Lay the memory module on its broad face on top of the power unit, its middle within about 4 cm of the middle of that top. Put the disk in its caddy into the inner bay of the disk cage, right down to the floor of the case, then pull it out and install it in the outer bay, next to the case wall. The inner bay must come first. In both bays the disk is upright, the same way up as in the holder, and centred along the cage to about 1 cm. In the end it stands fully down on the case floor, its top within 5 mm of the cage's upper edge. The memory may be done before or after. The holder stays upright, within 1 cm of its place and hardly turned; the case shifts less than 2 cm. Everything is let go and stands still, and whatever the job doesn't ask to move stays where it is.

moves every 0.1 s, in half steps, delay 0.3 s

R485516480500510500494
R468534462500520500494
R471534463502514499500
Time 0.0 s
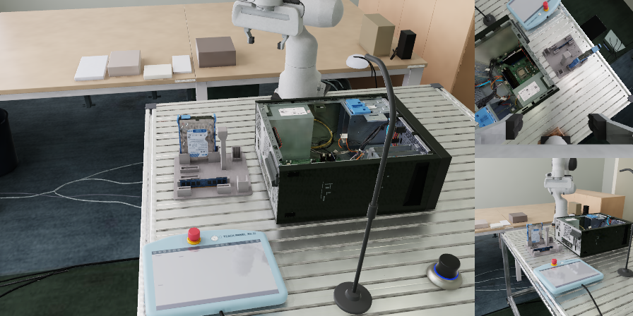C535 R520615554498600497411499546078e574536658

R471530465502514499496
R470524461499520498495
R461540452499524498500
R471534463502516499506
R476526466500514500494
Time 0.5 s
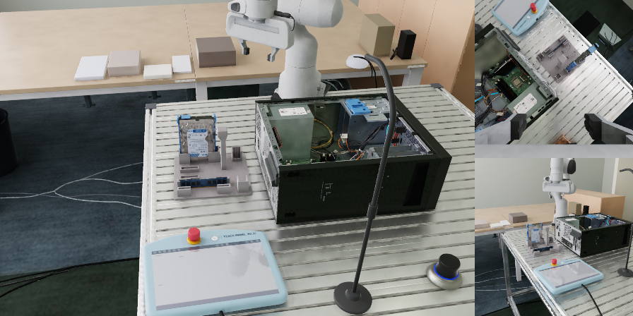C535 R513623546498600497420500561059e568532647

R471526463500520500494
R458542451502522499495
R470534461502514499506
R473526465500516500494
R471528465500522500494
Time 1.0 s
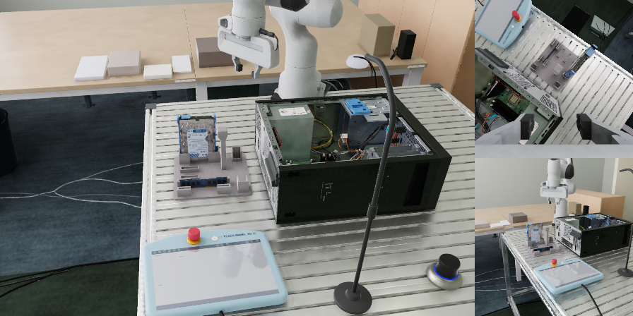C535 R504633535499600498433500574055e560530631

R461544452502522499500
R470534461502514499506
R471524465500514500494
R469526464500520500494
R461544452500522500500
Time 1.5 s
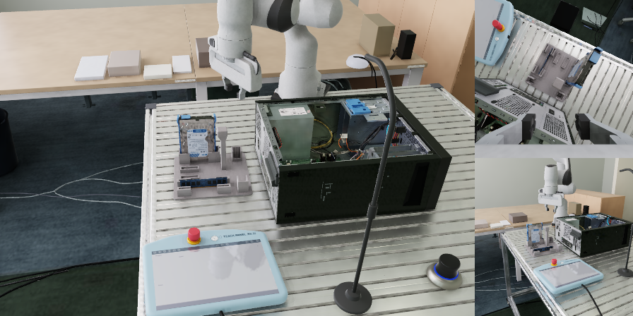C535 R497642525499600499446500584047e550531615

R471536463502514499506
R472526467500516500494
R468526462500522500494
R458542451502522499495
R471536463502514499506
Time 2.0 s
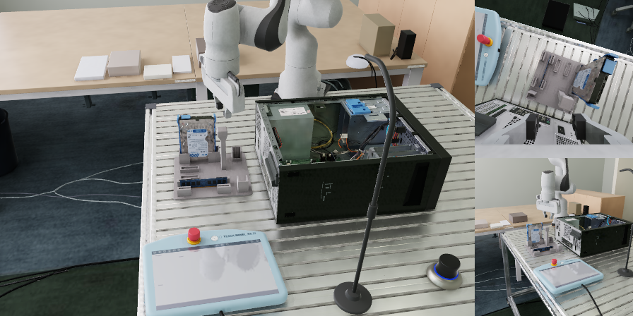C535 R490649517499600499461501592038e541536603

R475530470500516500494
R477536470500522500494
R467556458502524499495
R477540470502514499506
R485536480500506500500
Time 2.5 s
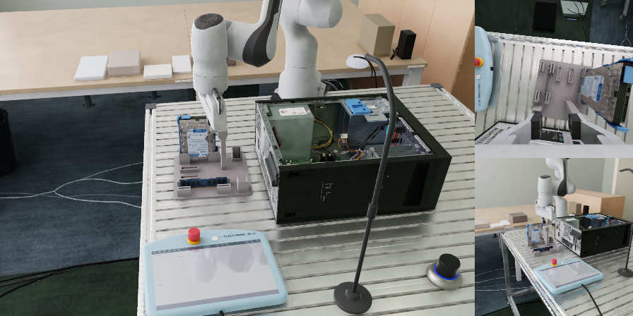C535 R482658508500600499479501598019e534542593

R489542485500506500500
R485560482500506500500
R487552479
R494532489
R498524494
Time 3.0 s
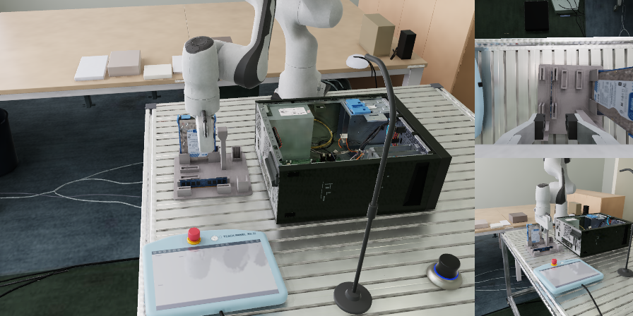C535 R477671502500600501488499599024e529550584

R497526499
R497522497
R499516496
R499516496
R499516496
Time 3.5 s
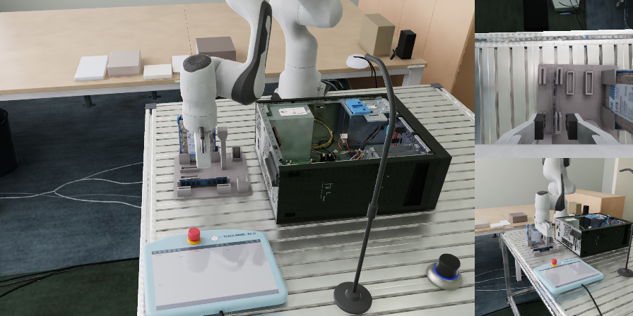C535 R476678501500600500488500599024e526555579

R497516499
R499514498
R499508498
R499504498
hold
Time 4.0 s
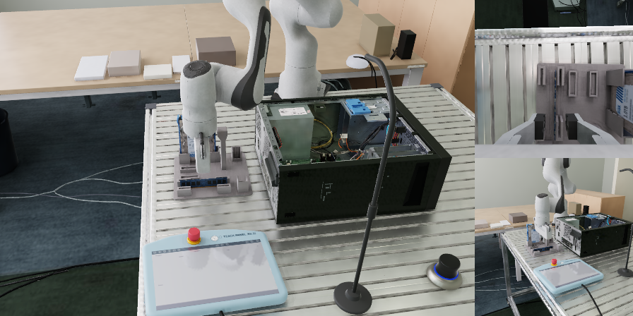C535 R476682501500600500488500599024e525557578

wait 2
R500520500500502500500
R500538500
R499534498
R497526499500502500500
R497518499
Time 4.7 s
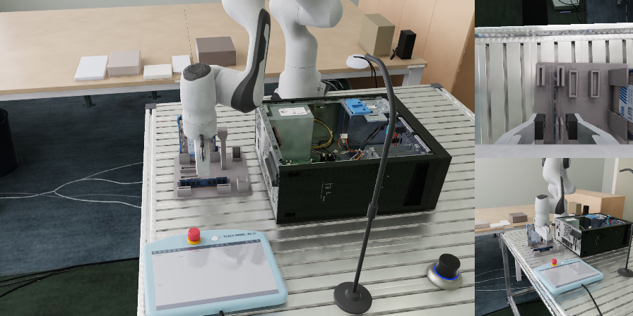C535 R476686501500600500489500599024e524559577

R500526500
R499520498
R499512498
R499510498
R499516498
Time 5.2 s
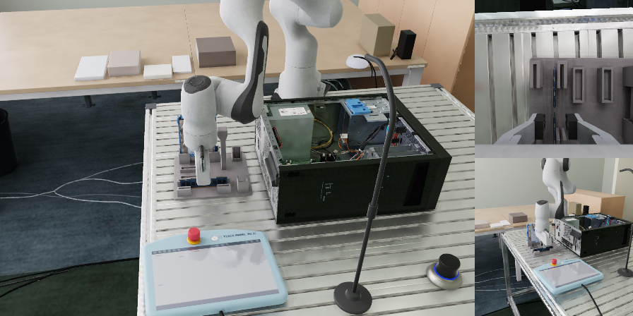C535 R476692501500600501490499599024e522563574

R499516498
R499514498
R499512498
R499508498
hold
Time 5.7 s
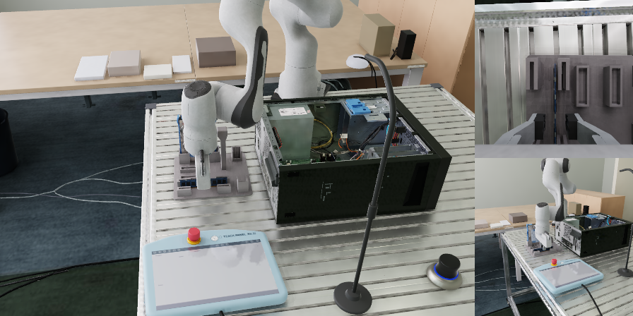C535 R476695501500600501490499599024e522565573

hold
hold
R500498500500502500495
R500498500500502500495
R500500500500500500493
R500500500500500500494
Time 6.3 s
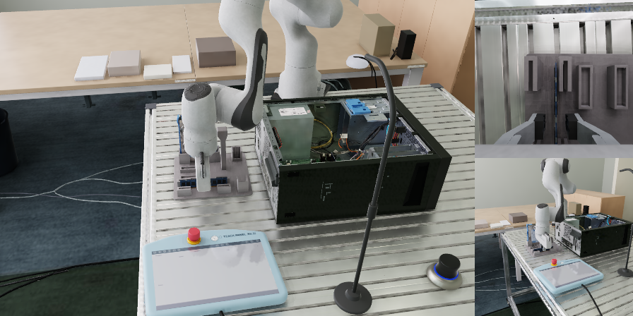C535 R476696501500600500490500600023e521566572

R500500500500500500494
R500500500500500500495
R500500500500500500496
R500500500500500500495
hold
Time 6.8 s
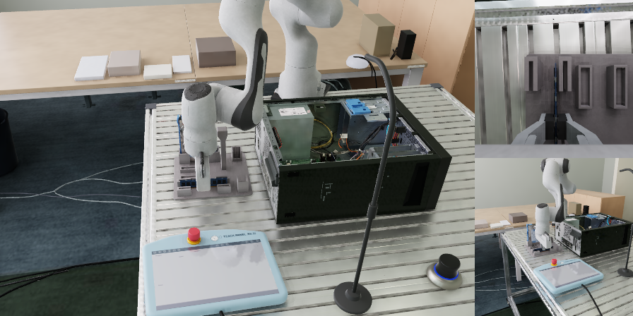C535 R476696500500600500490500600005e522566572

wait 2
R500474500500500500506
R500448500
R501414502
R501406504
R501396504
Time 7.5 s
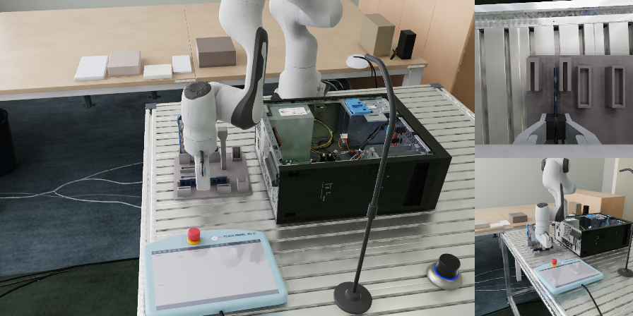C535 R475691500500600500490500600002e523563574

R501390504
R503384503
R505388503
R522398514
R537404523504500499500
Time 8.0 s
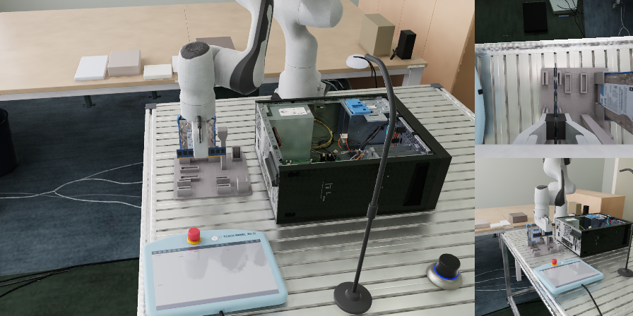C535 R475663500500600500491500600002e530549585

R554436535515500501500
R557464538525500504500
R553486533527500504500
R554490535522498503500
R553490539520498504500
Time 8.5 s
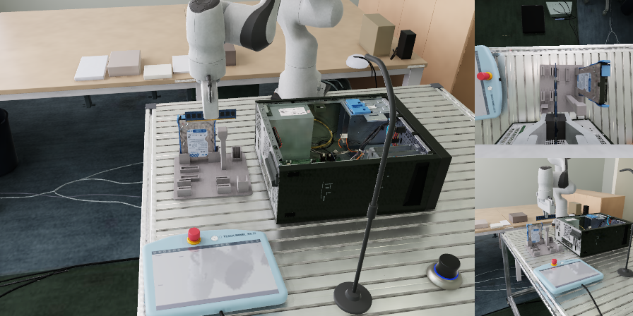C535 R485642507499599510490490599002e539539596

R560498541520500504500
R542500526513500502500
R538498525513500502500
R545498533518500502500
R564498540522498503500
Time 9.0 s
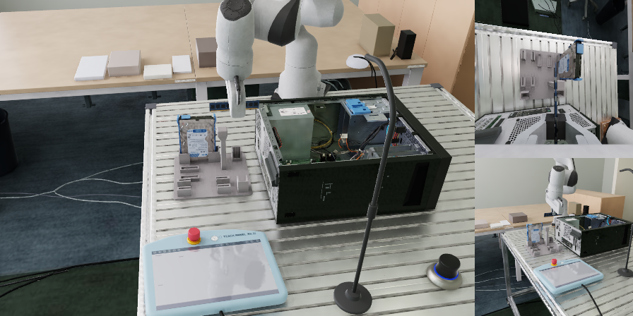C535 R500641515497596528490472595002e544537599

R546496523514498504500
R538498525514500504500
R543500534518500502500
R564498540520500504500
R544496523512500504500
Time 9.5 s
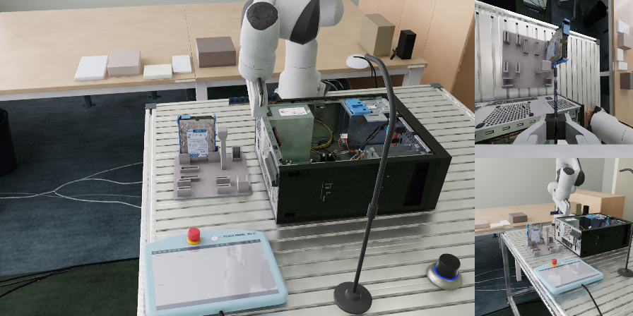C535 R511641523496591542490458590002e548535601

R538496525513500502500
R545498533518500502500
R565498537522498503500
R546498523513498502500
R537508523513500502500
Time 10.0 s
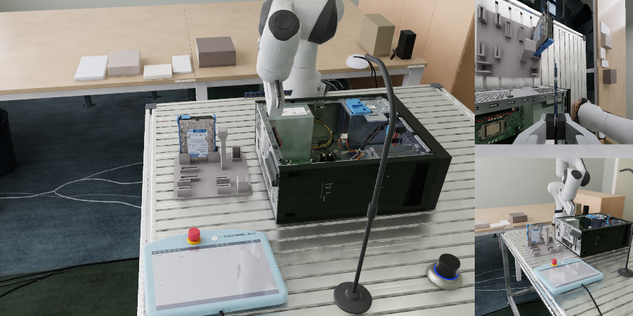C535 R524641532494582557491443582002e551535602

R537516530517502501500
R550520530518500502500
R537512515511500503500
R515516508
R506524504
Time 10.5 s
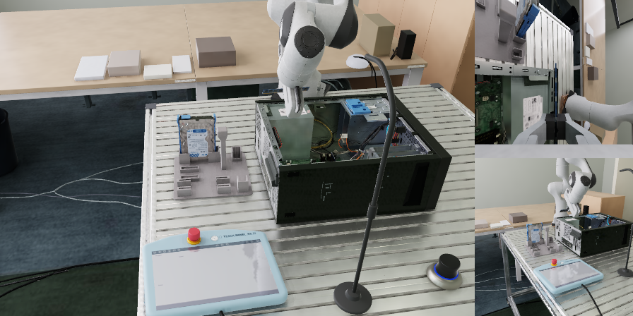C535 R537643539492572569491431572002e553535600

R504528501
R504520501
R504514499
R503514501
R503516501
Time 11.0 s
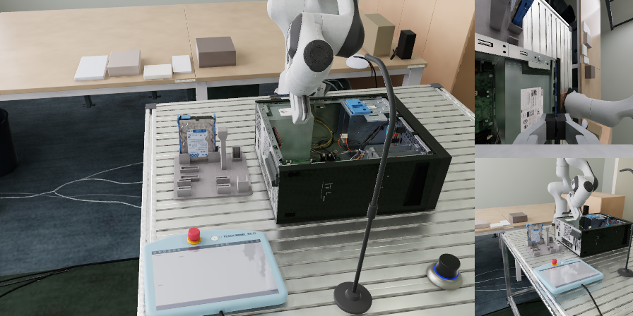C535 R540648541492571570492429570002e553536597

R503516501
R504514501
R502508499
hold
hold
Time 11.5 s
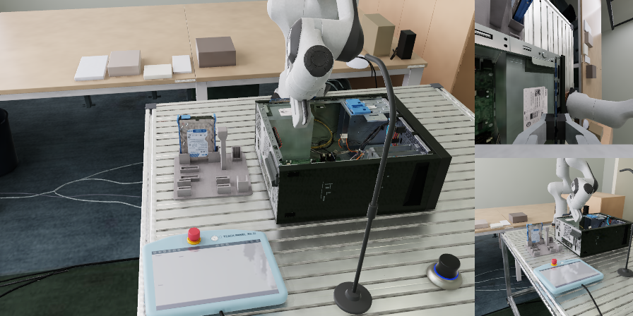C535 R540652541492571570492429570002e553537596

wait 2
R500508500
R500516500
R500520500
R498512501
R498508501
R498512501
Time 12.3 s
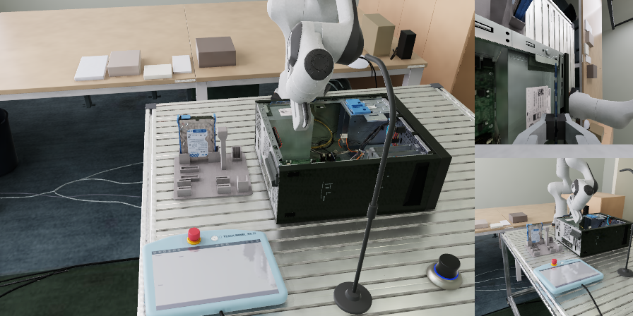C535 R541654541492571570492429570002e552538594

R498516501
R498516501
R500508500
R500502500
R500500500500500500514
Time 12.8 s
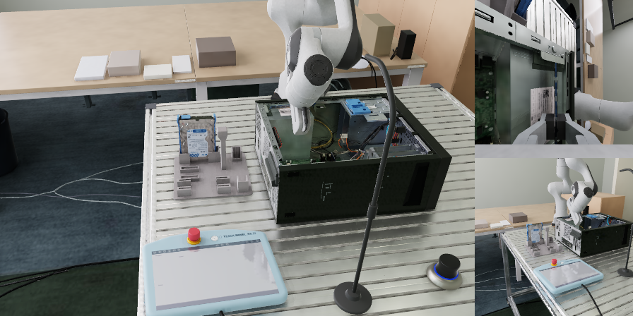C535 R541657541492571570492429570002e552538593

R500500500500500500509
R500500500500500500506
hold
hold
hold
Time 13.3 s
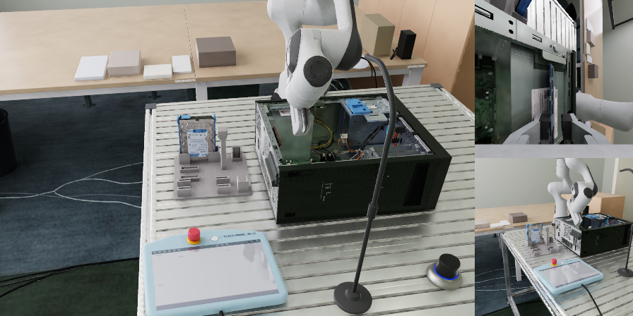C535 R541657541492571570492429570011e552539592

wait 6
R500494494
R501486485
R502478480
R502478482
R502464487499496496500
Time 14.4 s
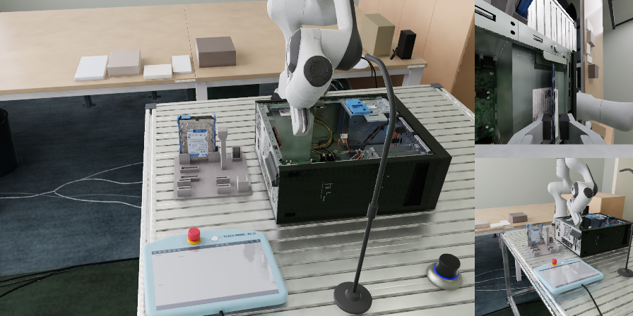C535 R541656540492571570492430571008e552538593

R501446489498492494500
R496440495496486493500
R490450501493480492500
R482470508490474489500
R477472512489470485500
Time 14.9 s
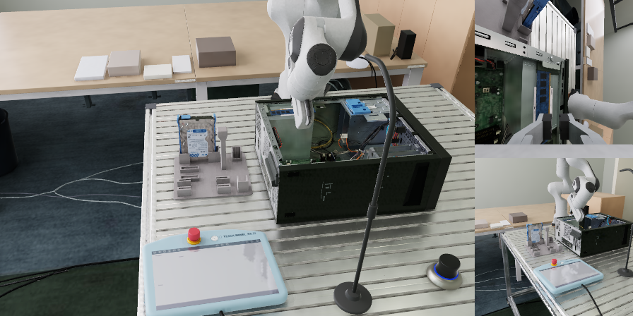C535 R540645536490573568485431571008e553537597

R475476513487468485500
R476480510487468485500
R469484508487466485500
R461484509487468485500
R442486505487468485505
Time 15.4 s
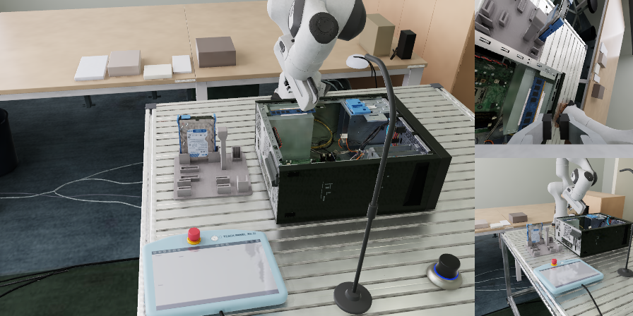C535 R535639538482581556457442570008e555532609

R433492501489468485505
R454498501492482490505
R457500498492482490505
R451500493489470487505
R427498495487468485506
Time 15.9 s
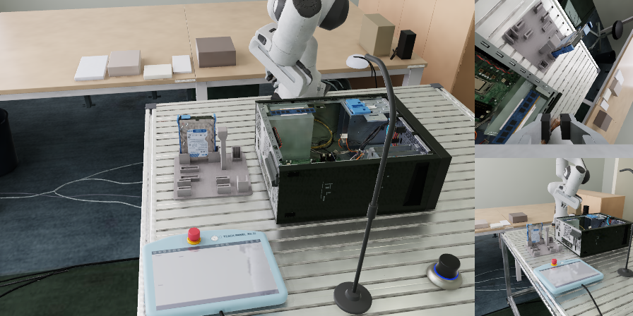C535 R521636539480589542434456561011e556530619

R426500499486468484505
R434500493487466485506
R435500494487468485505
R433500495488468483506
R432502493488468483505
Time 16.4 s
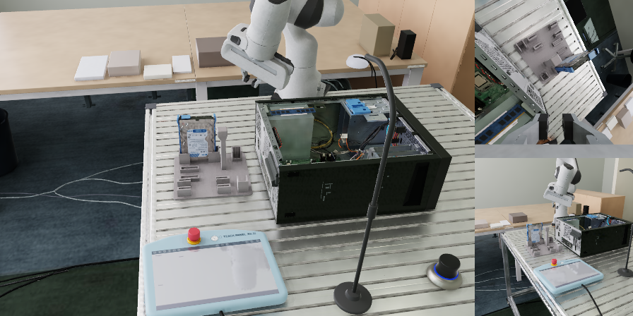C535 R506636536481595526413472541017e554530621

R434502491488468483506
R434502491488468483505
R436504492486468484506
R440506491486468484505
R449522494489472485506
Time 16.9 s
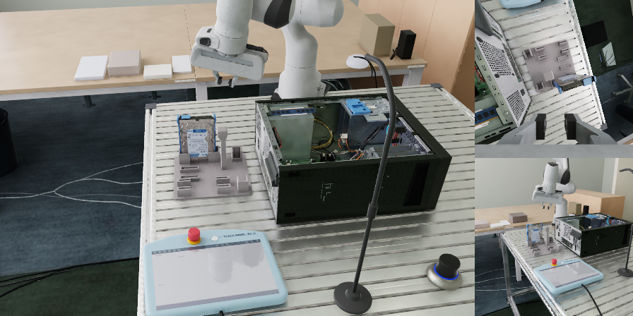C535 R488636535490599511402488515023e549531619

R460528492491478486500
R473526494493486492500
R485522494497494497500
R493522498
R496526499
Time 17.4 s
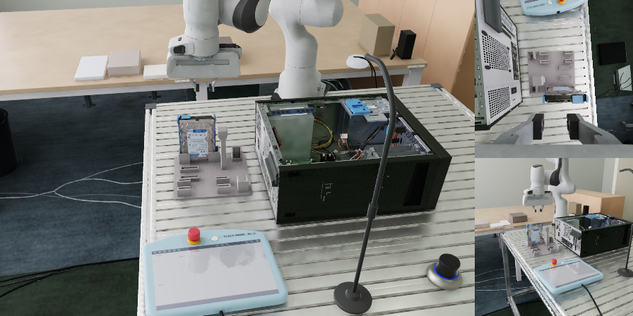C535 R476642534500600501400500493027e544532613

R496520499
R497512499
R497512499
R497514499
R496514499
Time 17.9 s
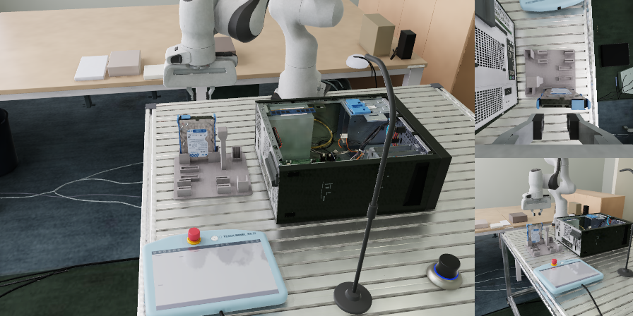C535 R475647534500600501400500492027e542534609

R496510499
R498506501
hold
hold
hold
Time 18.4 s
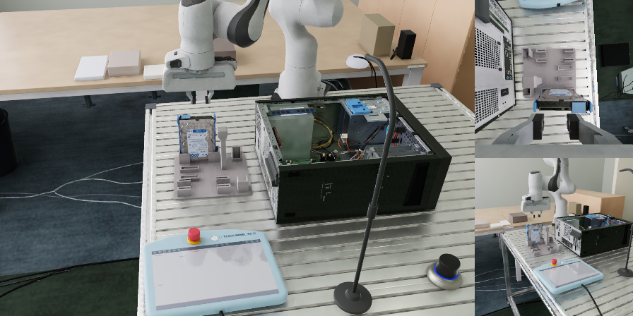C535 R474650534500600501400500492027e541535607

R502516499
R502532499
R501542497
R501534497497502499500
R499522498
R500516500
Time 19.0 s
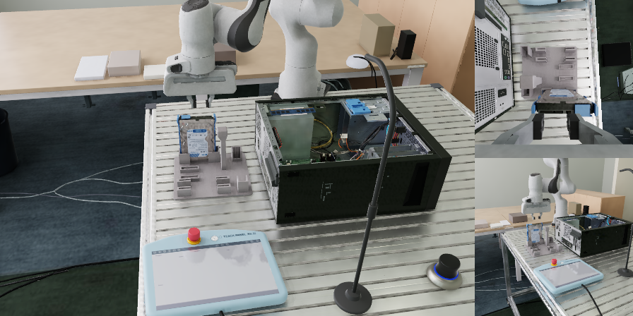C535 R474655534500600501400500492027e540535605

R499516498
R501516497
R498514501
R498510501
R500506500
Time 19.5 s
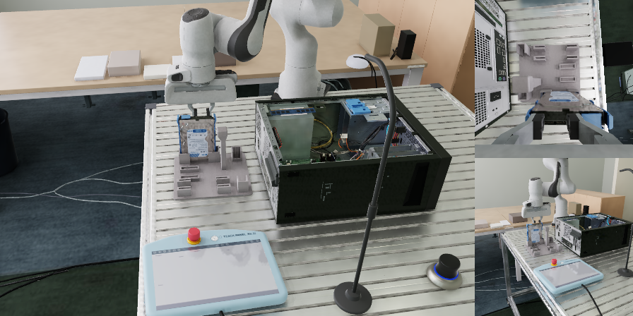C535 R474660533501600500400501493027e538537601

R502504499
R500506500
R499506498
R499506498
hold
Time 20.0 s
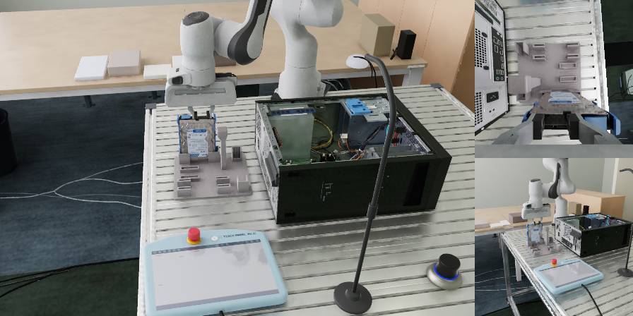C535 R474662534501600500400501493027e537538600

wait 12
R500502500
R500500500
R500500500500500500512
R500500500500500500512
R498500501500500500508
hold
hold
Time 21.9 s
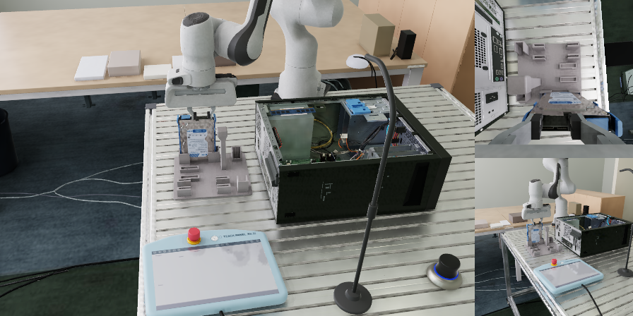C535 R474662533501600499400501493033e537538600

hold
R501502502502500499530
R500502500502500499530
R500500500500500500530
R501502502500500500530
R501502502501500502530
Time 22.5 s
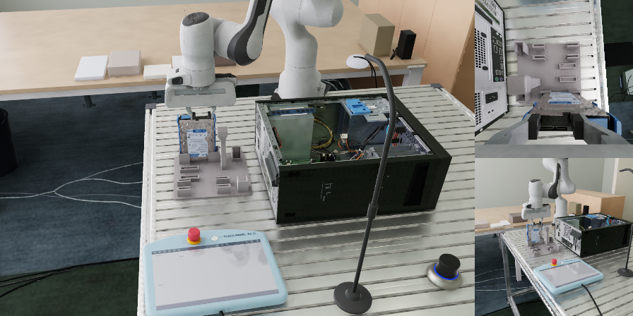C535 R474662533501600500400501493036e537538600

R501476502500500500530
R501452502500500500530
R500426500500500500530
R499418498499500503530
R499412498501500502530
R499400498501500502530
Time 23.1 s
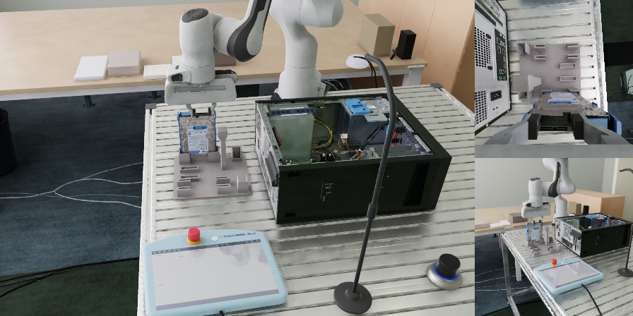C535 R474655534501600500400501493036e539536604

R499380498500500500530
R500376500498500501530
R506380498500500500530
R513382496501502502530
R546398485501500502530
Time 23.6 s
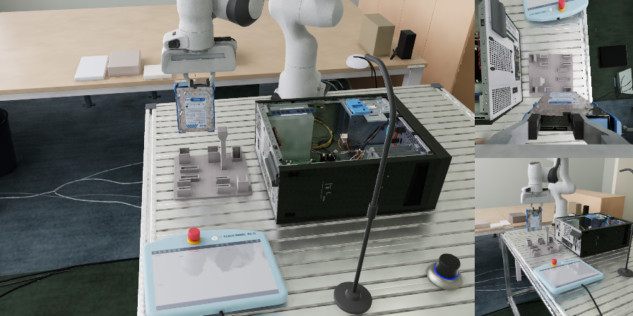C535 R474630534501600500400501492036e546532616

R573414478501500502530
R581454477500500500530
R569476479498500501530
R562492483498500501530
R544488487498500501530
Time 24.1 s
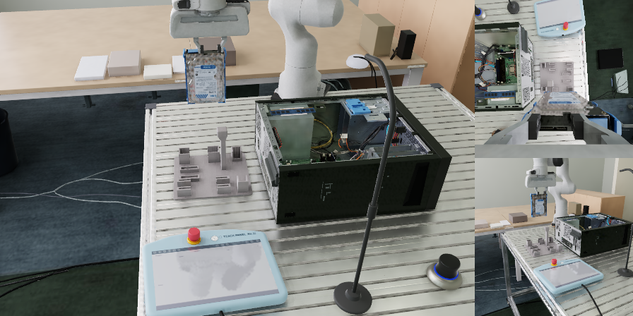C535 R487608529501600501400501492036e552530626

R548486486498500501530
R552488487498500501530
R573490480498500501530
R550488485498500501530
R542488488498500501530
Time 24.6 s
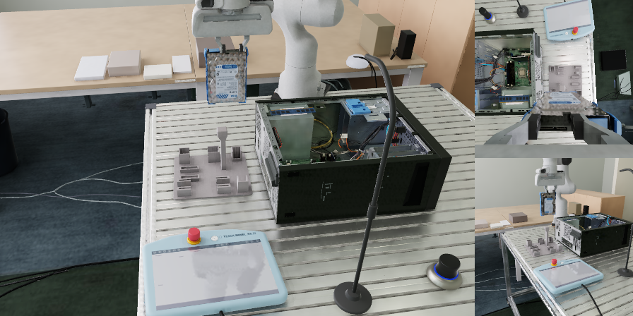C535 R501609526501600501400501491036e555529628

R550490485498502501530
R575490477498500501530
R551488487498500501530
R540488489498500501530
R550490485498500501530
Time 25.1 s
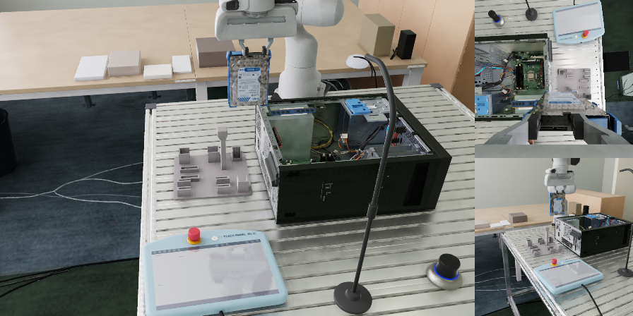C535 R517608521501600501400501491036e557529630

R577490478498500501530
R551490487498500501530
R540488489498500501530
R549488483498502501530
R576488476498500501530
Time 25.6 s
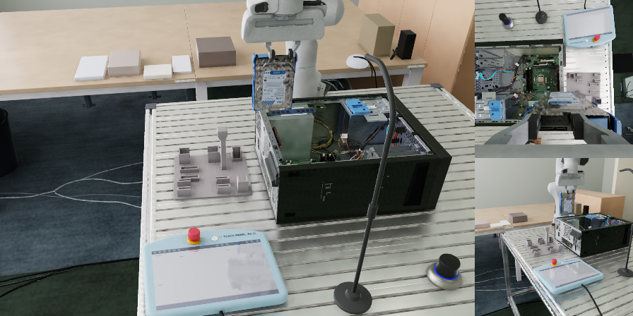C535 R531609517501600501401501490036e559529630

R551490483498500501530
R540490487497500499530
R549490482497500499530
R574488475498500501530
R549490483499500503530
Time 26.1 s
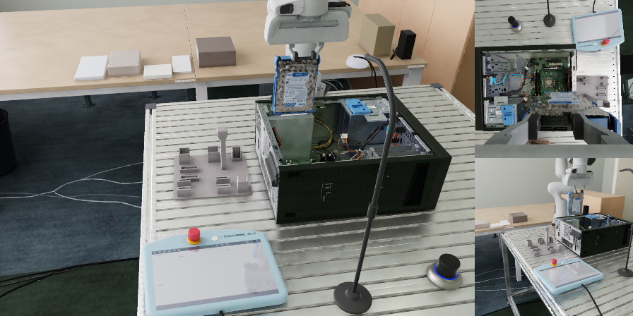C535 R542608513501600501401501490036e560529629

R540488487498500501530
R549488483498500501530
R576488476498500501530
R551490483500502500530
R539490485500502500530
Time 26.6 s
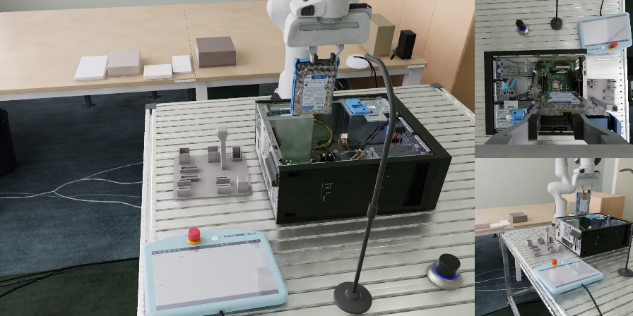C535 R557608509501600500401501489036e561529626

R549488482498500501530
R576488476498498501530
R550488485498500501530
R537488485498502501530
R549488483498500501530
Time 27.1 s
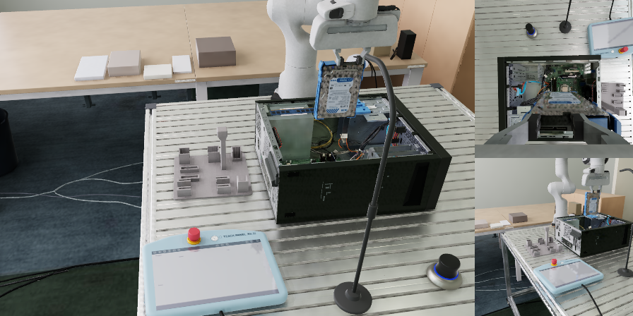C535 R574608504501600501401501488036e562530621

R577490478498498501530
R549490483500500500530
R537488483498502501530
R549486482498500501530
R575488479499500503530
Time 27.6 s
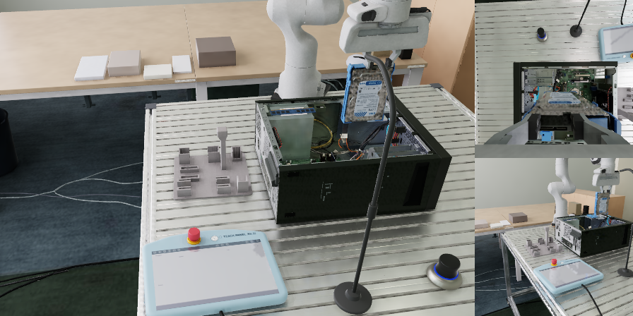C535 R587609500502600501401502488036e563531615

R550490485499500503530
R535502484498500501530
R537512485498500501530
R554518484498500501530
R540510487498500501530
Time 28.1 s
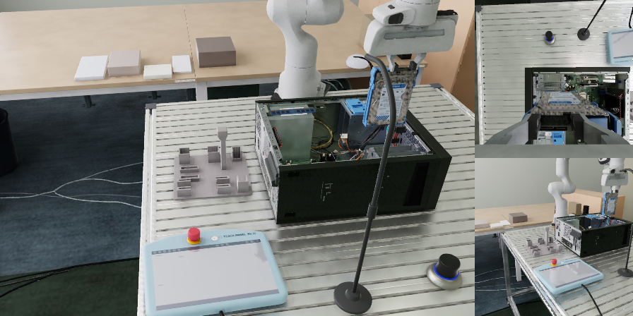C535 R599609496502600501401502488036e564533608

R514506491498500501530
R501510496498502501530
R501516497498502501530
R502510499496500501530
R502504499496500501530
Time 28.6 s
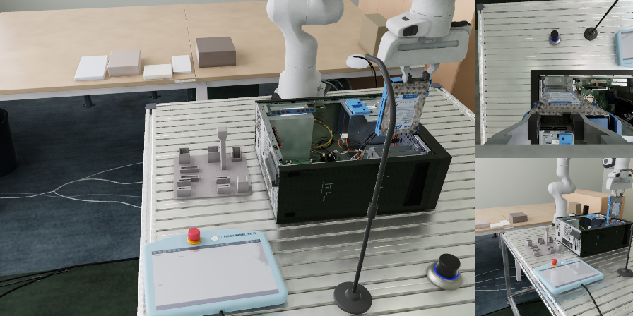C535 R607616494502600501401502488036e565534603

R504502499498500501530
R502504499498500501530
R503504497498500501530
R501500497498500501530
R502494499498500501530
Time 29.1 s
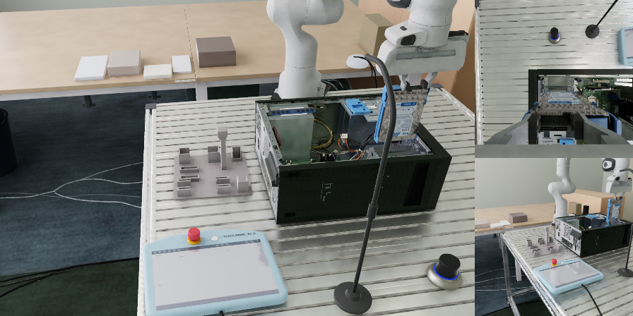C535 R607620494502600501401502488036e565535601

R501488497496500501530
R502488499496500501530
R502488499498500501530
R503488501498502501530
R500490500498502501530
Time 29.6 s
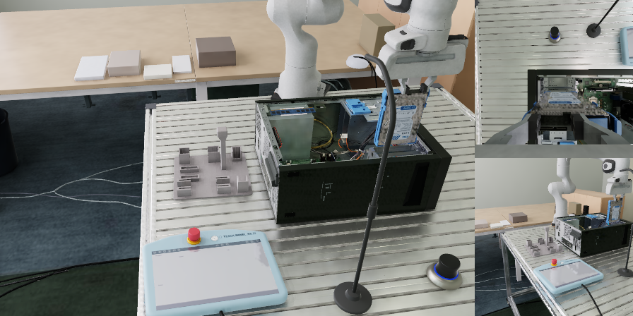C535 R607622494502600501401502487036e565535601

R500496500501500502530
R500500500501500502530
R499500498500500500530
R501498497500500500530
R500500500500500500530
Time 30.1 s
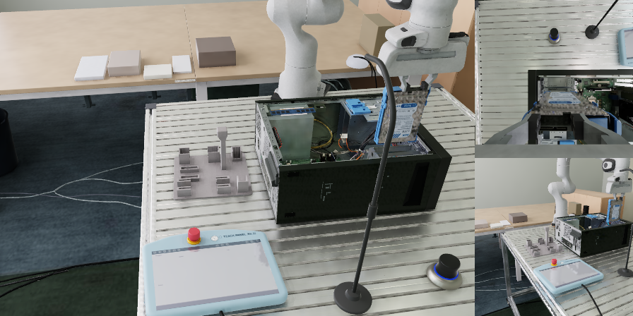C535 R607620494501600500401501488036e565535601

R500500500500500500530
R500500500500500500530
R500500500500500500530
R500500500500500500530
R500500500500500500530
R500506500499498498530
R500510500499498498530
R500518500499498498530
R497520499500500500530
R497520499500500500530
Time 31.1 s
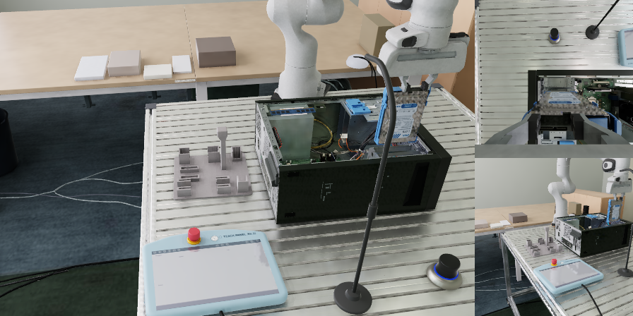C535 R607621494502600500401502487036e565535601

R497522499500500500530
R500526500500500500530
R500530500500500500530
R499548498498500501530
R499564498498500501530
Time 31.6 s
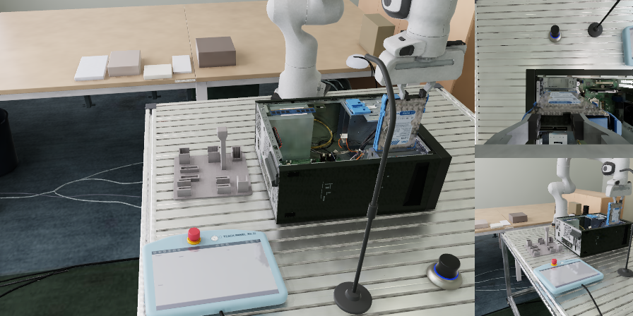C535 R607627494502600500401502487036e565536598

R500576500500500500530
R497574499500500500530
R499540498498500501530
R501536502498500501530
R501538502500500500530
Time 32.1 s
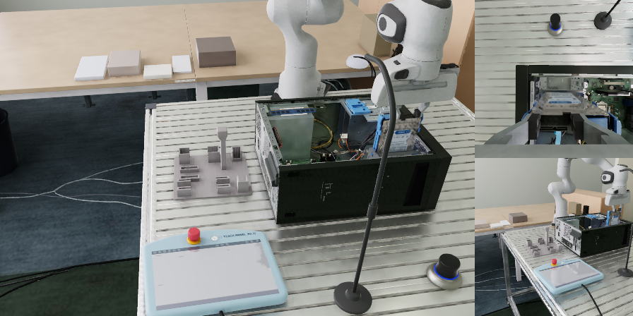C535 R607643493503600501401503486036e565539593

R500548500500502500530
R499532498501502502530
R500518500499500503530
R500516500498500501530
R500522500500500500530
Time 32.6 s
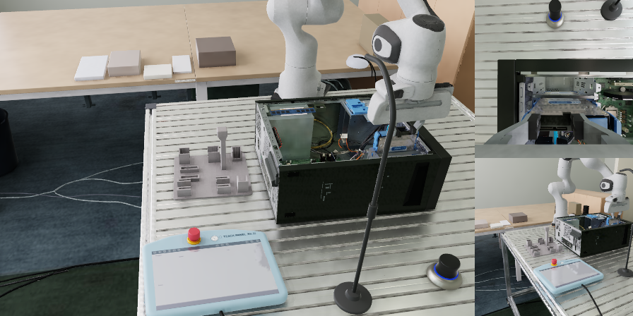C535 R607653493502600500401502487036e565542587

R500520500500500500530
R500512500500500500530
R500508500498500501530
R498512501500500500530
R500514500500500500530
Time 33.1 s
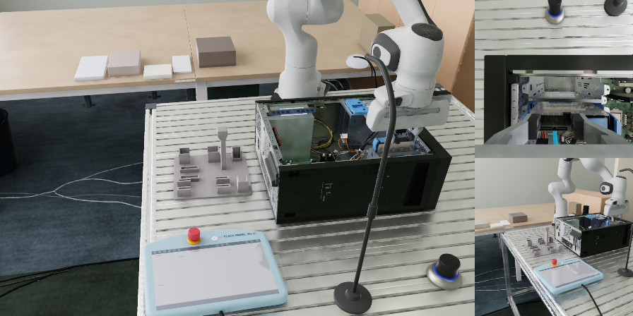C535 R607657493502600500401502487036e565543585

R500514500500500500530
R500508500500500500530
R498506501500500500530
R498502501500500500530
R498502501498500501530
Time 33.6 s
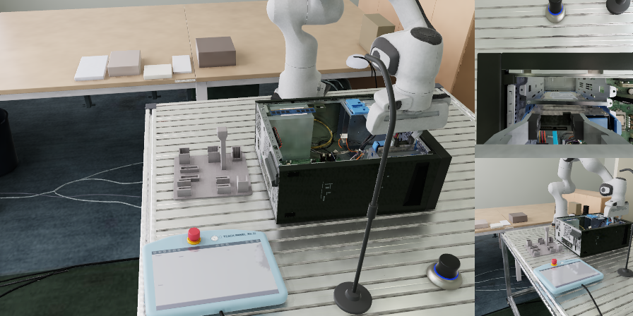C535 R607659493502600500401502486036e565544584

R498502501498500501530
R496502501501500502530
R496500501501500502530
R496500501501500502530
R496500501500502500530
R496500501500502500530
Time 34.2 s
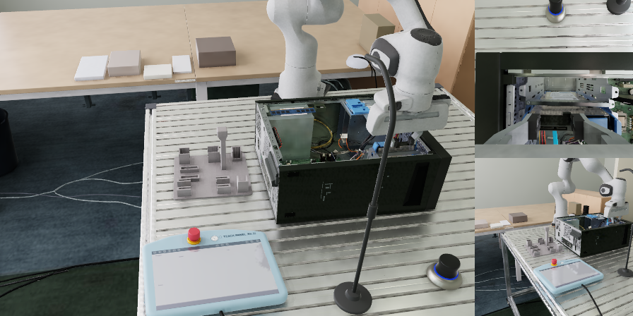C535 R607660493502600500401502486036e565544584

R496500501500500500530
R496500501500500500530
R496500501500500500530
R496506501500500500530
R496512501500500500530
R496512501500500500530
R498514501500500500530
R497514499501500502529
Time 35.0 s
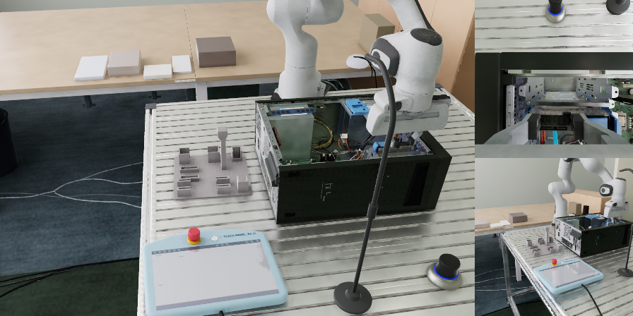C535 R607660493502600499401502487036e565544583

R497514499500500500529
R500500500500500500529
R500500500500500500529
R499488498500500500529
R499490498500500500529
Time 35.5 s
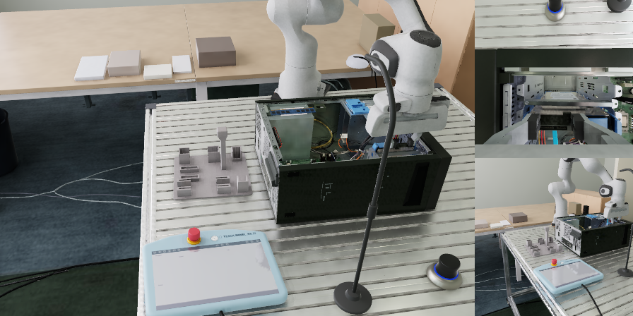C535 R607661494502600500401502487036e565544583

R499490498500500500529
R499496498500500500529
R499498498500498500529
R501498497500498500529
R501500496499500498529
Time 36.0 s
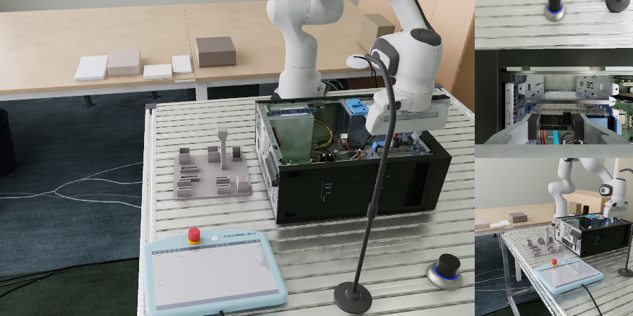C535 R607660494502600500401502487036e565544584

R501504496499500498529
R499508496501500497529
R499510496501498497529
R499508496501498497529
R499504498500500500529
R499504498500500500529
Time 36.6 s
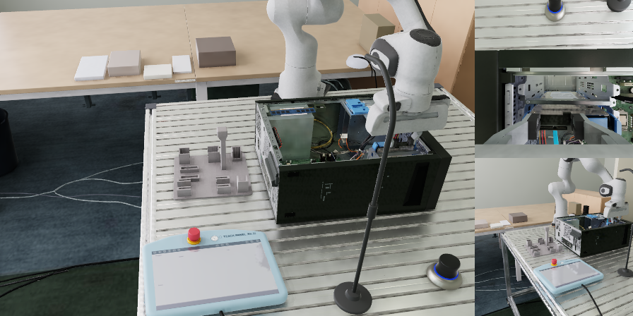C535 R607661494503600501401503487036e565544583

R499504498500500500529
R499504498500498500529
R499502498500498500529
R499502498500500500529
R499502498498500501529
R499502498498500501529
R501500497500500500529
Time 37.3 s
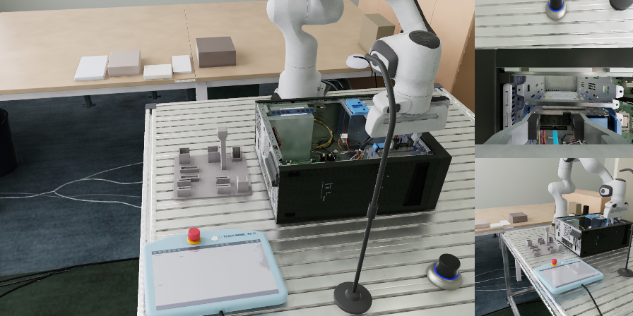C535 R607661494503600501401503487036e565544583

R501498496500500500529
R501500496500500500529
R501502497500500500529
R501502497497500499529
R501504497497500499529
R501504497498498501529
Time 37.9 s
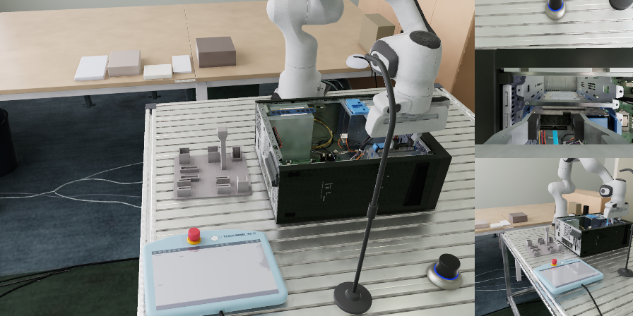C535 R607661494503600501401503487036e565545583

R501504497500498500529
R501504496500500500529
R501502496499500498529
R501502497499500498529
R501504497499498498529
R501504497500498500529
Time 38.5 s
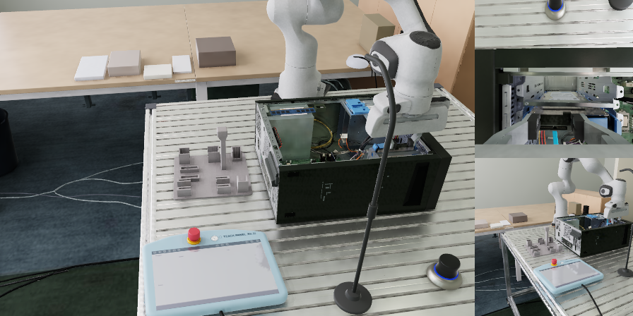C535 R607661494503600501401503487037e565545583

R501502497500498500529
R501502497500500500529
R501502496498500501529
R501502497498500501529
R501502497498498501529
R501502497499498498529
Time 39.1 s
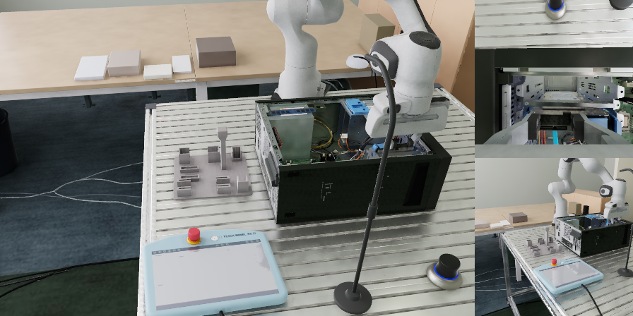C535 R607661494503600501401503487037e565545583

R501502497499498498529
R501504497499500498529
R501506497500500500529
R501508497500500500529
R501508497498498501529
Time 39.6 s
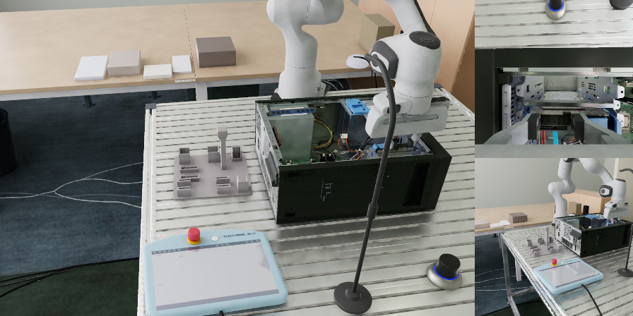C535 R607661494503600501401503487037e565545583

R501506497498498501529
R501504497497500499529
R501504496499500498529
R501504497499498498529
R501504497500498500529
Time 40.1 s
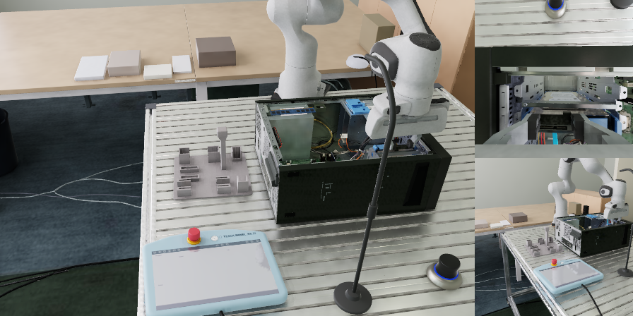C535 R607662494503600501401503487037e565545582

R501502497500500500529
R501502497500500500529
R501502497500500500529
R501502497500498500529
R501502497500498500529
R501502497498500501529
R501502497497500499529
R501502497498500501529
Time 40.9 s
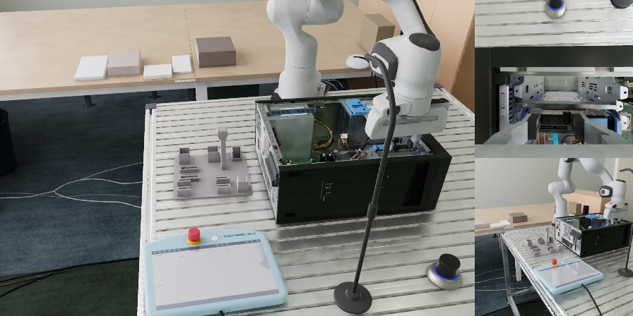C535 R607662494503600501401503487037e565545582

R501504497500498500529
R501506497500498500529
R501508497500498500529
R501510497499500498529
R501508496499500498529
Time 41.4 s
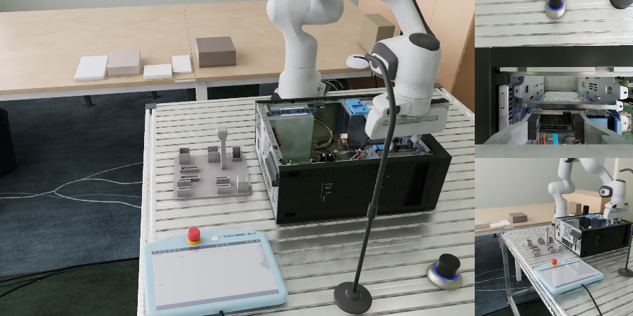C535 R607662494503600501401503487037e565545582

R501506497500500500529
R501504497500498500529
R501504497500498500529
R499504498500498500529
R501504497500500500529
R501504497500500500529
R501504497500500500529
R499504498498498501529
R499504498498498501529
R499504498500498500529
R499504498500498500529
R499504498500500500529
R499502498500500500492
R499502498500500500492
R499502498500498500493
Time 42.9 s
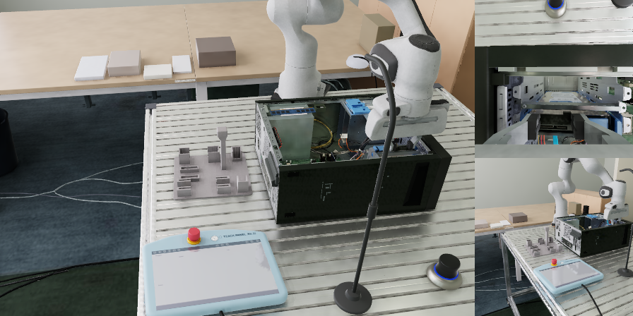C535 R608663493503600501401503487037e565545582

R507502502
R508502506
R500500500
R500500500
hold
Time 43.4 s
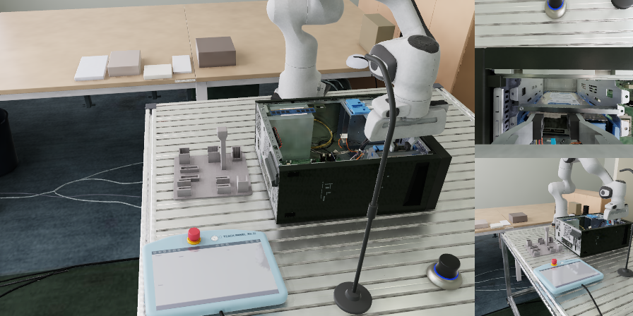C535 R607663493503600501401503486027e565546581

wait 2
R502498506501500502500
R504496511499502504500
R503494514
R501498508
R496502501
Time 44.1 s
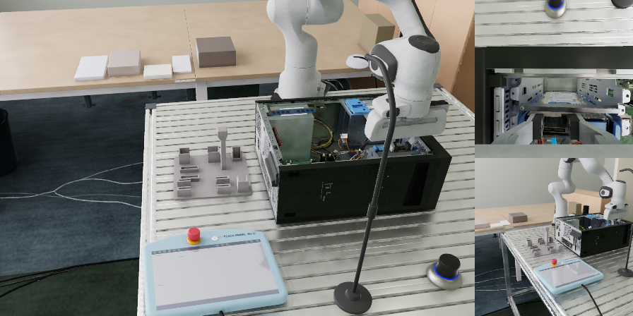C535 R607663494502600501401502487027e565546581

R497506499
R500506500
R500504500
R500506500
R500506500
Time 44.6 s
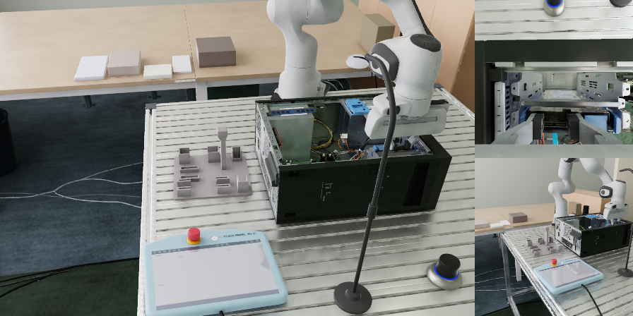C535 R607663495501600501401501487027e566545582

R501506502
R501506502
R501506502
R501506502
R501506502
R501506502
R501506502
R501506502
R501506502
R501506502
R501506502
R501506502
R501504502
R501500502
R501500502500500500511
R501500502500500500511
R498500501500500500508
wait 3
R500500500500500500530
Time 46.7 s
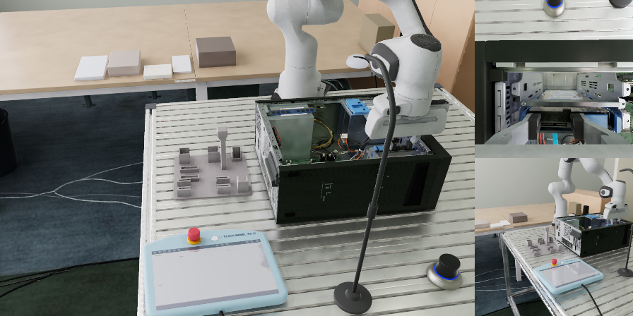C535 R607663494501600500401501487036e566545582

R500500500500500500530
R500500500500500500530
R500500500500500500530
R500500500500500500530
R500500500500500500529
R500500500500500500529
R500500500500500500530
R500500500500500500530
R503500501500500500529
R503500501500500500529
R503492501500500500530
R503484501500500500530
R503476501500500500529
R504470499500500500529
R502462499500500500530
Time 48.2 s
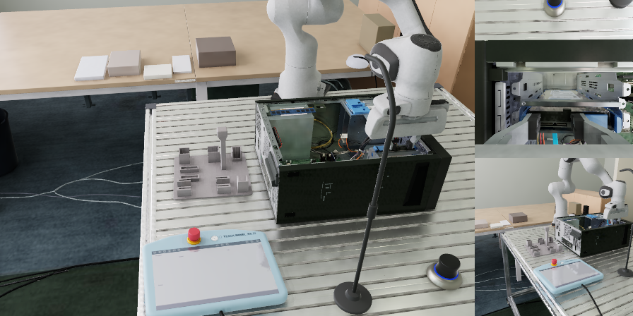C535 R607663495501600501401501487036e566544583

R501456497500500500530
R501438497500500500529
R501426497500500500529
R501416497500500500529
R500412500500500500529
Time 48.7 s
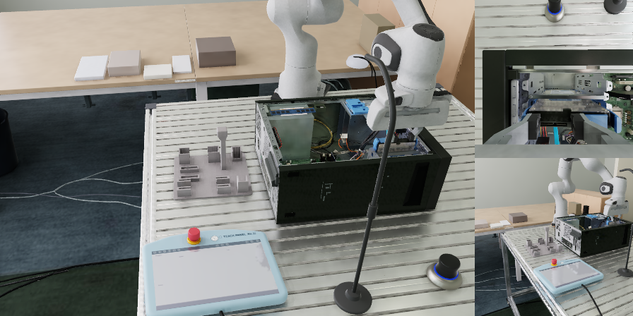C535 R608654495501600500401501487036e566542588

R502412499500500500529
R500412500500500500529
R499416498500500500529
R499418498500500500529
R502428499500500500529
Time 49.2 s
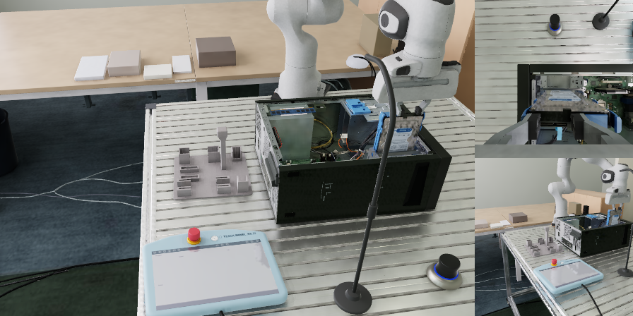C535 R608634495501600500401501487036e565537597

R502438499502500499529
R500448487502500499529
R500452475500500500529
R504470461500500500529
R505490458501500502529
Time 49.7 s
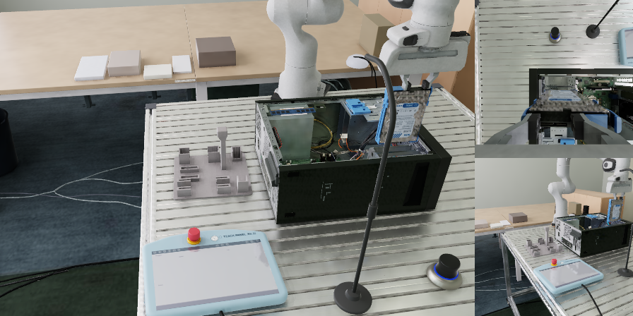C535 R608618494501600501401501487036e565535601

R503500459501500502529
R501494478498500501529
R501494491498500501529
R501504497498500501529
R500510494498500501529
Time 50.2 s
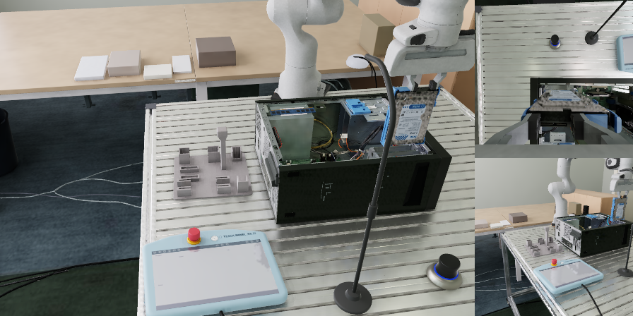C535 R608616485502600501401502487036e565538595

R499508490498502501529
R499504492499502503529
R501504491499500503529
R501506491498500501529
R502500493500500500529
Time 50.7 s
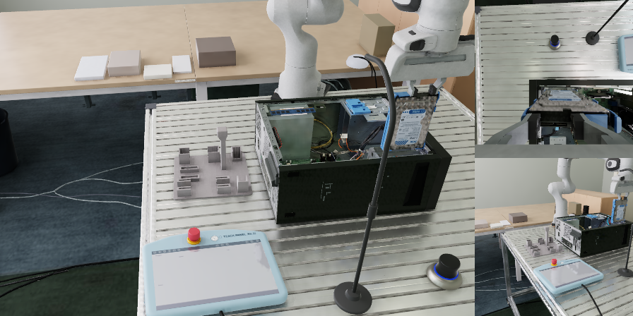C535 R608619485501600501401502487036e565538593

R499494496500500500529
R501490497500500500529
R501488497498500501529
R499490498498500501529
R499490498498500501529
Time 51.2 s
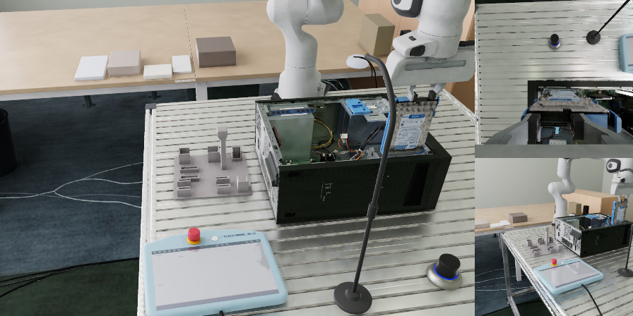C535 R608621484501600501401501487036e565539592

R500494500500500500529
R500498500500500500529
R500498500500500500529
R501498497500500500529
R500500500500500500529
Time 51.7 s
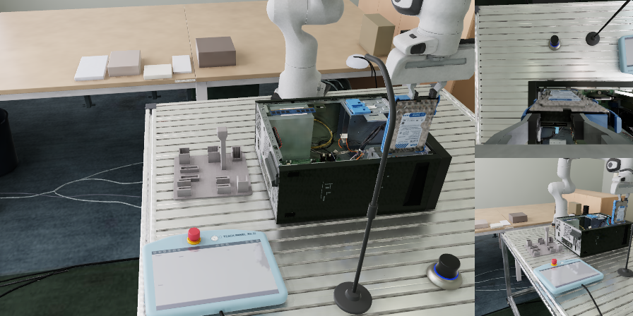C535 R608620484501600501401501487036e565539592

R500500500500500500529
R500500500500500500529
R501506502500500500529
R501512504499500498529
R501516504499500496529
R501518502499500496529
R499518503499500498529
R500522500500500500529
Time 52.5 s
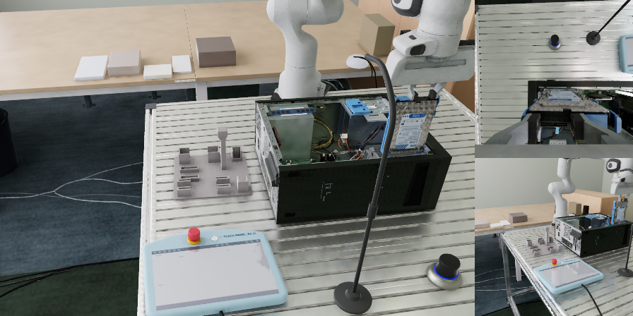C535 R609622484502600500401502487036e565539592

R502526499500500500529
R501528497500502500529
R500546500500502500529
R500562500498500501529
R500576500498500501529
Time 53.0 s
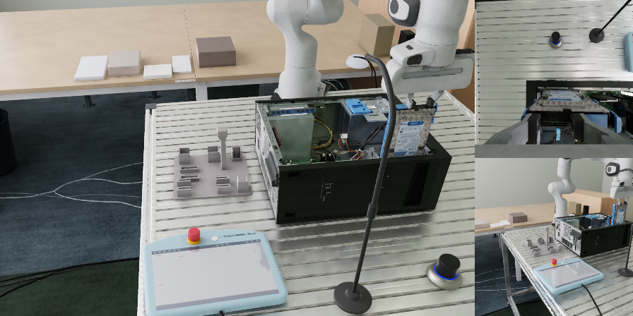C535 R609628484503600501401503487036e565540590

R500572500498500501529
R499542498500500500529
R499538498500500500529
R500540500500500500529
R500550500498500501529
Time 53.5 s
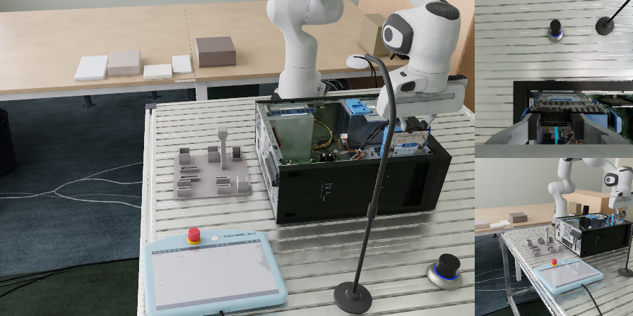C535 R609645484503600500401503487036e565543584

R502532499497502499529
R500516500500502500529
R500514500500500500529
R500522500500500500529
R500522500498500501529
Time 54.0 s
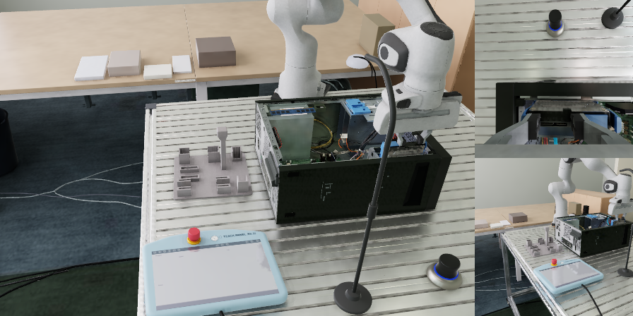C535 R609653484503600500401503487036e565546580

R500516500500500500529
R500508500500500500529
R500510500500500500529
R500512500500500500529
R502514499500500500529
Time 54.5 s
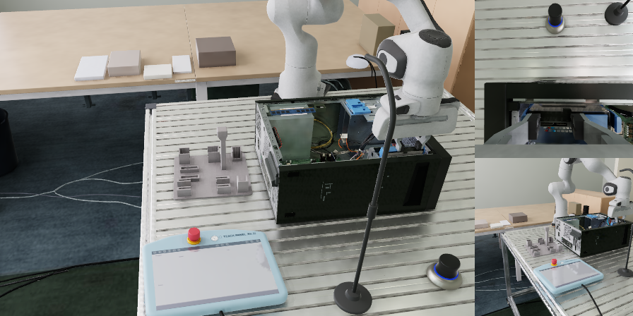C535 R609658484503600501401503487036e566548579

R502508499498500501529
R500502500498500501529
R501498502500500500529
R499498503500502500529
R501504502500502500529
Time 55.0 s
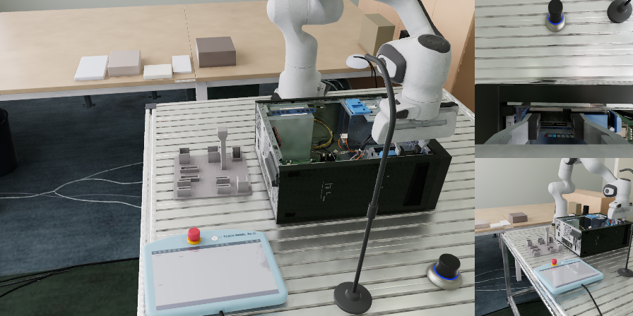C535 R609660484503600500401503487036e566549578

R501510502500500500529
R500512500500500500529
R500512500499500498529
R502508499500500500529
R500508500500500500529
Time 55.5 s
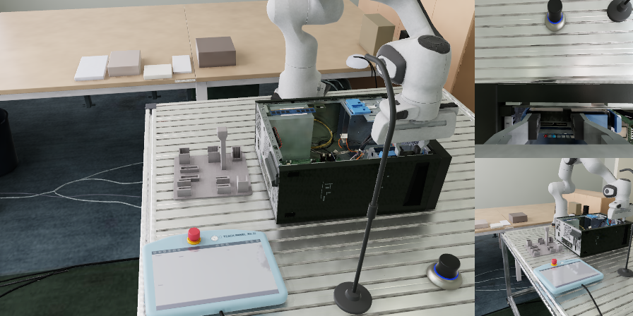C535 R609661484502600500401502487036e566549577

R500508500500500500529
R499506498500500500529
R500506500500500500529
R499504498500500500529
R502502499500500500529
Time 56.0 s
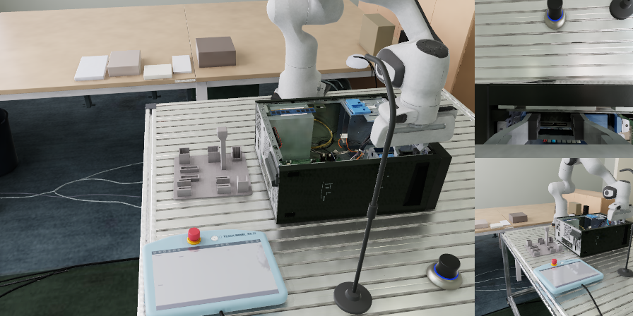C535 R609663484503600501401503487036e566550576

R502502499500500500529
R502502499500500500529
R499500498500500500493
R499500498500500500493
R500500500500500500493
R499502504
R499502504
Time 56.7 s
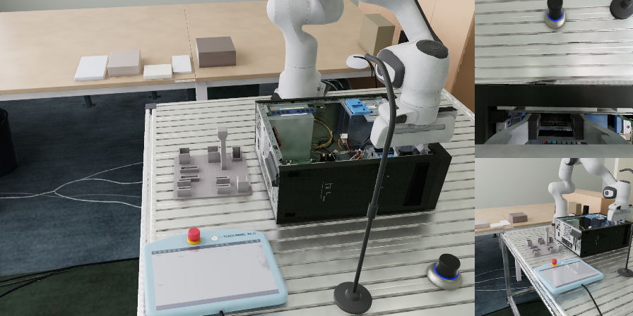C535 R609663484503600500401503487031e566550576

hold
R500500500
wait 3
R500478500
R498454501
R499428509500500500509
R498422518502500499509
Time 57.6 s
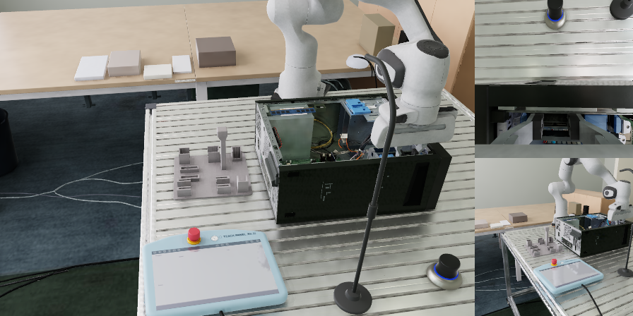C535 R609662484503600500401503487028e566548578

R496424537502500499531
R494426551501500497526
R494436551499500498531
R496446544500500500515
R498474520502500499511
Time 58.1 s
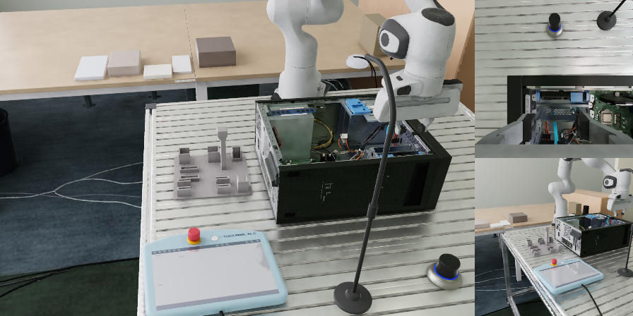C535 R608642490502600500401502488063e565541588

R500494506
R499506496
R501504497
hold
hold
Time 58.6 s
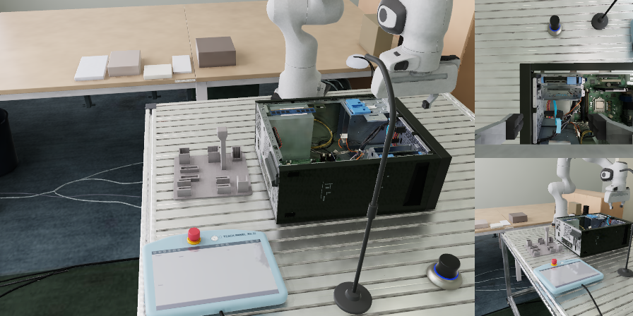C535 R607636496502600501401502488078e565536598

hold
hold
hold
hold
hold
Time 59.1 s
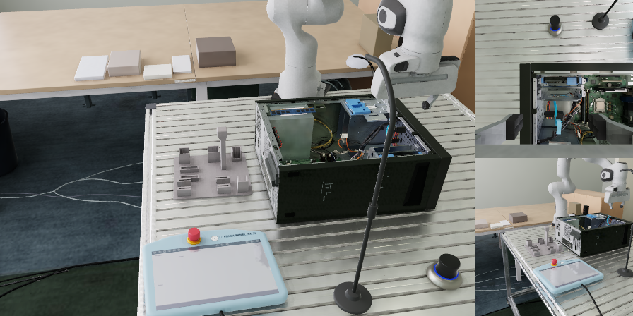C535 R607635496503600501401503488078e565536597

hold
hold
hold
hold
hold
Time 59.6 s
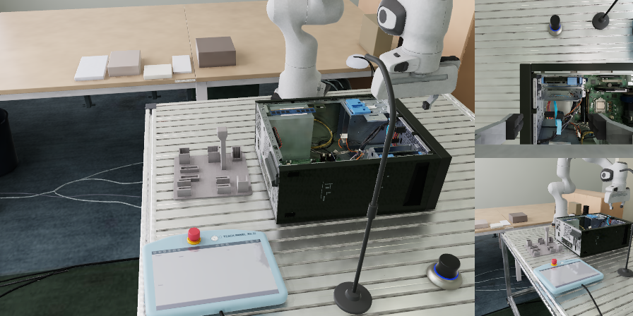C535 R607635496503600501401503488078e565536597

hold
hold
hold
hold
hold
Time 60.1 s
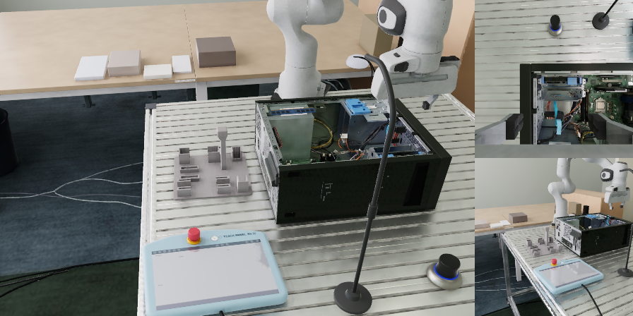C535 R607635496503600501401503488078e565536597

done
